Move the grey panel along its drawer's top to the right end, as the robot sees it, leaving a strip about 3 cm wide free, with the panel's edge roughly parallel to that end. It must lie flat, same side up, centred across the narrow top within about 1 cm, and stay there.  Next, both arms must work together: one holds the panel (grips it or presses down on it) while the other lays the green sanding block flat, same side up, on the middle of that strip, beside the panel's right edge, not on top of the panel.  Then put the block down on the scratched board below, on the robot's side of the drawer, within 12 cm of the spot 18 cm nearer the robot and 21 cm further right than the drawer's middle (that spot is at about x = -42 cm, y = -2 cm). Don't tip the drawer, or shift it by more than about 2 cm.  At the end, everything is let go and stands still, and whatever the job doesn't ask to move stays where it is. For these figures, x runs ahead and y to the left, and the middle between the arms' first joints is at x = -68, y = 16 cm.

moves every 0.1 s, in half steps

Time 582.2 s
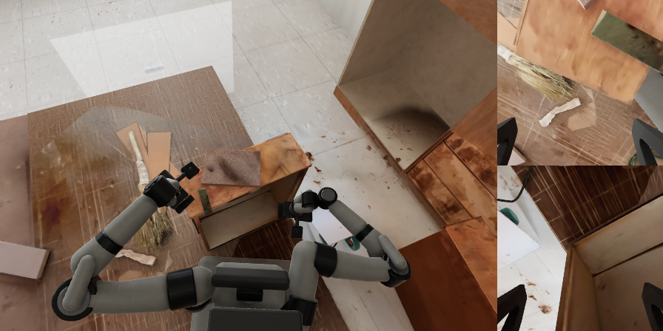C561 R551782344498600499400498507089e611717283 L444722345503595530572518433089e408675262

R498490504500500508500 L501502516502498498500
R496480508503500514500 L501508530502496496500
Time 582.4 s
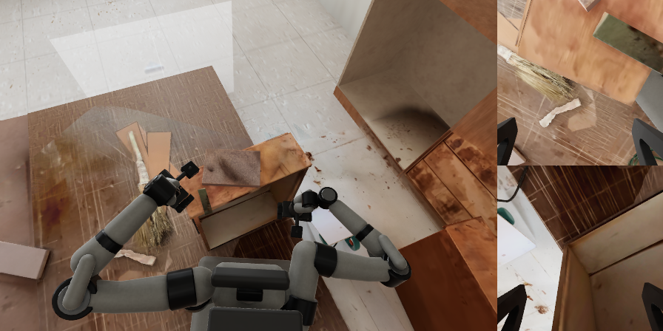C561 R550781344494600500400494507089e611716283 L444722346503595531573519434089e408675264

R499464516503500530495 L502516572505490488500
R499456518502500544495 L505524602507486480500
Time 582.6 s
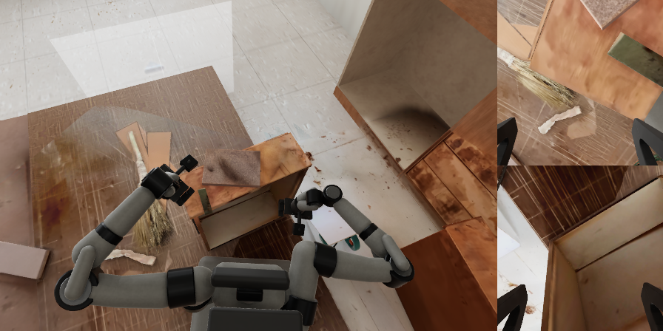C561 R549776346480598501402480506086e611713282 L443723354506594534576517438089e408676269

R501450522503502556492 L504532628511478473500
R499454518503502564495 L509536638514474467500
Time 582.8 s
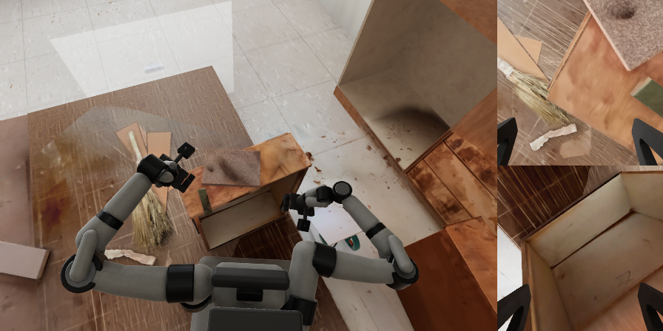C561 R547770349458591503410458506081e611709280 L443725368513591540583512445089e407678278

R501458516503502568492 L509538642514472467500
R503462514503500566494 L509540638513474469500
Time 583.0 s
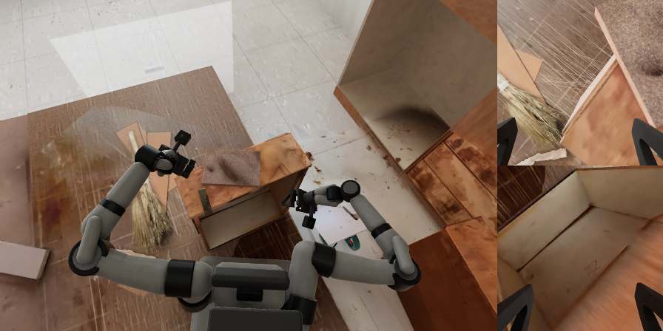C561 R546765351441580505420441505078e612708280 L443727379517588545588507453089e407680284

R501464512501500566491 L514550617509482478500e516532581
R497460514503500568495 L515560597505488484500e518532573
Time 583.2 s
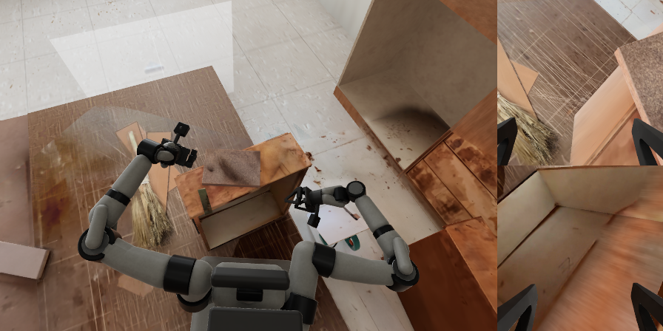C561 R546760353420559506441420504071e612713280 L444734393522584550592500461089e409685294

R493456516504500572492e500580506 L517548561504496492500
R491454518504500572495e492604508 L514532541
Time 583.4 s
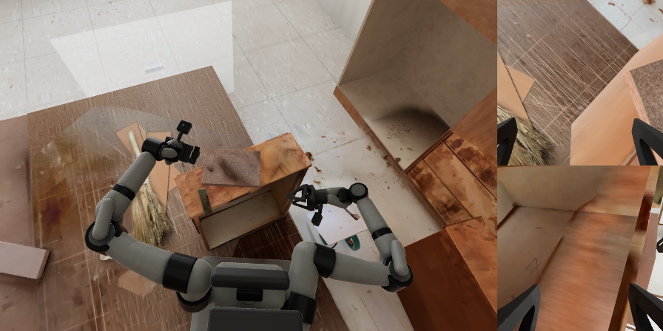C561 R546755355408538507462407503066e612722280 L446738399523583551592498461089e410687299

R491452518503500564491 L505520518
R489446521505500558494 L500508508
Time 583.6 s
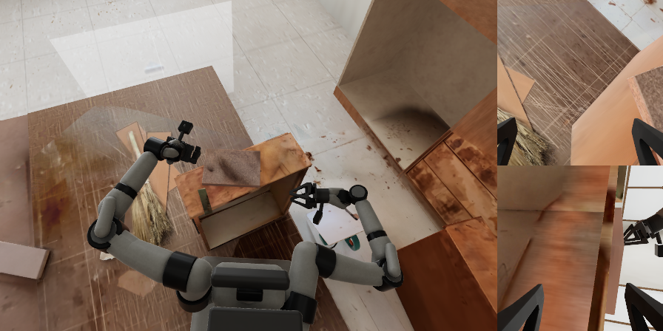C561 R545750357402517507483401501061e610731281 L446739400523583551592498461089e410688300

R493458514504500540492
R495468512503500526495e482550509
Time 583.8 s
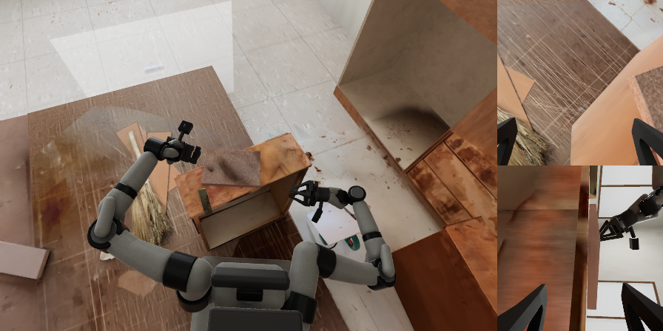C561 R545746358400504508496400500056e609737282 L446739400523583551592498461089e410688300

R496484504501498512500e490530504
R498496502 Le506492500
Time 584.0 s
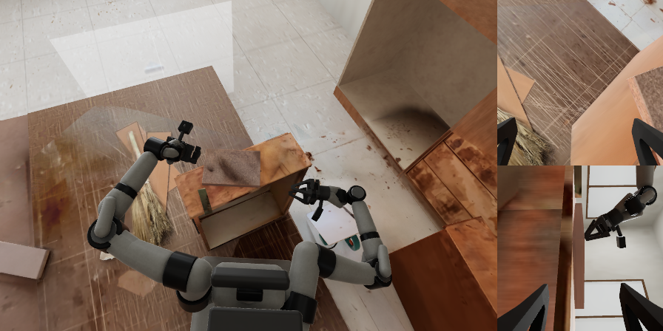C561 R544744359400499508501400499054e608740283 L446739400523583551592498461089e410688300

R500504498 Le506492500
R500506498
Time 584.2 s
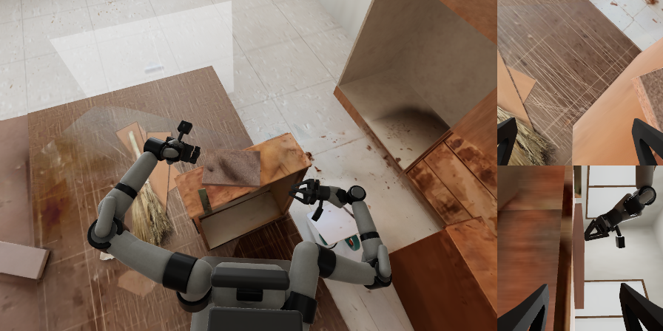C561 R545744359400499508501400499054e608740283 L445740400522583551593499462089e411687300

R500506498 L504500502
R500506498
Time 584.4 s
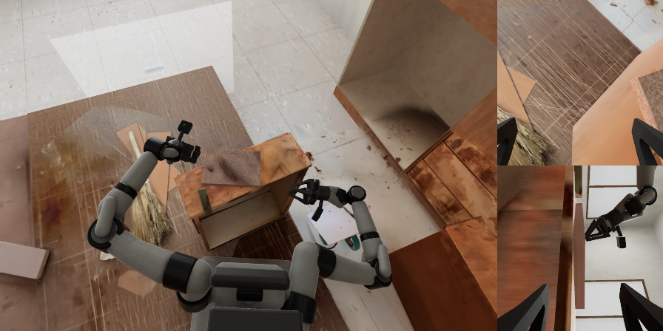C561 R545744359400499508501400500054e608740283 L446739401523583551592498462089e411687300

R500504498
hold
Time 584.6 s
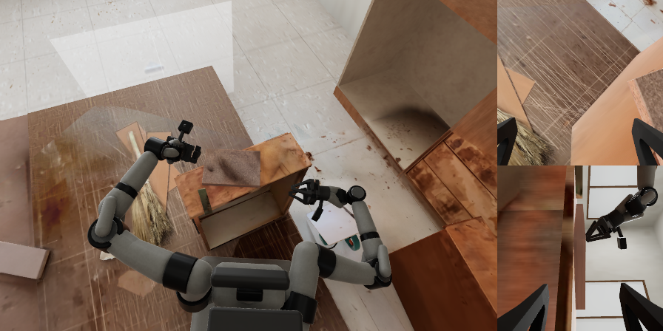C561 R544744359400499507501400500054e608740283 L446739401523583551592498462089e411687300

hold
hold
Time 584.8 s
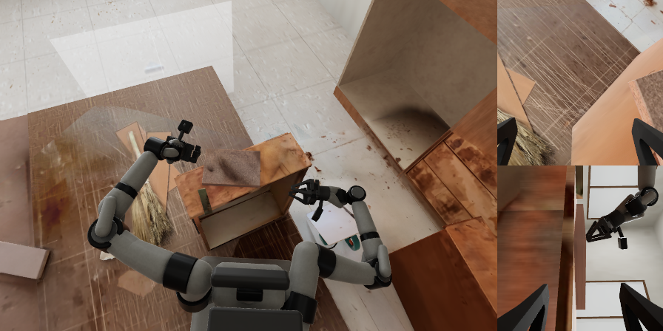C561 R544744359400499507501400500054e608740283 L446739401523583552592498462089e411687300

hold
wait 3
L502506500
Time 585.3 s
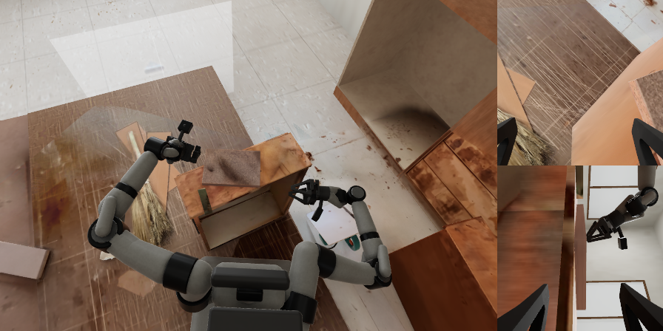C561 R544744359400499507501400500054e608740283 L446739401523583552592498462089e411687300

L502512500
L506524502
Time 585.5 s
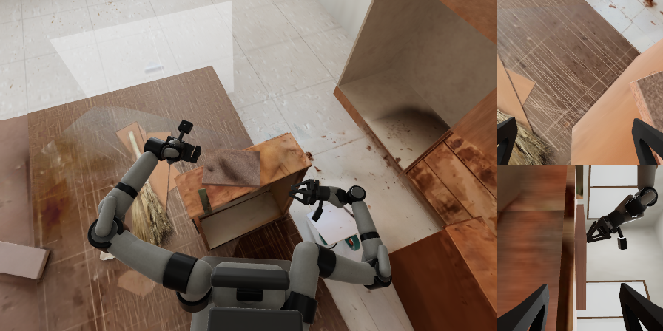C561 R544744359400499507501400500054e608740283 L446740401523582552592498462089e411687300

L510532504
L520530509
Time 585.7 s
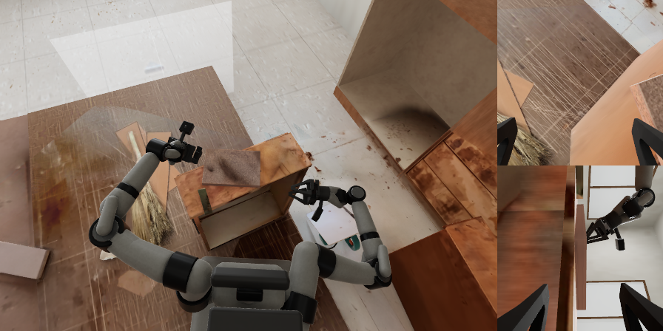C561 R544744359400499507501400500054e608740283 L447743402523582552592498462089e411688301

L529520513
L537506522500508502500
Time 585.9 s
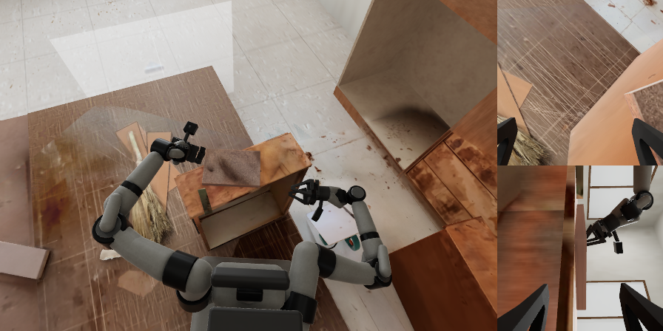C561 R544744359400499507501400500054e608740283 L450744403523582552592499461089e412689304

L539504526500514500500e524500531
L550504530498520498500e528502535
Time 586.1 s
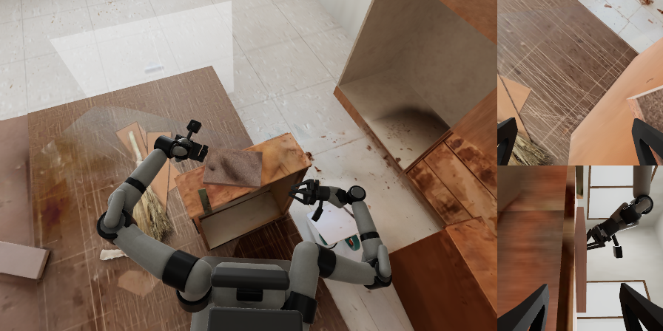C561 R544744359400499507500400500054e608740283 L453745406525583550590499456089e415690307

L559500529500524500500
L567498527500526498500
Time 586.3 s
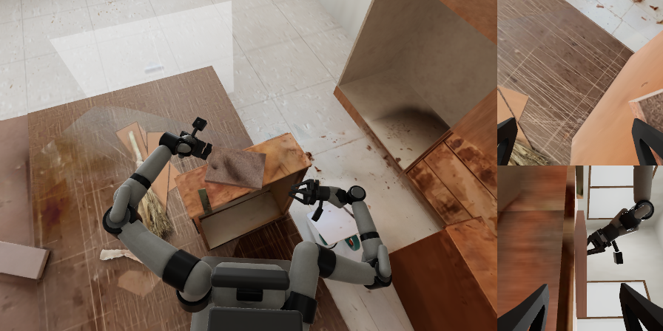C561 R544744359400500507500400500054e608740283 L458745410529583548586500449089e417690311

L567500525498524498500
L565502523498524498500
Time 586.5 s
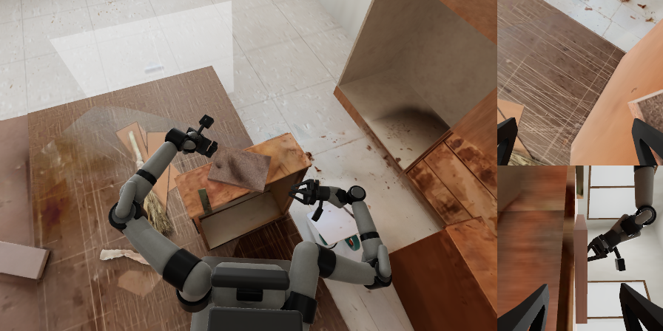C561 R544744359400500507500400500054e608740283 L464745412533583546582499442089e420691314

L567502519500524498500
L569500513500524498500
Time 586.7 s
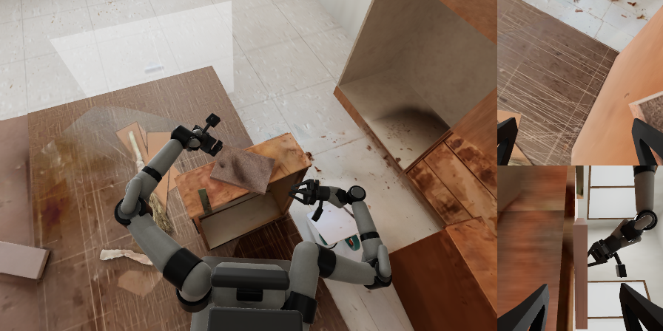C561 R544744359400500507500400500054e608740283 L470745414537583543577499436089e423692317

L569500513500524498500
L569500511498524498500
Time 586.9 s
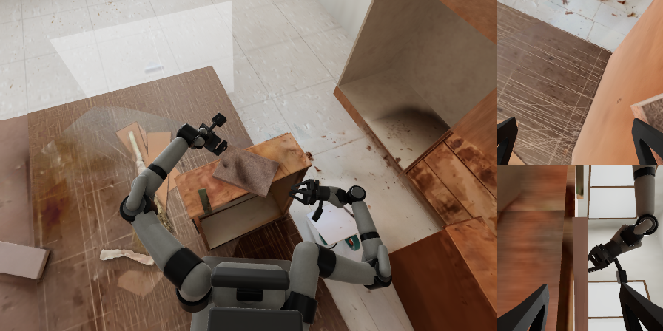C561 R544744359400500507500400500054e608740283 L476746415540583539571499430089e426693320

L571496509500524498500
L574494504500524498500
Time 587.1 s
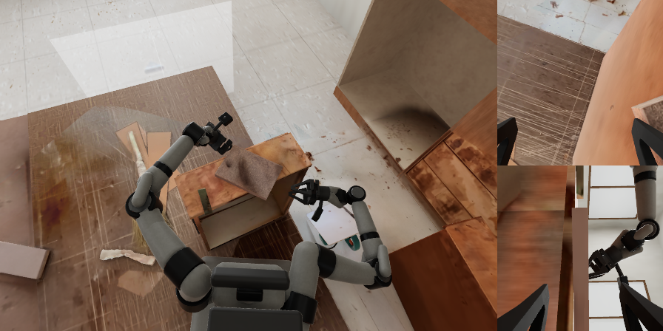C561 R544744359400500507500400500054e608740283 L482746416543583536566499425089e429693322

L572496500500524498500
L572498496500524498500
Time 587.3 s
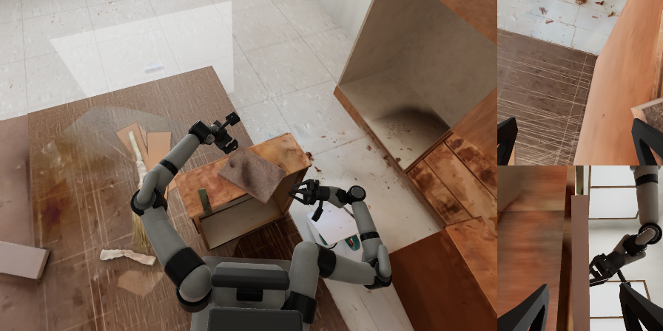C561 R544744359400500507500400500054e608740283 L488745417546583532559498419089e432693324

L570498495500524498500
L556498493500520498500
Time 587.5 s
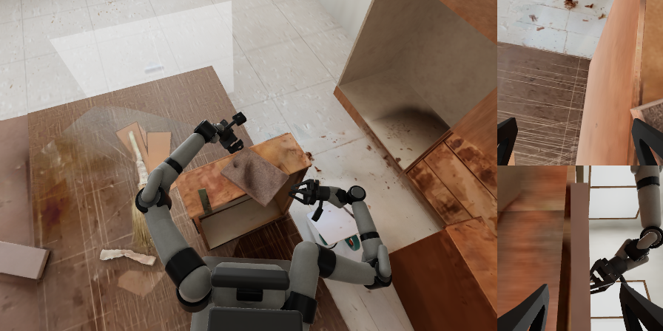C561 R544744359400500507500400500054e608740283 L494745416549582529553498415089e435693326

L540500492500514500500
L514488501500506500500
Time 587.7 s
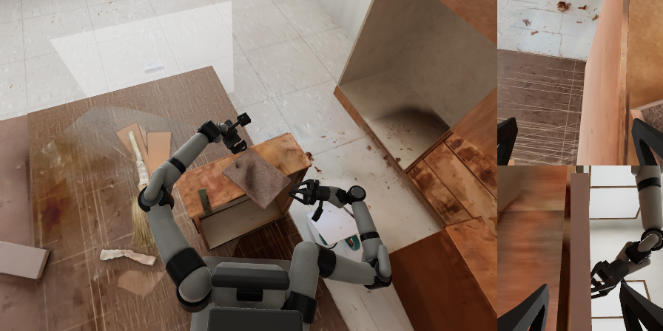C561 R544744359400500507500400500054e608740283 L497745416550582527549498413089e436693327

L498476508
L495450512
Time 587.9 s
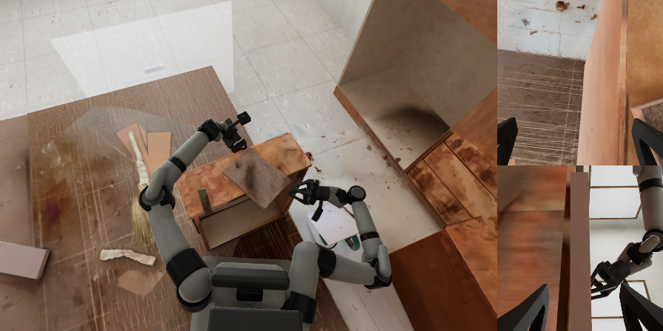C561 R544744359400500507500400500054e608740283 L497743416550583526549498413089e437692327

L494430510
L498432508
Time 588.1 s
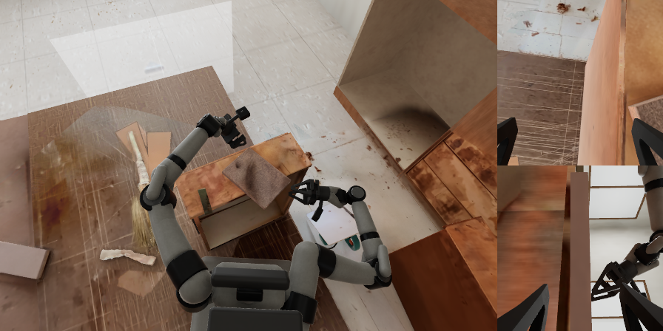C561 R544744359400500507500400500054e608740283 L496736418550582526549498413089e439689326

L500448504
L500478500
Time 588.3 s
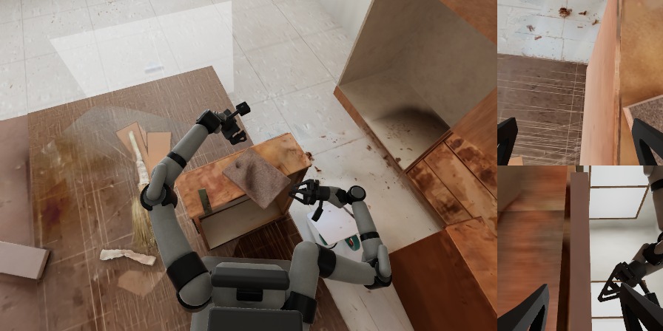C561 R544744359400500507500400500054e608740283 L496731418550582527549499413089e440687326

L500496500
hold
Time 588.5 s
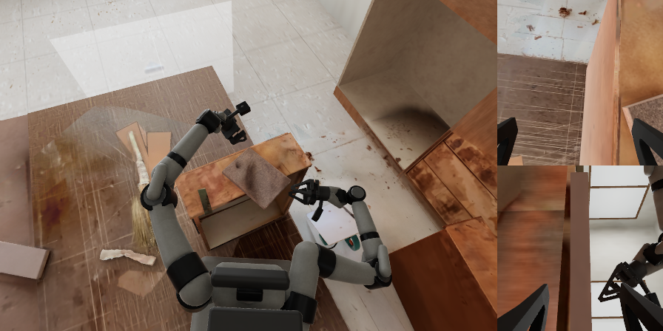C561 R544744359400500507500400500054e608740283 L496731418550582527549499413089e440687326

hold
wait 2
R482502497
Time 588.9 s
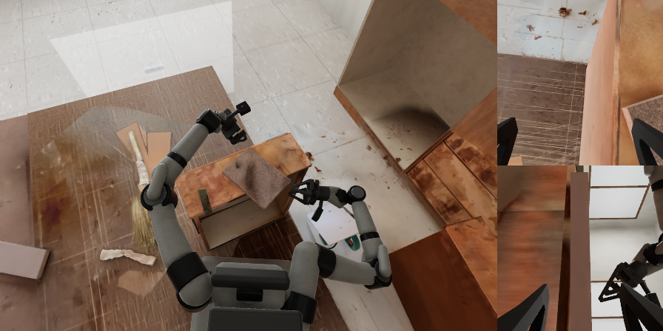C561 R544744359400500508500400500054e608740283 L497731418550582527549499413089e440687326

R466502494500498500500
R439500491500494500500
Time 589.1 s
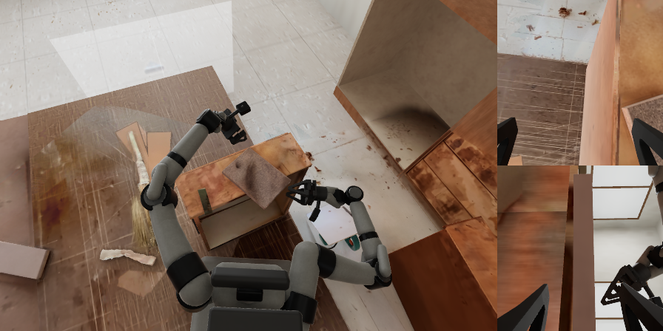C561 R541746358400501507499400501054e607740283 L497731418550582527549499413089e440687326

R426500492500492500500
R440492495504496502500e488522509
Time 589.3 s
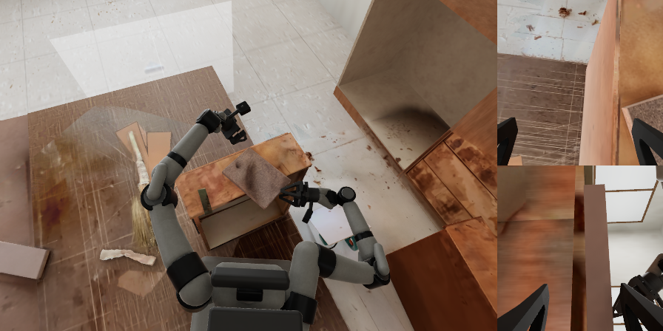C561 R534748357400502504498400502054e607741284 L497731418550582527549499413089e440687326

R462484500506498504500e492518504
R484486503504500504460
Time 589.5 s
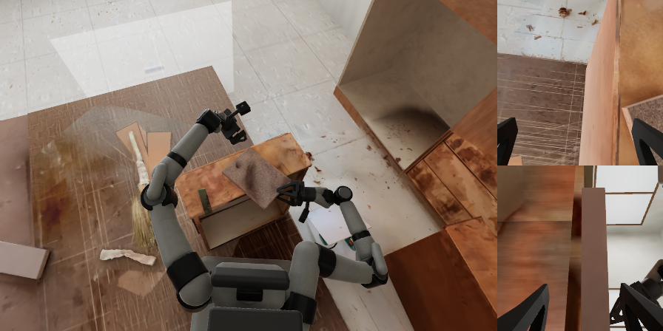C561 R531747357400502504498400500048e606742285 L497731418550582527549499413089e440687326

R492490502500500504460
R494490500500500502460
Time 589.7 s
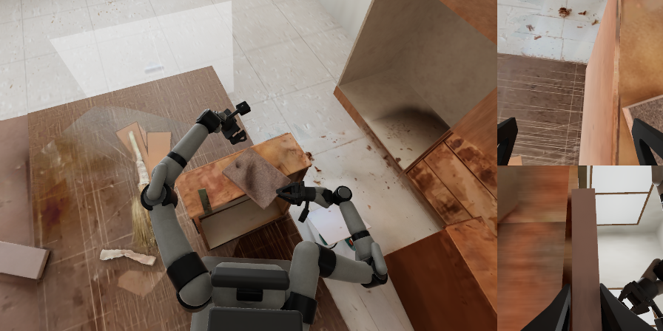C561 R531745357400500504500400500020e606742285 L497731418550582527549498413089e440687326

R494500500502502500479
R494500500502500500481
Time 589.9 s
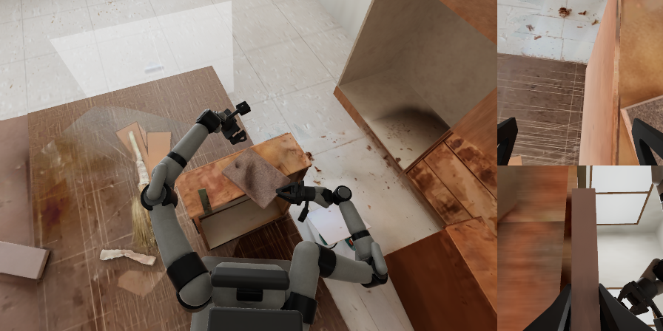C561 R531745357400500504500400500019e606742285 L497731418550582527549498413089e440687326

R496500500500500500481
R498500500500500500481
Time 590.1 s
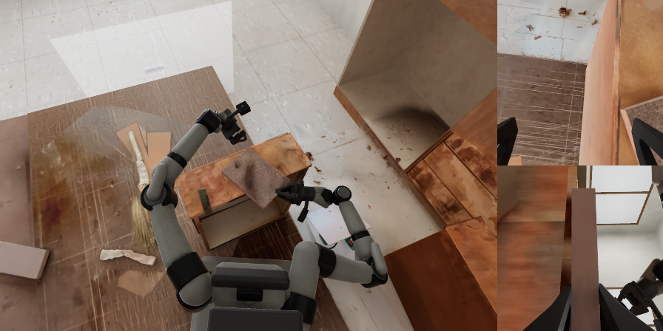C561 R531745357400500504500400500019e606742285 L497731418550582527549498413089e440687326

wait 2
R502492504500502500490 L488496491
R506486508 L477494481
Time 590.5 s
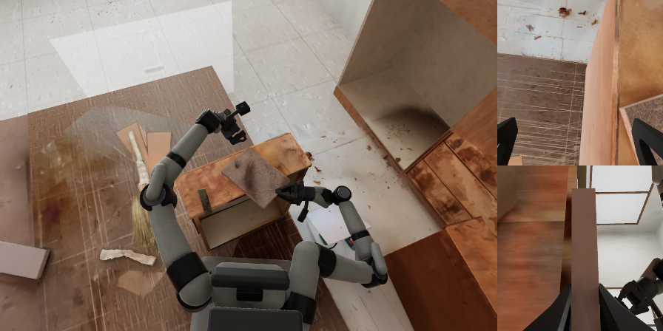C561 R531745357400500504500400500019e606742285 L496731417551582526548498412089e439687325

R519478521500512500490 L442490459498496502500
R530474535502520500490 L415488442498494502500
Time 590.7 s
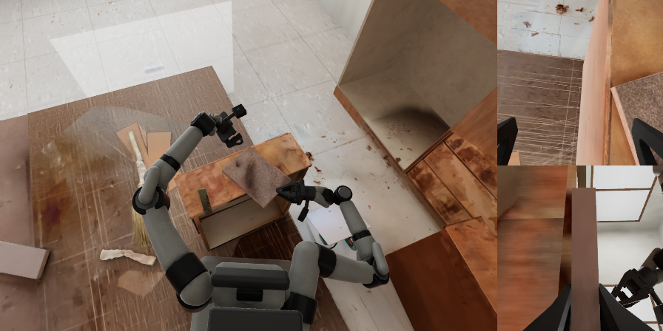C561 R532744359400502508498400500019e607740284 L491731412550583525549497413089e433685321

R546478550502534500490 L388478427500490504500
R551482554500542504490 L376472422502488504500
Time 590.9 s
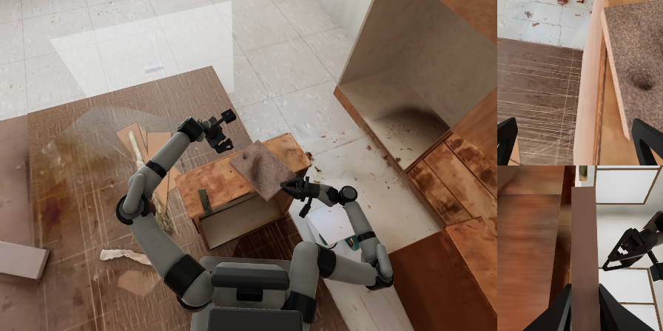C561 R535743363402503517496400499019e608739282 L483729406549583526550497414089e427683315

R553488551500540506490 L374472416502488504500
R550488548500536506490e503518470 L374472416500486504500
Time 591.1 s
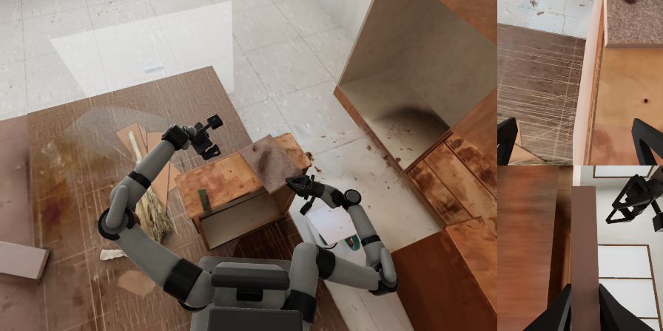C561 R542743370406503534496400500019e610737278 L468727396546584529555499416089e418679302

R538490536500522504490e495526486 L378474414500486502500
R523486523500510506490 L382472412500488502500
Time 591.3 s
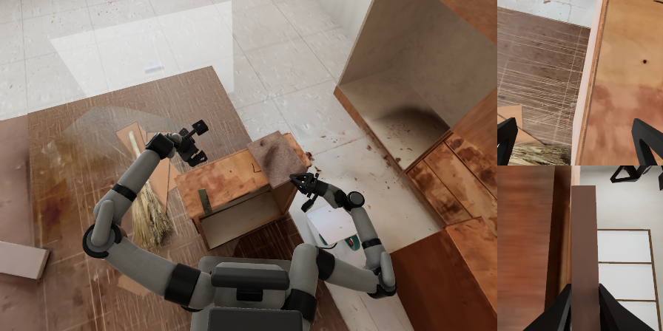C561 R545743373409503541497400501019e609739276 L456725388543585530559499419089e413677291

R508488510502502506490 L381474410498490502500
R508484508 L382472412500488504500
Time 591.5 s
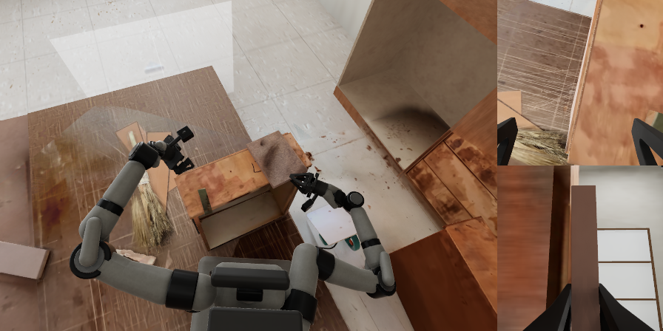C561 R545744374409503541498400501019e609740277 L445722379541586531561499421089e411676279

R506484506 L384472412500488502500
R504482504 L385474410500490502500
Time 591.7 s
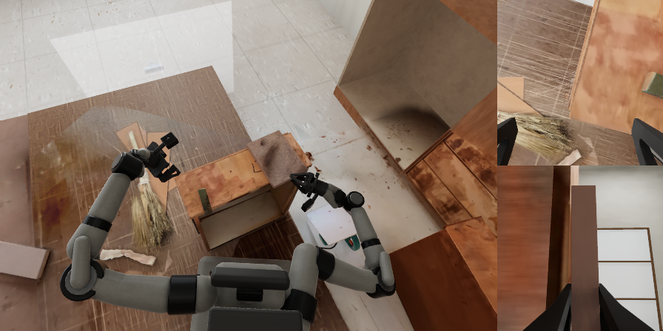C561 R546744374409503541498400501019e609740277 L433720370539586532564499423089e409676268

R504482502 L394478417500492502500
R504484502 L406482425500494502500
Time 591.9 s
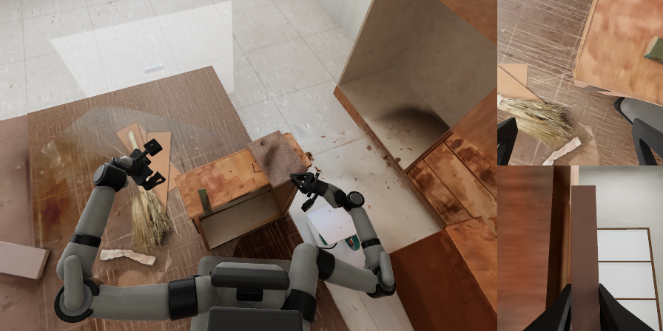C561 R546744374409503541498400501019e609740277 L424718364538586533566500425089e409676261

R502486502 L437486447
R502488502 L462492466
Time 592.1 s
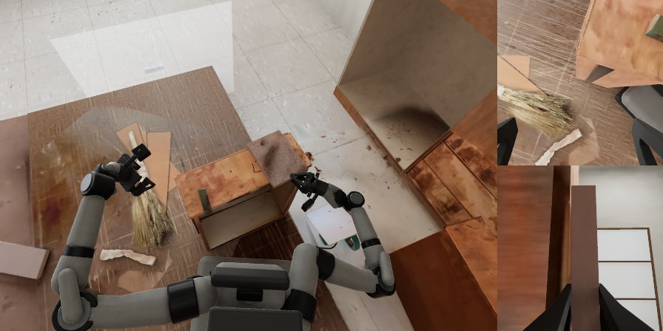C561 R546743374409503541498400501019e609740277 L416717358537587534567500426089e410677254

R502488502e496510502 L487498485
R500488502 L498502492
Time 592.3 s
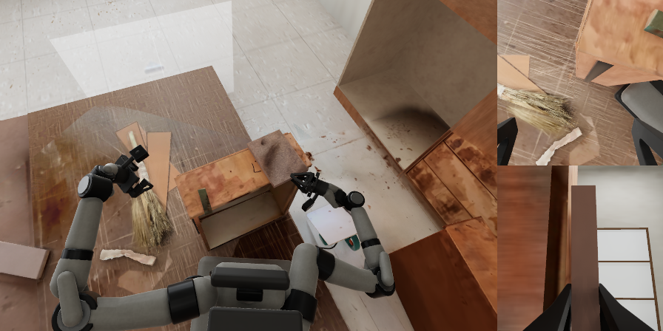C561 R546743374409502541498400500019e609741277 L415716357537587534567500426089e410677253

R500492500 L500500496
R500496500
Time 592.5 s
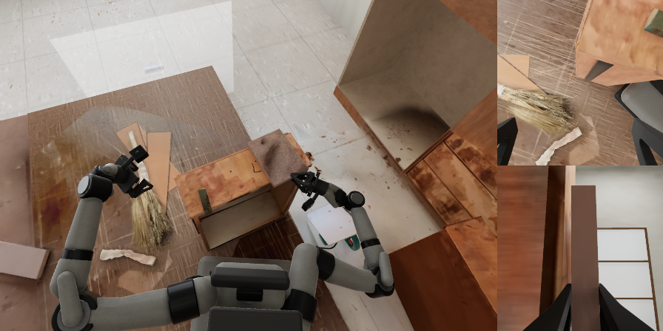C561 R546742374409501541498400500019e609741277 L415717357537587534567500426089e410677253

hold
hold
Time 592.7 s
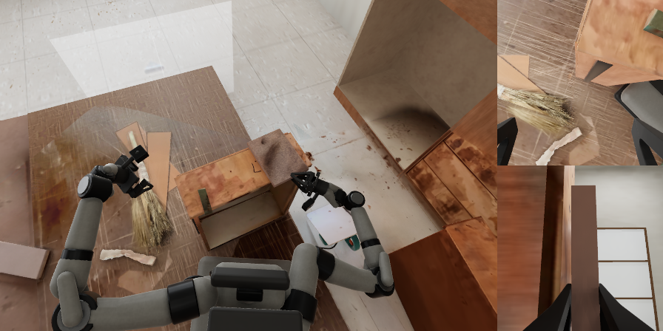C561 R546742374409501541499400500019e609741277 L415716357537587533567500426089e410677253

hold
hold
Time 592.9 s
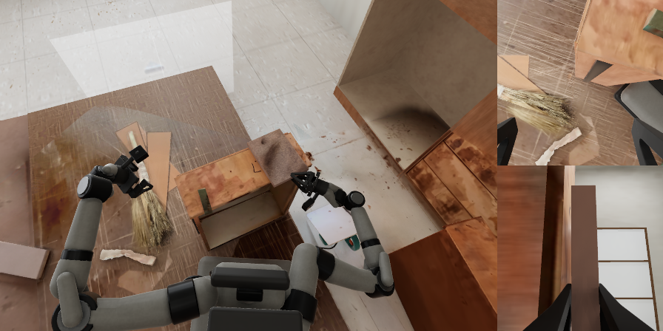C561 R546742374409501541498400500019e609741277 L415716357537587533567500426089e410677253

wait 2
R502506502500504502490
R506512506500508502490
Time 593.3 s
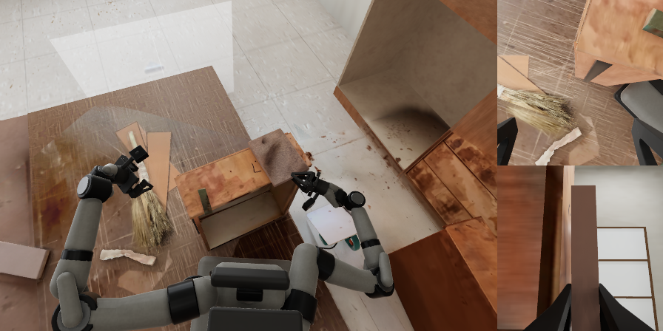C561 R547742375410501543499400500019e609742276 L415716357537587533567500426089e410677253

R506520506498508502490
R498520498
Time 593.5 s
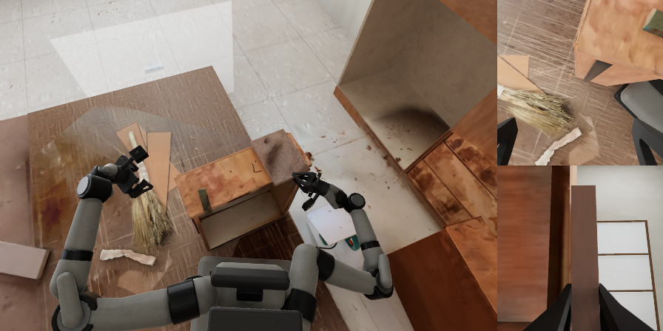C561 R548744375411501545499400501019e608743276 L415716357537587533567500426089e410677253

R494508496
R494504498
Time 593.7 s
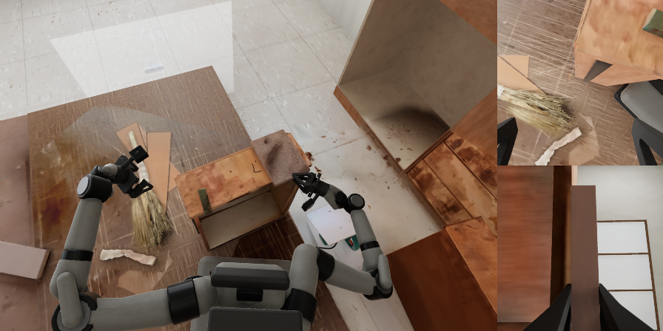C561 R548744375411501545500400501019e608744275 L415716357537587533567500426089e410677253

R494504498502500500535
R494504498502500500535
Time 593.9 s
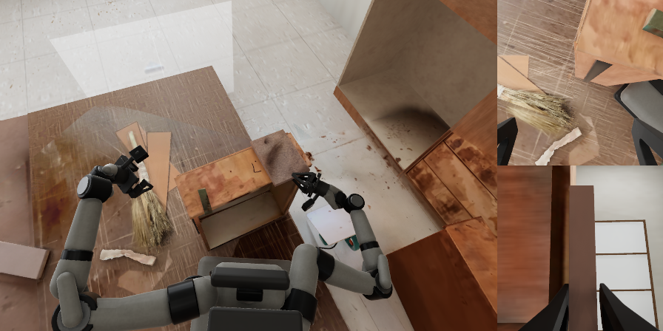C561 R548744375411499545501400500033e608744275 L415716357537587533567500426089e410677253

R496506498500500498530
R496512500498500496511
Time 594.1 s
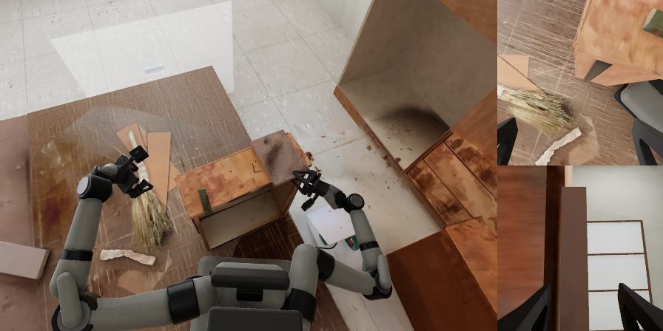C561 R547743375411499545501400499052e608744275 L415716357537587533567500426089e410677253

R498512498
R498510498
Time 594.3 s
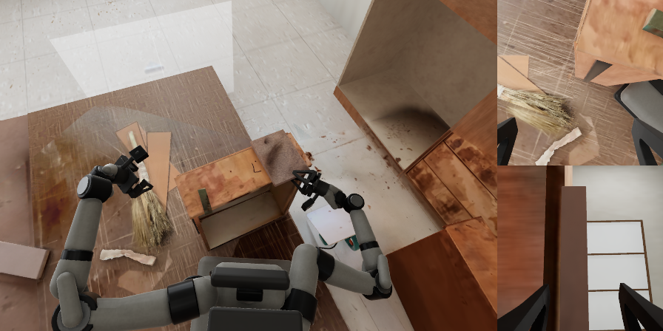C561 R547743375411499545501400499053e608744275 L415716357537587533567500426089e410677253

R498508498
R500506500
R500504500
R500504500
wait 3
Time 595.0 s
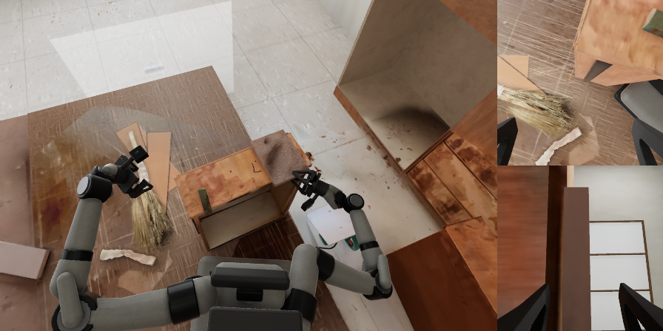C561 R547744375411499545501400500053e608744275 L415716357537587533567500426089e410677253

hold
R514502493
R527500487
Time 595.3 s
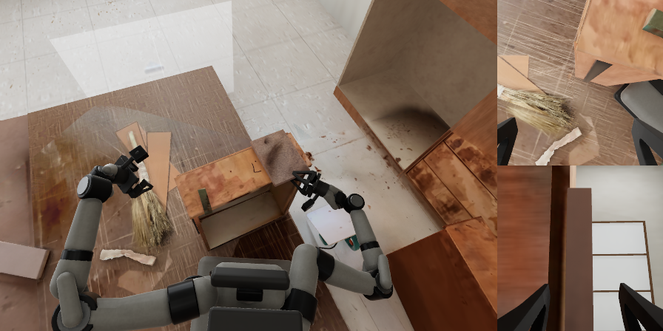C561 R548744374411501545499400499053e608743275 L415716357537587533567500426089e410677253

R547490476
R561480471
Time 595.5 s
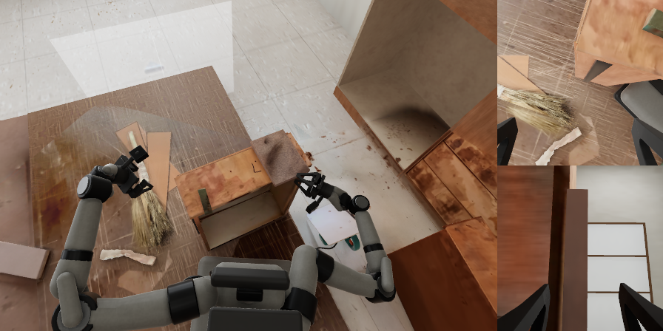C561 R553742372411501545498400499053e609742273 L415716357537587533567500426089e410677253

R543448482504496492500e509472490
R518422491507490482500e512450509
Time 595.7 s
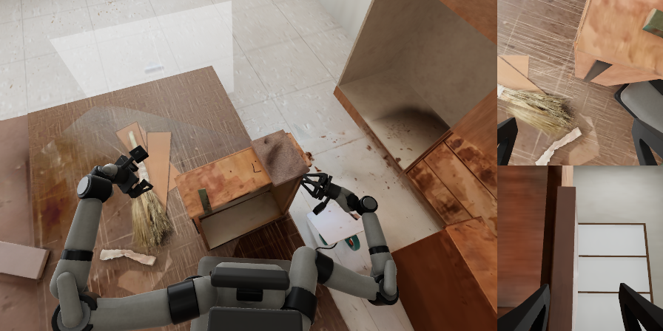C561 R556738370410503543496400499053e610738272 L415716357537587533567500426089e410677253

R484406493518482463500
R462402492528476451500
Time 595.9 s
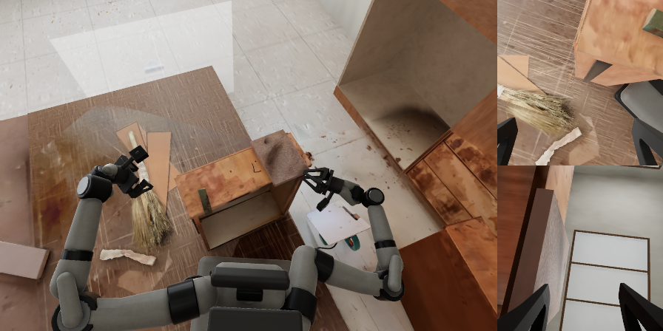C561 R555729370408513538483402491053e612731275 L415716357537587533567500426089e410677253

R435436481531472440500
R415460474533468436500
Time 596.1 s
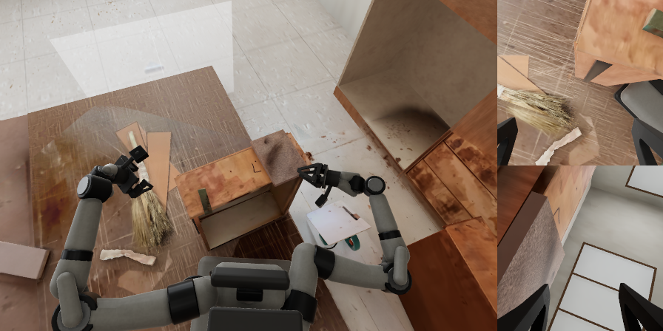C561 R548725368410530531463409480053e612720279 L415716357537587533567500426089e410677253

R411476472533466438500
R415472478537468436500
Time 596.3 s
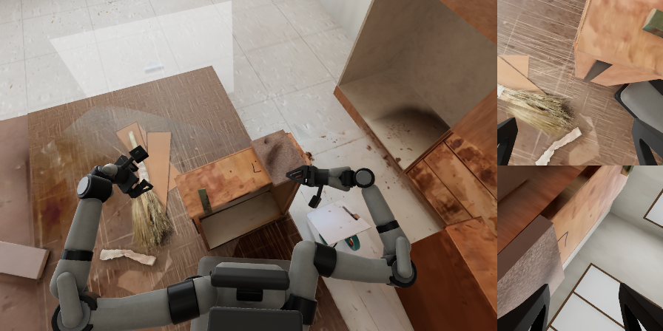C561 R540726365415547524447422467053e611712283 L415716357537587533567500426089e410677253

R411466478541466438500
R407476477537464438500
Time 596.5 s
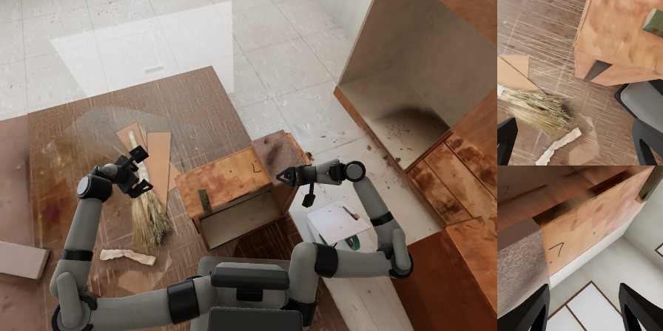C561 R531725363425563522436440452053e609709289 L415716357537587533567500426089e410677253

R405482477535464438500
R403478477537464438500
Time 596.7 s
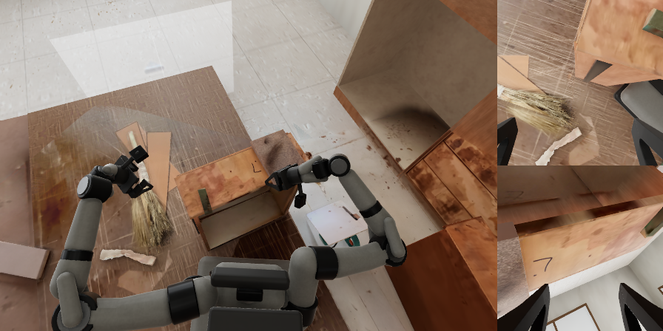C561 R522726360438576520431460439053e604705297 L415716357537587533567500426089e410677253

R393476477539466440500
R381482476537466440500
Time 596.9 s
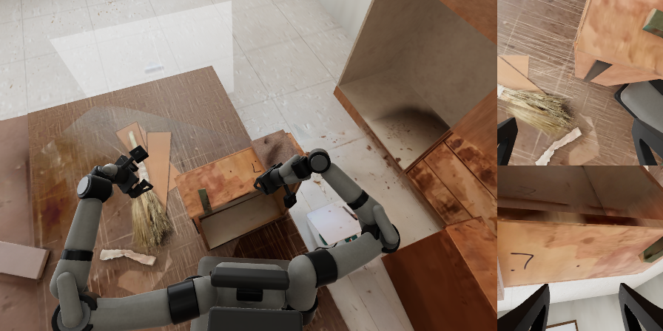C561 R512726358454586523433483428053e597697304 L415716357537587533567500426089e410677253

R364482471524494459500
R354480467513522479500
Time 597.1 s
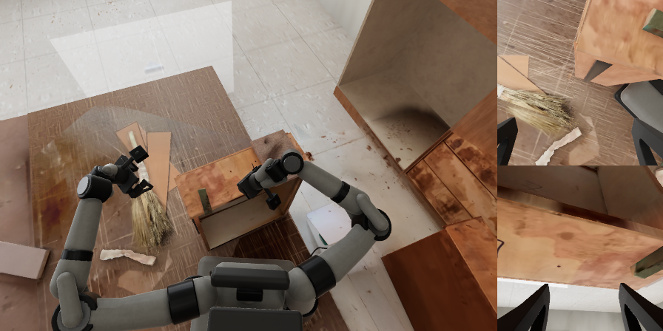C561 R498726355465589529430496429053e587687308 L415716357537587533567500426089e410677253

R358486465508550492500
R358496467506566496500
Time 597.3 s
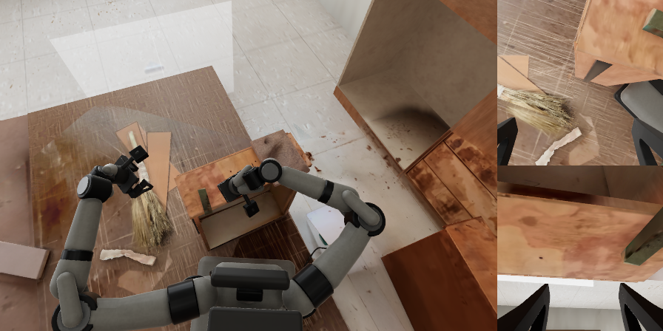C561 R485725353474589538416499446053e579679309 L415716357537587533567500426089e410677253

R378522458504554496500
R391542449502536496500
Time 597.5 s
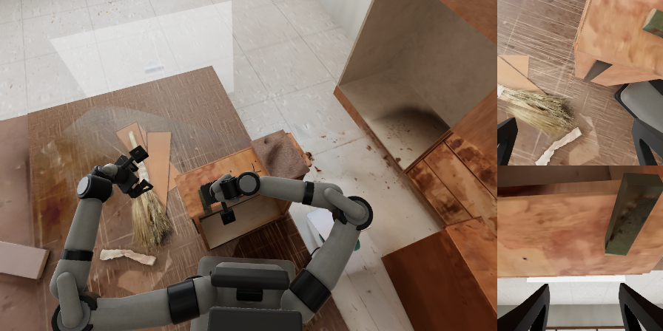C561 R473728350483588544407500463053e569675312 L415716357537587533567500426089e410677253

R428544459500516498500
R454534470
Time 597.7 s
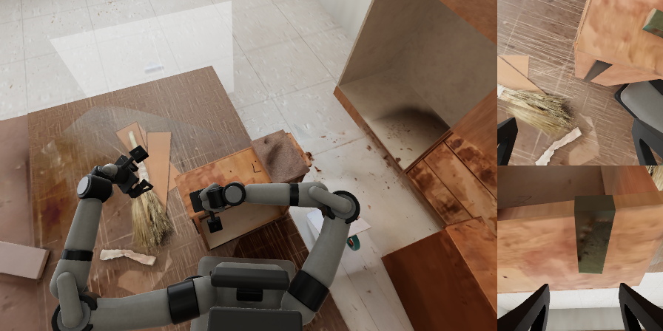C561 R467733346485589543405500468053e564675315 L415716356537587533567500426089e410677253

R481512487
R492504494
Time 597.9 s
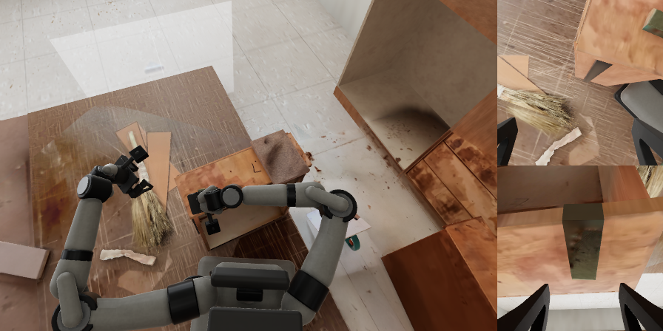C561 R466734345485589543405500467053e562675315 L415716356537587533567500426089e410677253

R498500496
R498500496
R498500496
R498498498
R498500498
R498500496
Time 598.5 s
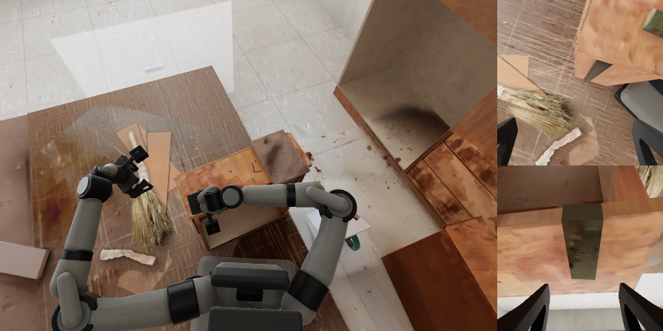C561 R466734345485589543405500467053e562675315 L415716356537587533567500426089e410677253

hold
hold
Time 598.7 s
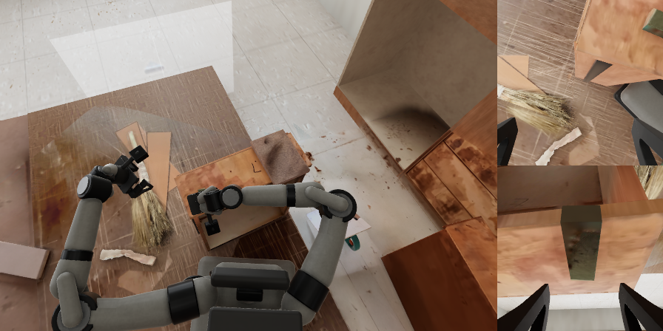C561 R465734345485589543406500467053e562675315 L415716356537587533567500426089e410677253

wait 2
R500514500
R502528498
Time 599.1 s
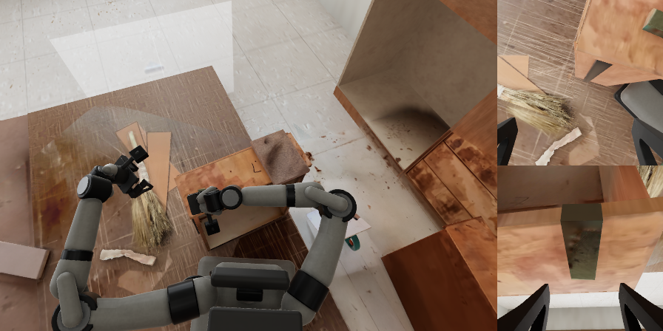C561 R466735345486589544405501468053e562676316 L415716356537587533567500426089e410677253

R504550494498498498500
R502558494
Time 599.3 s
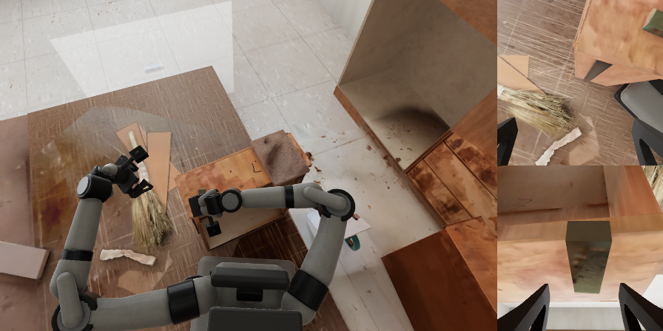C561 R467739345487589545405503468053e562677316 L415716356537587533567500426089e410677253

R498548494
R496532494
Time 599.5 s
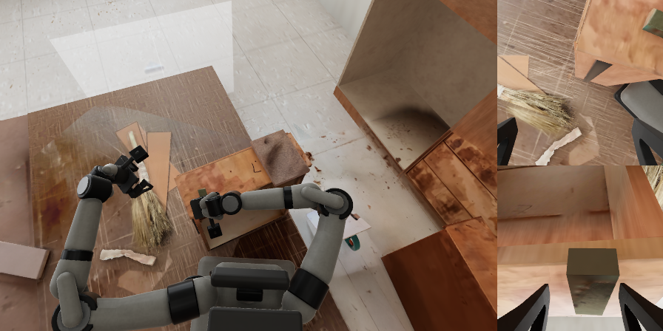C561 R467744345488589544405503468053e562678317 L415716356537587533567500426089e410677253

R494514496498498504460
R496508496496498502460
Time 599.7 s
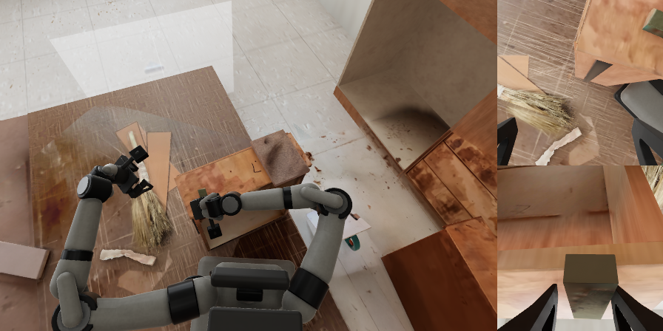C561 R467745345487589544406503467035e562679318 L415716356537587533567500426089e410677253

R496504496496498502460
R498502498498498502471
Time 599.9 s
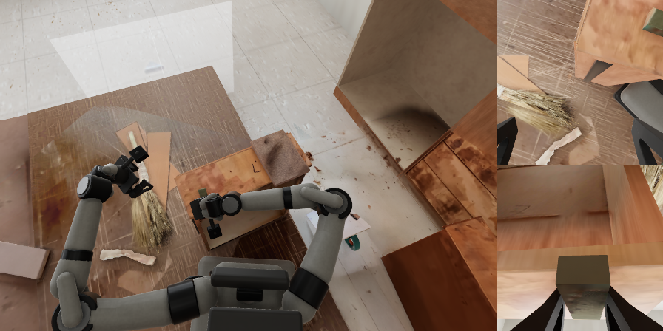C561 R467745345487589544406503467029e562679318 L415716356537587533567500426089e410677253

R498504496498498502471
R496502498498498502471
R498502498
R498502498
R498502498
R498502498
R498488498
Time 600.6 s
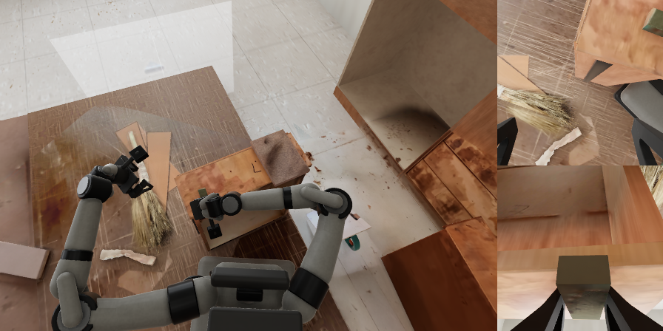C561 R466745345487589544406502467029e562679318 L415716356537587533567500426089e410677253

R498472498
R517442511 L516502505
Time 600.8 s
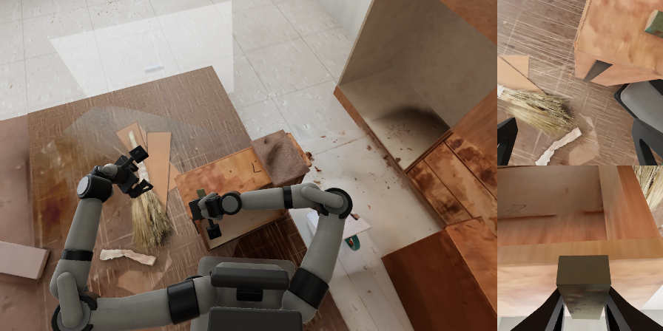C561 R466742344485589543407501464029e562679317 L415716356537587533567500426089e410677253

R535422526 L532504508
R575438554506504502490 L577508522
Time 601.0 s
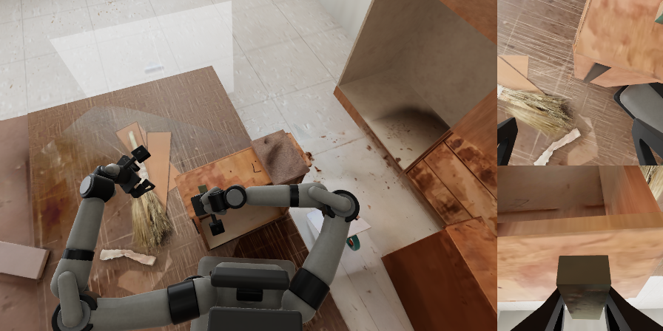C561 R470735346484589543407501464029e567677315 L419717357537587534568500427089e410677254

R600464571510502504490 L614512532
R622486584512502507490 L644516541504508496500
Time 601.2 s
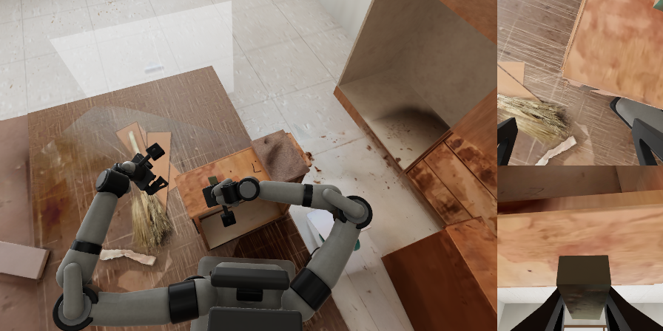C561 R480732354483587546407501464029e575678310 L431718361538586534567500426089e410676258

R626494582514498509490 L650514543506510492500
R630496582516498509490 L650516543506510490500
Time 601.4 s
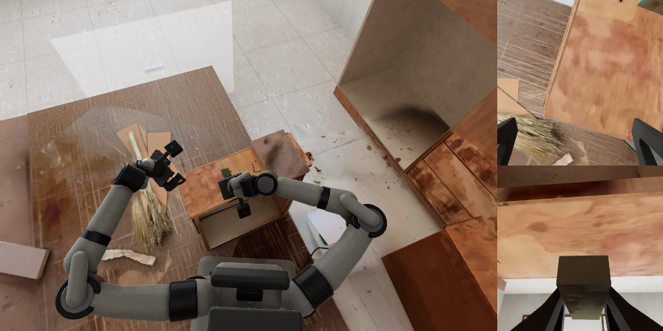C561 R492731362479584551408500462029e583681305 L445719365542584535565499424089e410675264

R630496584514500507490 L652518541506512490500
R630498582512500507490 L654520540508512490500
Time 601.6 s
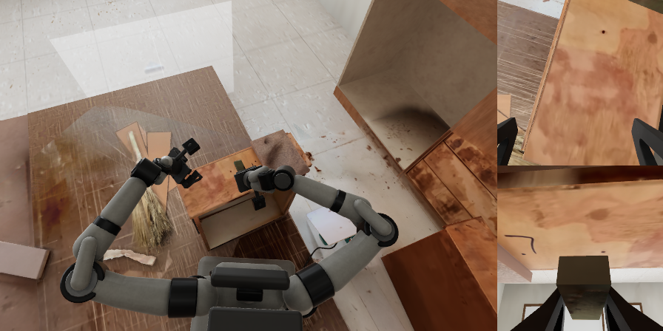C561 R503731369476580555408500460029e590684301 L459721369546581536563499423089e410675272

R630500582510500506490 L658518542507514488500
R638502585498502500490 L658518540507514488500
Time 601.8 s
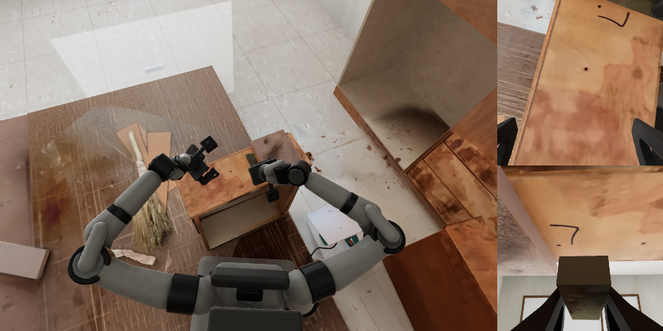C561 R516731377474578556409500459029e594686298 L475723373550578536560499420089e412675281

R636504583488502495490 L658518540507514488500
R628498584486502493490 L654518542507512488500
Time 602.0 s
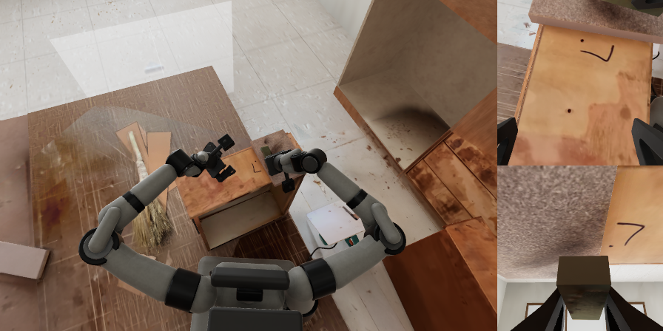C561 R530730386477581553409501459029e595689299 L489724378555575537556499417089e415676292

R620500578482500491490 L656518540506510490500
R614502575482498493490 L656524538502508492500
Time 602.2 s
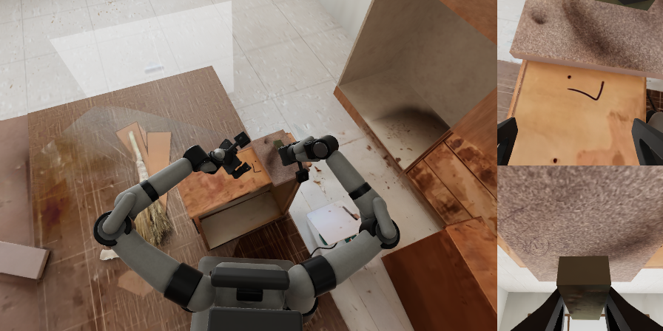C561 R539730392479585549409502459029e594691303 L500725381557573537555499416089e419677300

R610502575484498495490 L656528538502506494500
R583524558486498497490 L640544535
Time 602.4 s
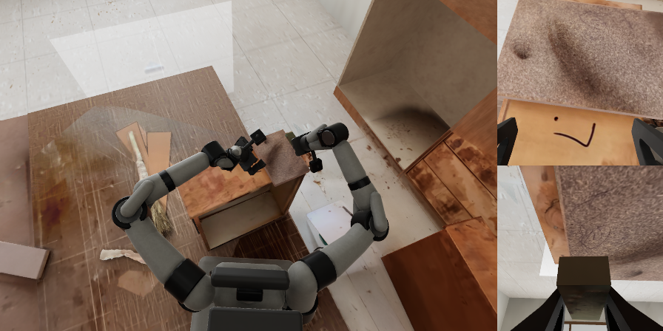C561 R555728402483587546409503459029e591698311 L517729387559571537554500416089e428681313

R558550541488498501490e480532533 L624560530
R521562517490496502490e494496500 L583552520
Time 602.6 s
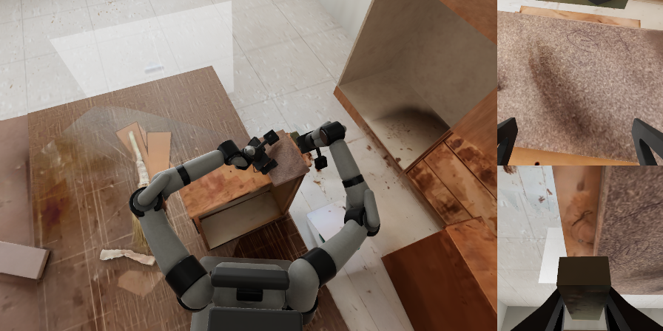C561 R558737404482590540410501457029e589703315 L528734390560571536553498415089e435685321

R516538507 L553538513
R512492509506504502490 L522516507
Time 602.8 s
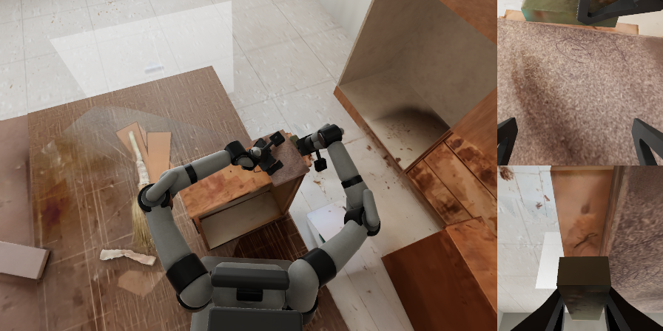C561 R559740405481590539410500457029e589702314 L532737391561571536552498415089e438687324

R508492504 L508506506
R506492504
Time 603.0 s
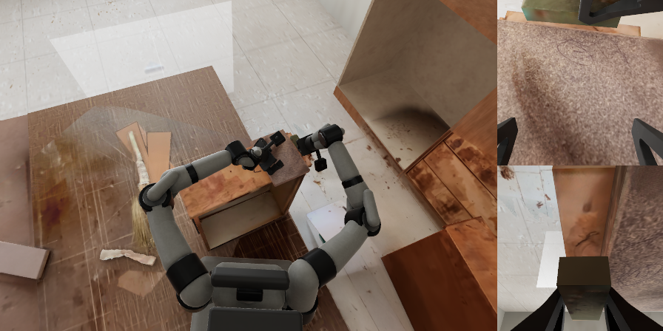C561 R559739405481590540410500457029e590702314 L532737391561571536552498415089e438687324

R508492504
R508494502
R506494502
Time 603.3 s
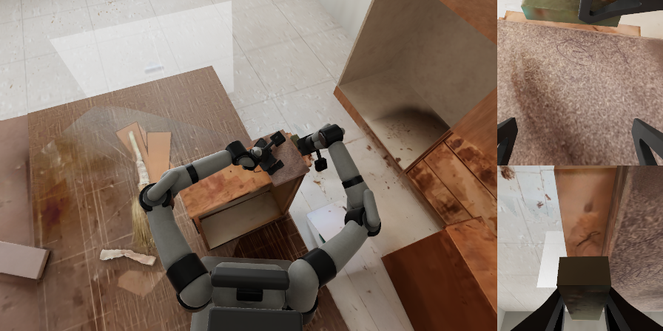C561 R560739405481590540410500457029e590702314 L533737391561571536552498415089e439687324

R506494502
R502496502
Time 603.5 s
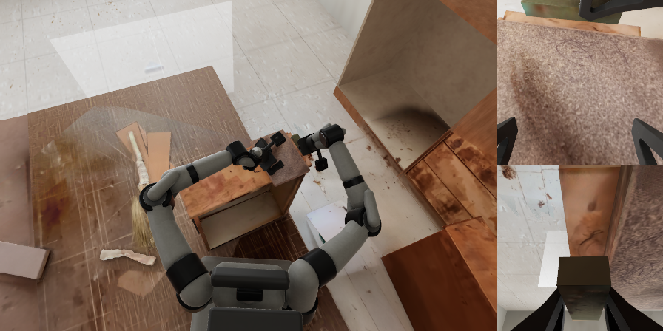C561 R560739405481590540409500458029e590702314 L533737391561571536553498415089e439688324

hold
hold
L500512500
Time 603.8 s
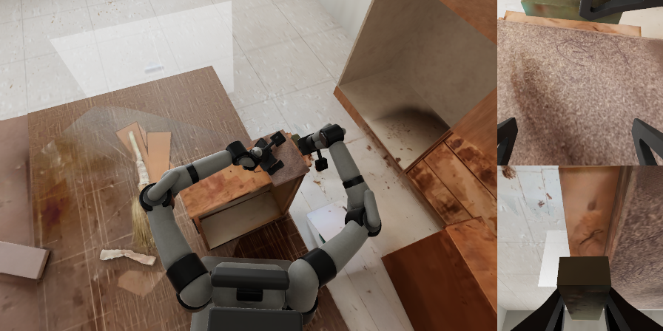C561 R560739405481590540409500458029e590702314 L533737391561571536553498415089e439688324

L498524500
R506506502 L496532496
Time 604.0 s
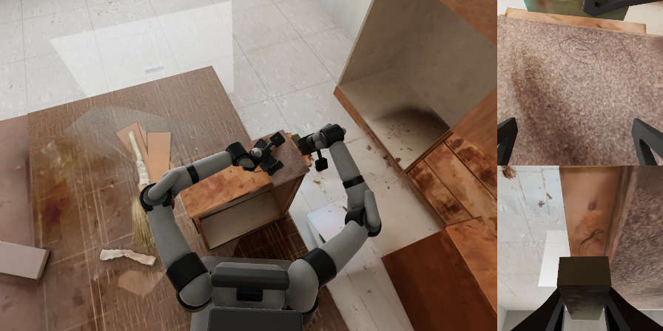C561 R560739406481589541409500458029e590702314 L532740392560571537553499415089e438689325

R510512504500504500490e498478492 L494530492
R506522502e498478490 L494522490
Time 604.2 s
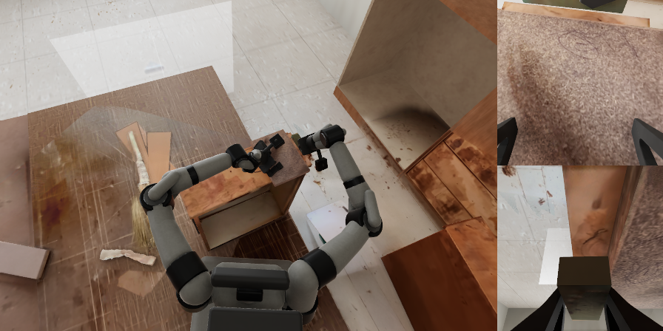C561 R560741406481589541409500458029e590701313 L532741392561570537553499415089e438690325

R506526498 L491524488
R502516500 L493522488e500494494
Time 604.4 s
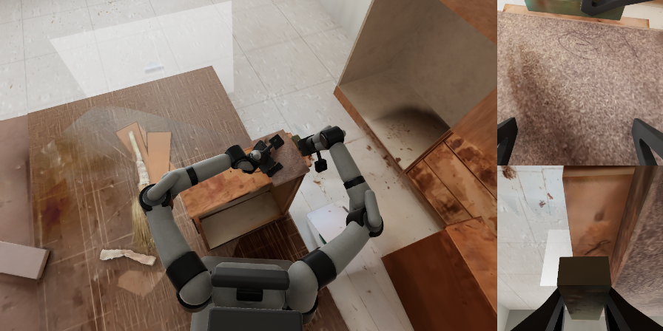C561 R561742406482589542409500459029e590700313 L532742392561569538553500415089e437690325

R500518498 L494522490494502502500e502490496
R498520496 L492520490494502504500
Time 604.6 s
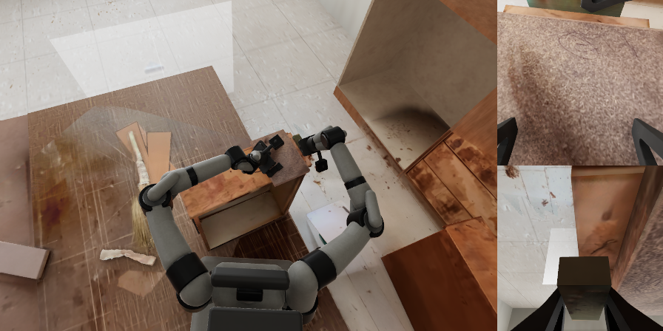C561 R562742407482589543408501460029e590700312 L532742392562569538553500415089e438689324

R494524494 L492520490494500504500
R496520494e498492496 L492522490494500504500
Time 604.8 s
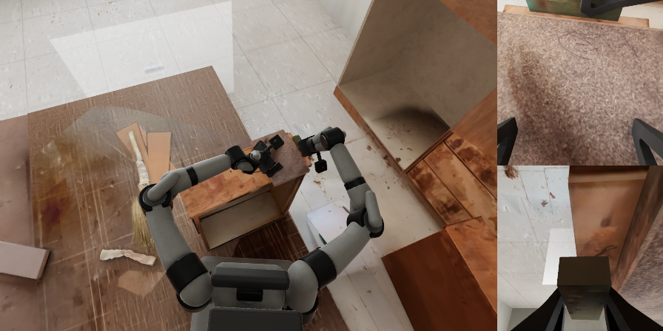C561 R561744407482589542408501460029e590700312 L532742392562569538553500415089e438688324

R496514494e498490496 L492522490494500504500
R498502496498500500514 L492522490492500502500
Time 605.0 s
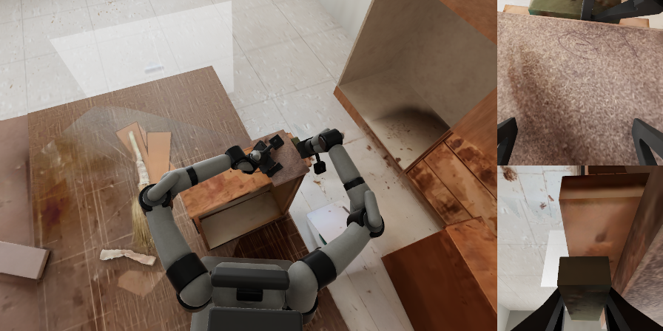C561 R561745406482589541409501459029e590700312 L532742392562569538553500415089e438688324

R500498498498500500510 L492522490494500502500
R502500498498500500510 L492522490494500504500
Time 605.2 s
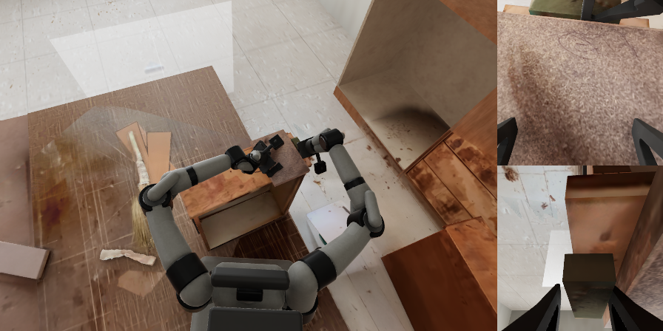C561 R561745406483589542408501460036e590699312 L532742392562569538553500415089e438688324

R496500496 L494522490494500504500
R496498498 L494522490494500504500
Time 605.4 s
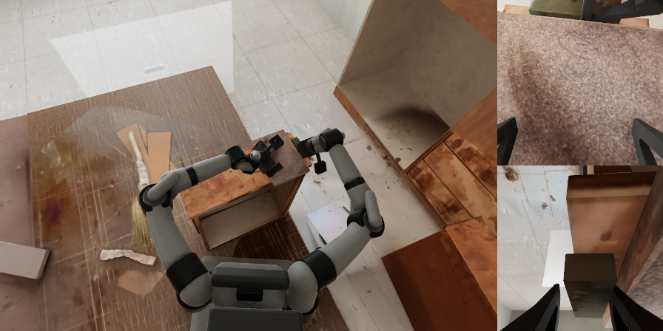C561 R561745406483589542408501460037e590699312 L532742392562569538553500415089e438688324

R500498500 L492522490494500504500
L492522490494500502500
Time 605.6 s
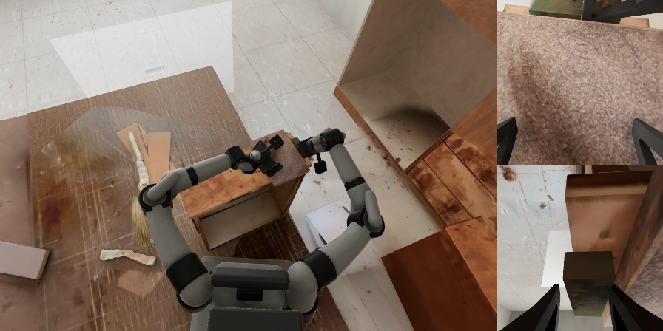C561 R561745406482589541409500460037e590699312 L532742392562569538553500415089e438688324

L494522490494500502500e502494496
L494522490494500504500e504494498
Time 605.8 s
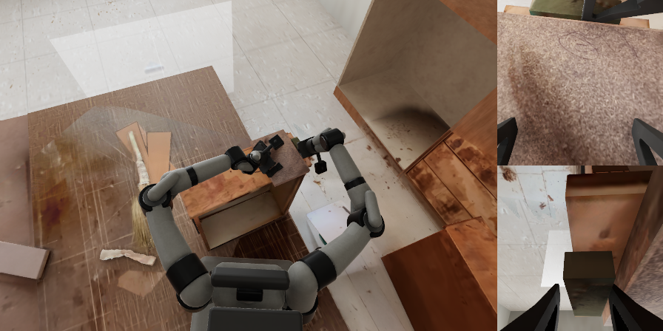C561 R561745406482589541409500460037e590699312 L532742392562569539553501415089e438688324

L492520490494500504500
L492522490492502504500
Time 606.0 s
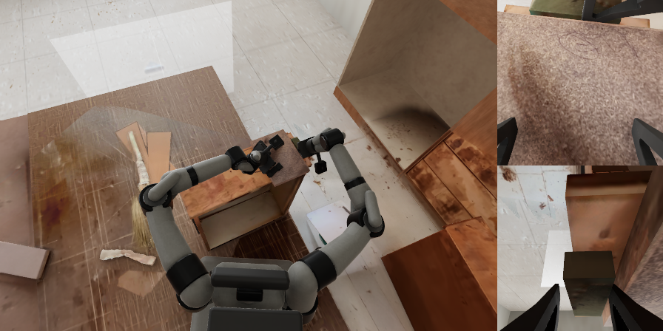C561 R561745406482589541409500460037e590699312 L532742392561569539553501415089e438687324

L492522490492502504500
L492520490494500504500
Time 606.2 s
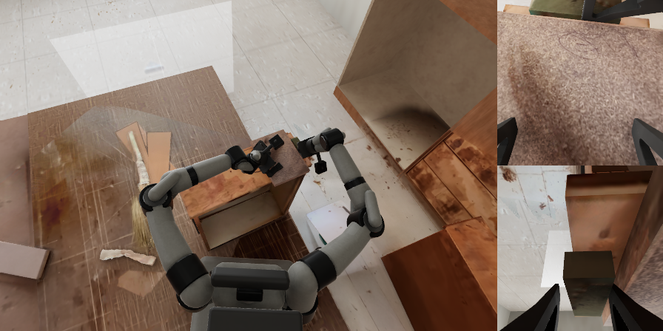C561 R561745406482589541409500460037e590699312 L532742392561569538553500415089e438687324

L492522490494500502500
L492522490494500502500
R498504500 L492522490494500502500
R498506500 L494522490494500502500
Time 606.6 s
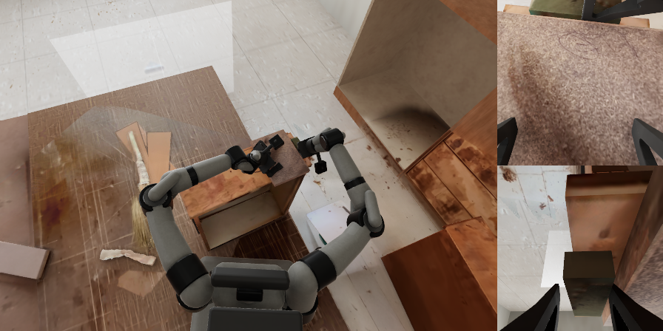C561 R561745406482589541409500460037e590699312 L532742392561569538553500415089e438687324

R498506500500500500462 L494522490494500504500
R500504500500500500462 L494522490494500504500
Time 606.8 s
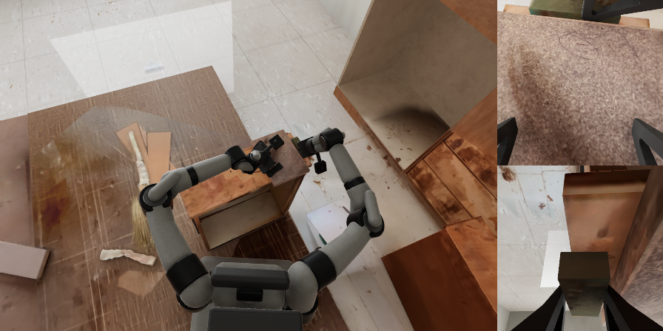C561 R561745406481589541409500459029e590699312 L532742392561569538553500415089e438687324

R502502500500502498472 L492522490494500502500
R502502500500502498472 L492522490494502502500
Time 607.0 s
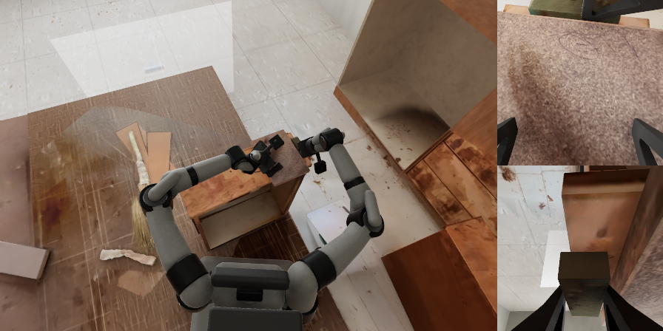C561 R561745406482589541409500459029e590699312 L532742392561569538553500415089e438687324

R504504500500500498472 L492522490494500504500
R506492500 L494520490494500504500
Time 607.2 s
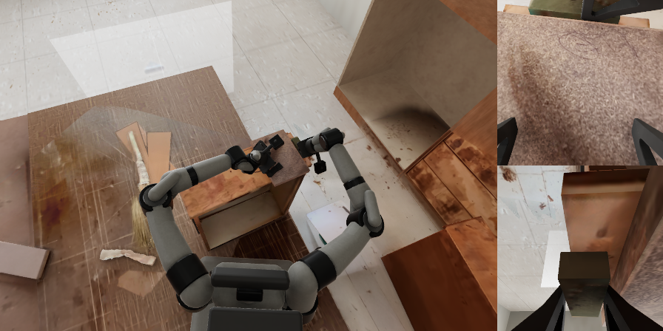C561 R561745406482589541409500459029e590699312 L532742392561569538553500415089e438687324

R506478502 L494522490494500502500
R514450497 L494522490494502502500
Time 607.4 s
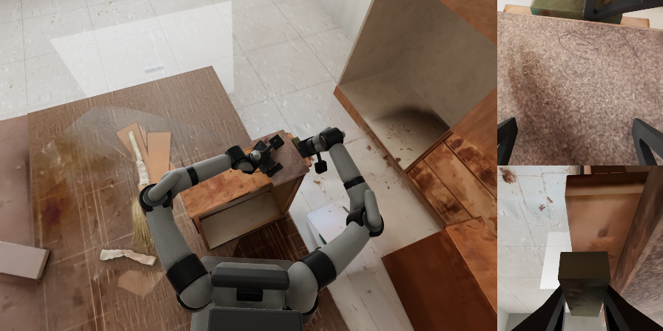C561 R562744406482590539409499459029e589698312 L532742392561569538553500415089e438687324

R520424493 L492520490494500502500
R524424457 L496510494494500504500e506490498
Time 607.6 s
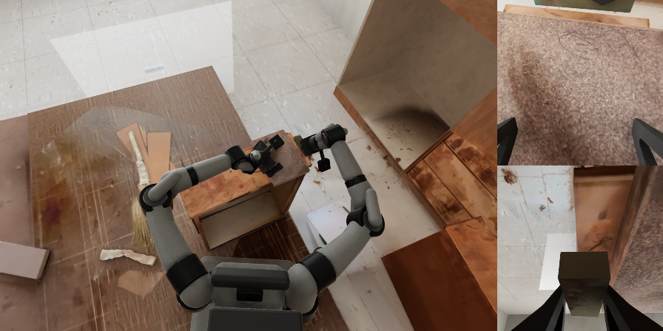C561 R563737404481590539409499458028e590695310 L532742392561569538553500415089e439687323

R528442425e544448418 L498498498494500504500e512484497
R542472382e560446377 L492474496494500502500
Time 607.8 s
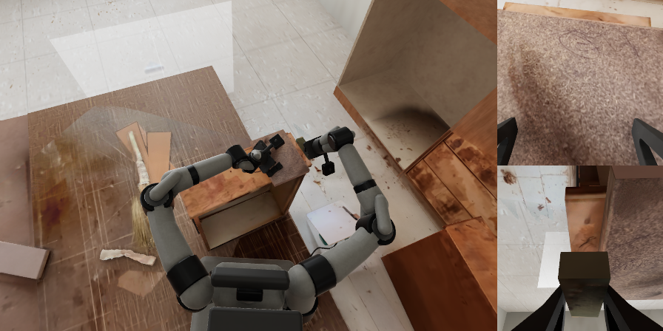C561 R564733395480590539409499458028e594691302 L532741392560571537553500415089e439685323

R552484367504506498490 L488452493
R549494357504506498490 L469438479
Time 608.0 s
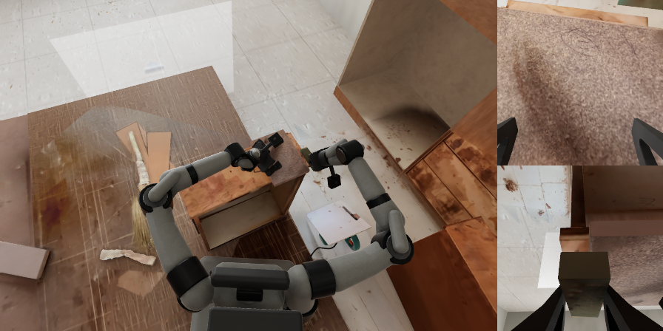C561 R568732381480590540409499458028e599686288 L530738391560571536553499415089e438683321

R551500357504506496490 L454432470
R539528366 L440442459
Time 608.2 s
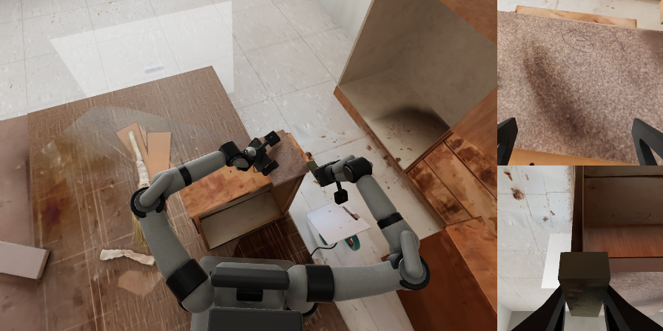C561 R572734367483589541409501459028e601682273 L525732388560571536553499415089e435680317

R528552374 L434446461
R513592401 L434446459
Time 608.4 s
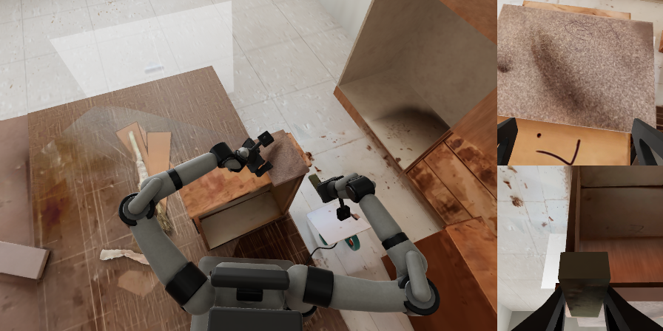C561 R573740356482589542409501459028e601680261 L519727384560571536553499415089e430677311

R506614426 L436448461
R492636454 L454458468
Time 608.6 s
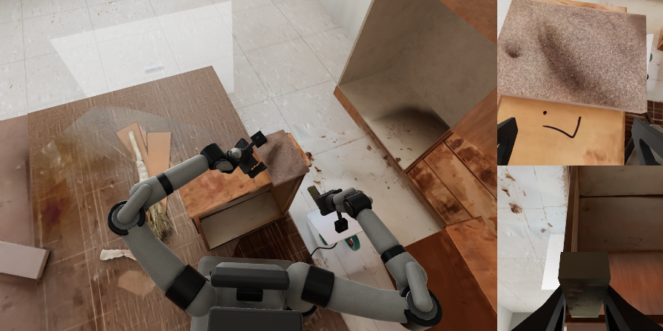C561 R573753350482589542408501460028e600680256 L513723381560571537553499416089e426674305

R485644473 L469470477
R483644489500512500490 L489486485
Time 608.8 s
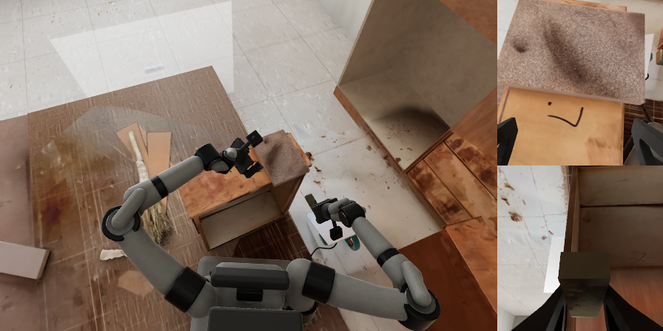C561 R573763348483589542408501461028e601682257 L511721380560571537554499416089e424673302

R475646489498524502490 L498492490
R473646489498542502490 L502496494
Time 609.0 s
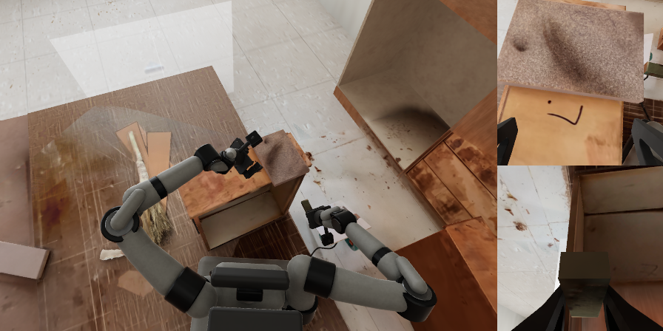C561 R571778347487589544405502468028e602685262 L510721379560571537554499416089e424673302

R473648489498558502490 L502496494
R481648485496568502490 L502496494
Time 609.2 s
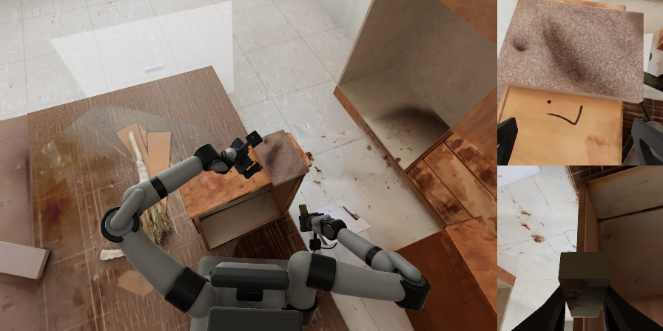C561 R568795347498588547400501494028e605693269 L510721379560571537554499416089e424673302

R479648483496574502490 L502496494
R479642483498576500490 L502496494
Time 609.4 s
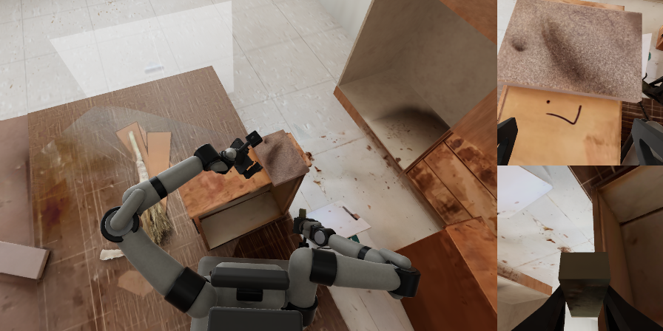C561 R567809347511588546402501521028e606703277 L510720379560571536553498415089e424673302

R475642479496574502490 L502498496
R473640477496574504490
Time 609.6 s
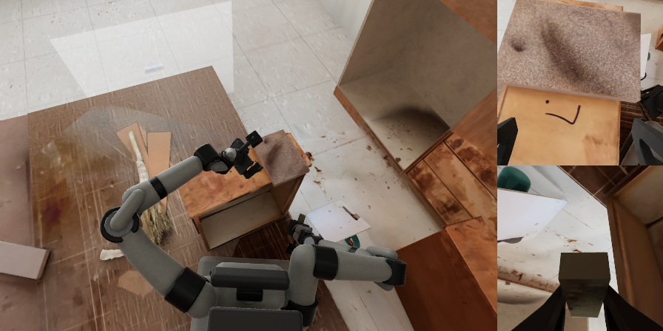C561 R566822345522588542411500546028e606717283 L510720379560571536553498415089e424673302

R473640479496576504490
R471640485498576502490
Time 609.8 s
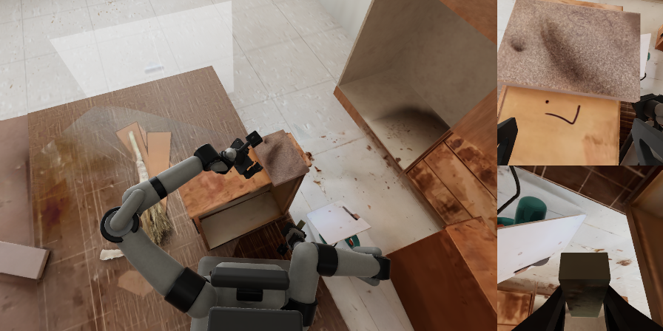C561 R564836345532588535427500568028e602733288 L510720379560571536553498415089e424673302

R467644484498576502490
R467650478496572504490
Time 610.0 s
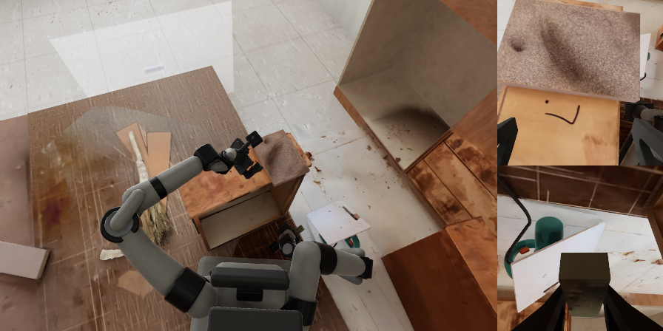C561 R563850344540588526447499585028e595749290 L511720379560571536553498415089e424673302

R467652478496566506490
R477652481496550504490
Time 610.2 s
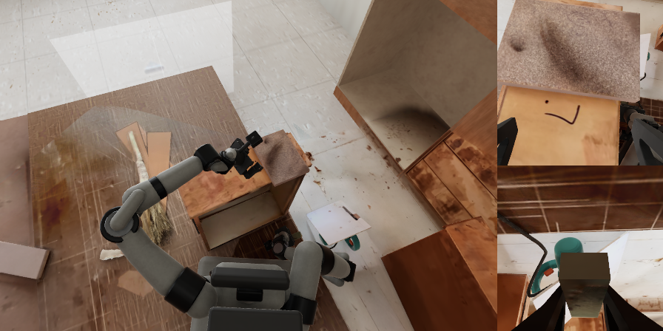C561 R562865343544588516467499594028e586763290 L511720379560571536553498415089e424673302

R479652483498536502490
R481632485498518502490e395584485
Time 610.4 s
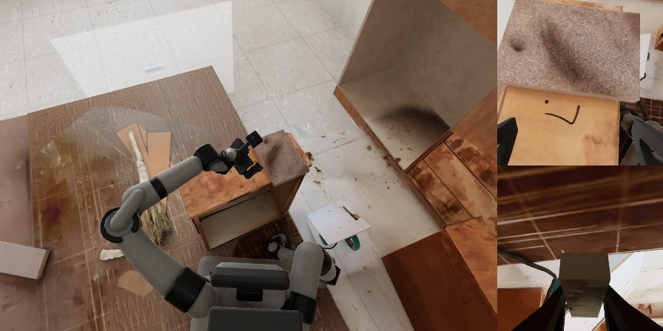C561 R562879342546588511477499597028e575773289 L511720379560571536553498415089e424673302

R477612487496506504490
R484574491
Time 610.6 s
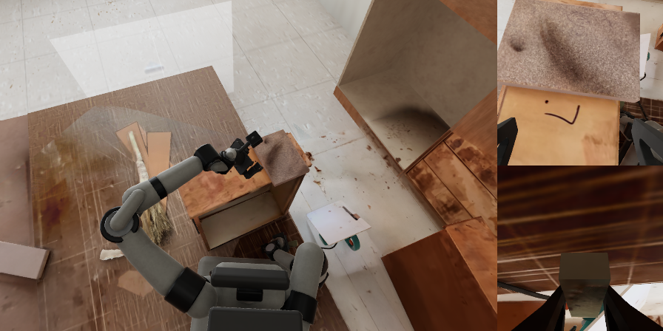C561 R560890340545589509479501598028e567778288 L511720378560571536553498415089e424673302

R488544495
R494518504
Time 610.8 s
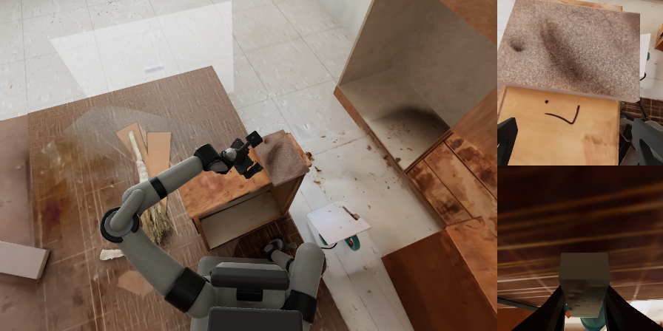C561 R559893340544589509479501598028e563779289 L511720378560571536553498415089e424673302

R498506504
hold
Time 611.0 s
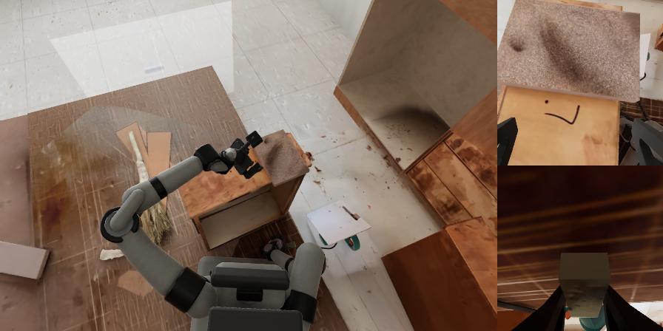C561 R559893340544590509479501598028e562780289 L511720378560571536553498415089e424673302

R506500502
R506498504
R506498504
R506500502
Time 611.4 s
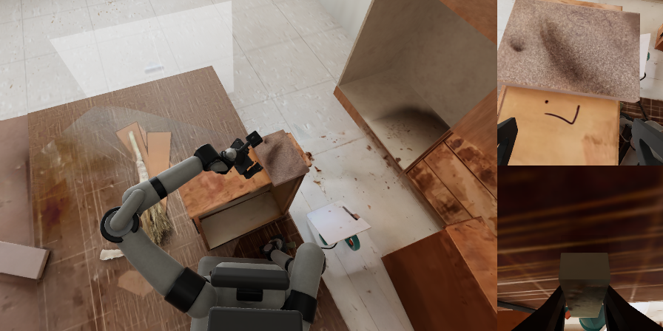C561 R559893340544590509479501598028e562780289 L511720378560571536553498415089e424673302

hold
hold
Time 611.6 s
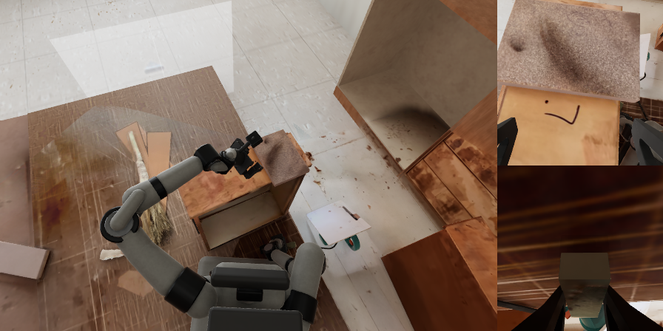C561 R559893341544589509479501598028e562780289 L511720378560571536553498415089e424673302

hold
hold
R498504500
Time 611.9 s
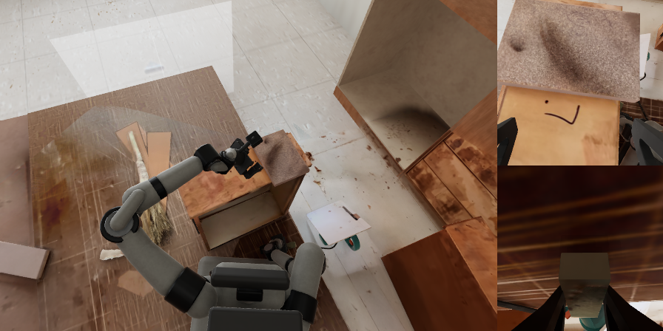C561 R559894341544589509479501598028e562780289 L511720378560571536553498415089e424673302

R500508500
R498510500
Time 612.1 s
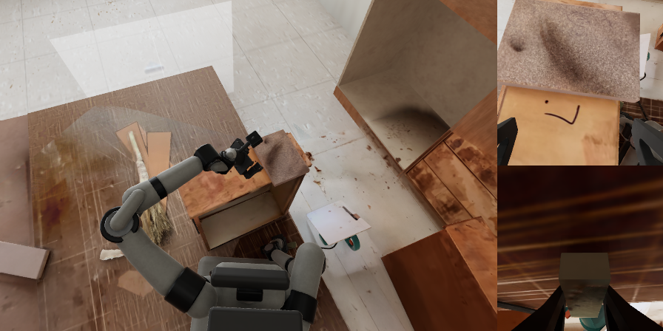C561 R560894341545589509479501598028e561780290 L511720378560571536553498415089e424673302

R494506500
R492504500
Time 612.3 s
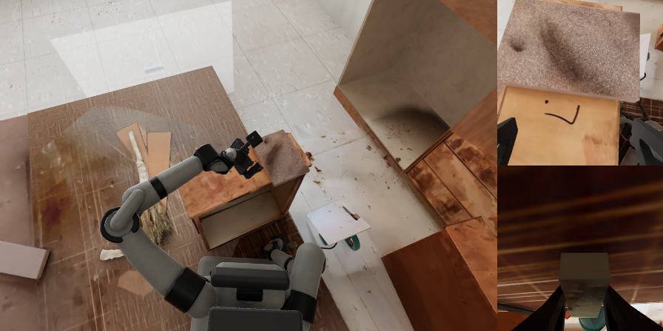C561 R560895341544589509479500598028e560780290 L511720378560571536553498415089e424673302

R494504500
R496506498
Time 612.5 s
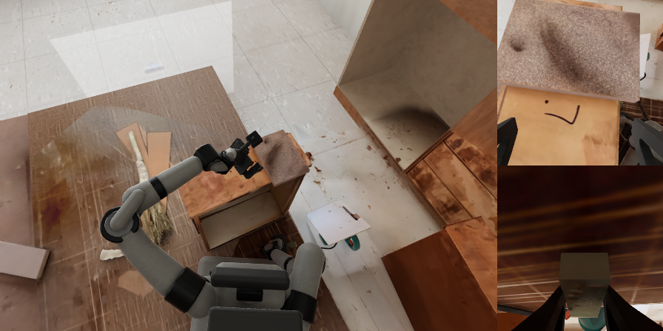C561 R560895341544589509479500598028e560780290 L511720378560571536553498415089e424673302

R496506498
R494504496
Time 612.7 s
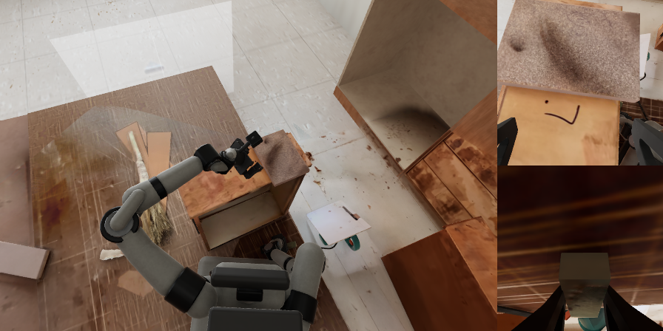C561 R560895341544589509479500598028e559780291 L511720378560571536553498415089e424673302

R494504496
R496506496
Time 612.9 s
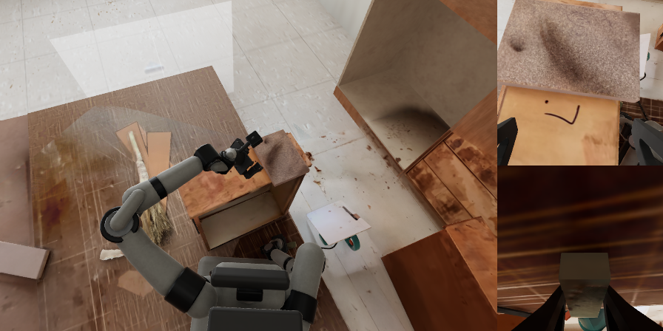C561 R560895341544589509479500598028e559780291 L511720378560571536553498415089e424673302

R494506498
R496504498
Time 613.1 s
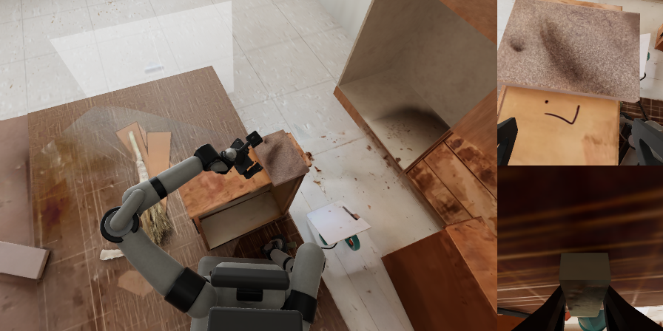C561 R560896341545589509479500598028e559780291 L511720378560571536553498415089e424673302

R500500500
hold
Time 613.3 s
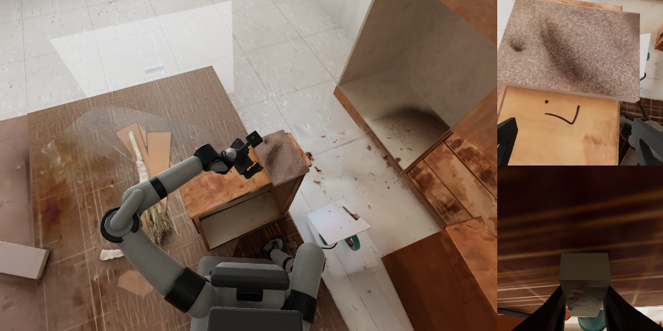C561 R560896341545589509479500598028e559780291 L511720378560571536553498415089e424673302

R498498500
R500496498
R500496498
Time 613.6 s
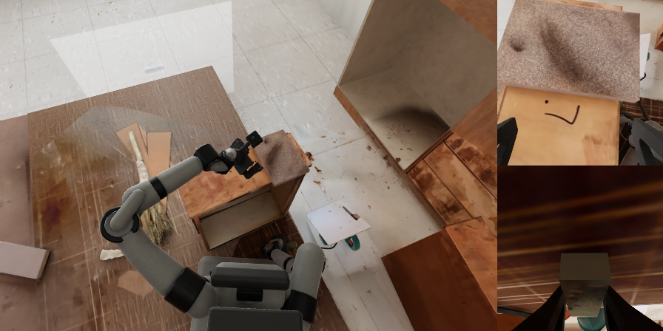C561 R561895342545589510479500598028e559780291 L511720378560571536553498415089e424673302

R498498496
R494498496
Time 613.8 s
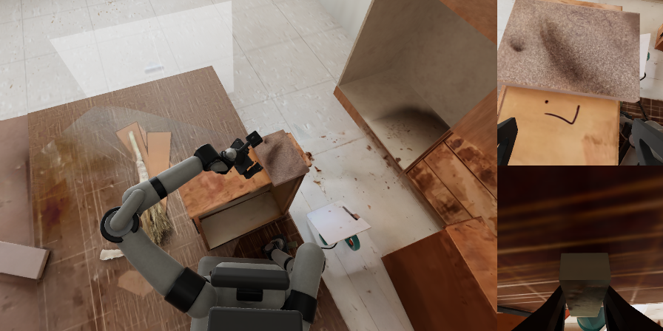C561 R561895342545589510478500598028e560780290 L511720378560571536553498415089e424673302

R494498496500500500526
R494498496498500500526
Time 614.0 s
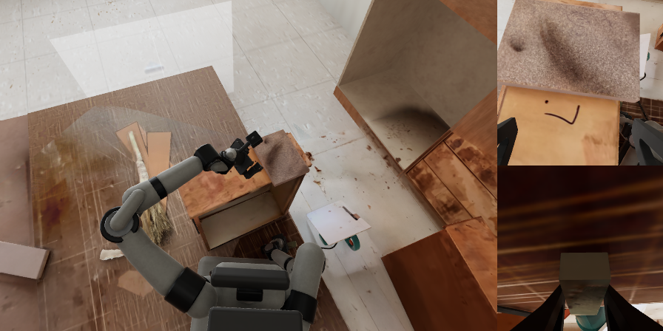C561 R561895342545589511478500598038e560780290 L511720378560571536553498415089e424673302

R496494496498502500524
R496488498500502500506
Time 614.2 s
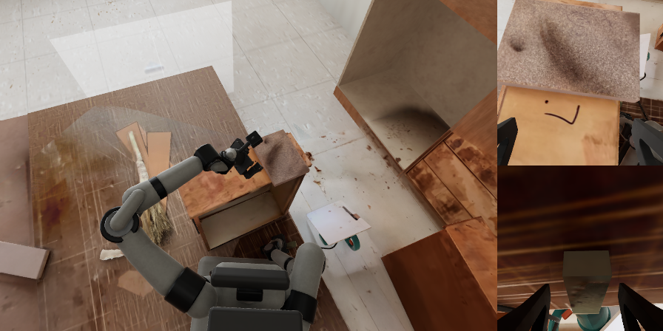C561 R560895341544589510478500598052e560780290 L511720378560571536553498415089e424673302

R500472498
R502462496
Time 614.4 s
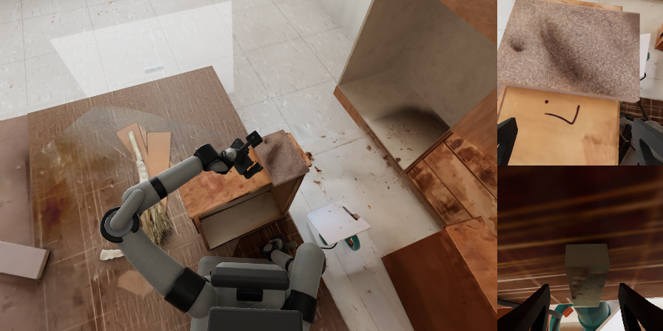C561 R559892341544589510478500598052e564779289 L511720378560571536553498415089e424673302

R508434498
R512410505
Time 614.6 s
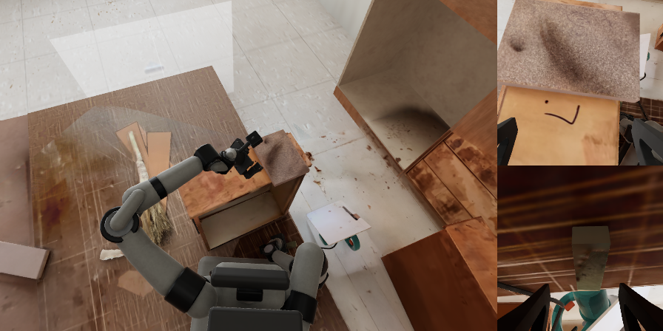C561 R558885340544589509478500598052e570777287 L511720378560571536553498415089e424673302

R514402509
R516408507
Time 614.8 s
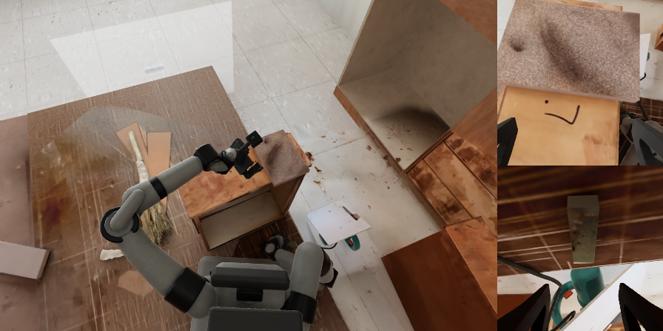C561 R559875341544589510478500598052e577772288 L511720378560571536553498415089e424673302

R514434501
R510458502
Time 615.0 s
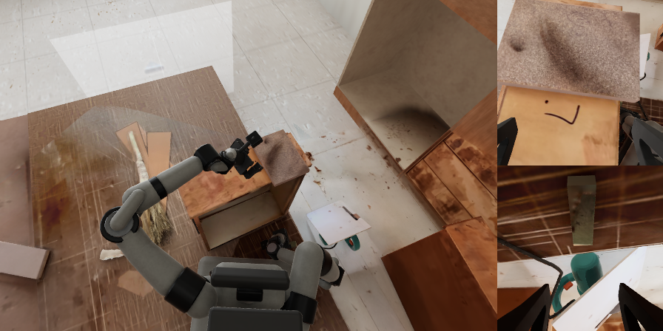C561 R559870341544589510479500598052e581769288 L511720378560571536553498415089e424673302

R506482500
R502494498
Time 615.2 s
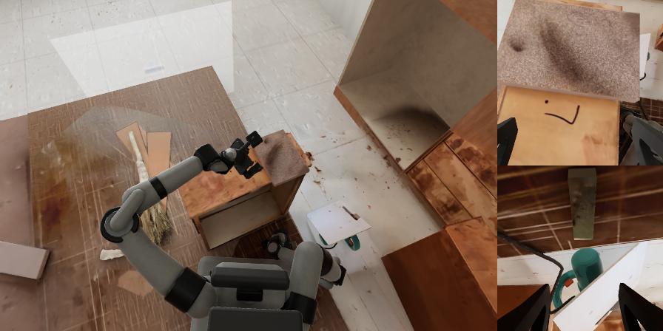C561 R560868341545589510479500598052e582768288 L511720378560571536553498415089e424673302

hold
hold
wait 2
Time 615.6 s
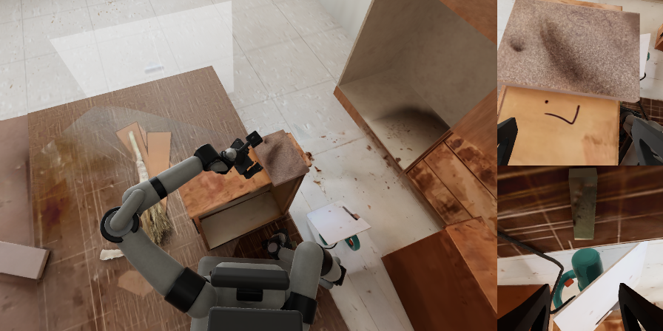C561 R560868341545589510479500598052e582768288 L511720378560571536553498415089e424673302

hold
hold
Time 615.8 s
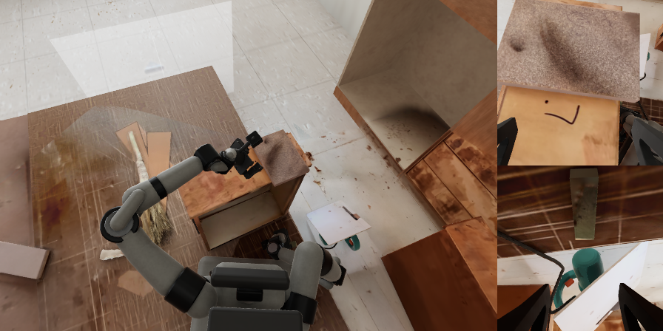C561 R560868341545589510479500598052e582768288 L511720378560571536553498415089e424673302

hold
hold
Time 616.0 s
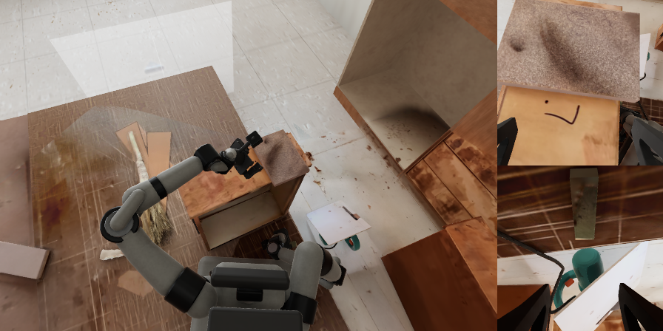C561 R560868341545589510479500598052e582768288 L511720378560571536553498415089e424673302

hold
hold
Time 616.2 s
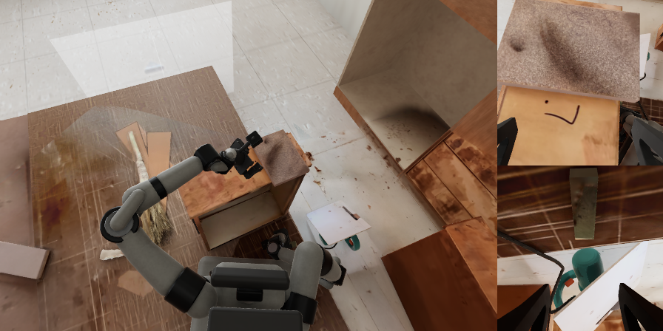C561 R560868341545589510479500598052e582768288 L511720378560571536553498415089e424673302

hold
hold
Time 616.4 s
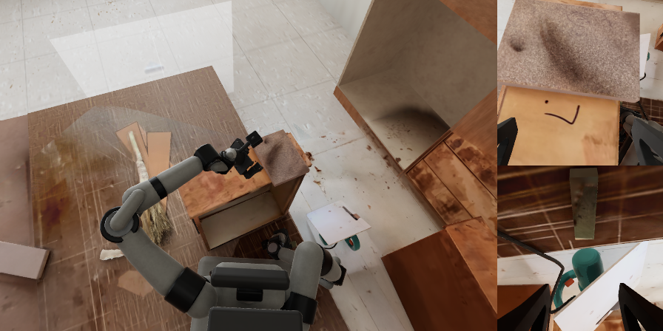C561 R560868341545589510479500598052e582768288 L511720378560571536553498415089e424673302

done
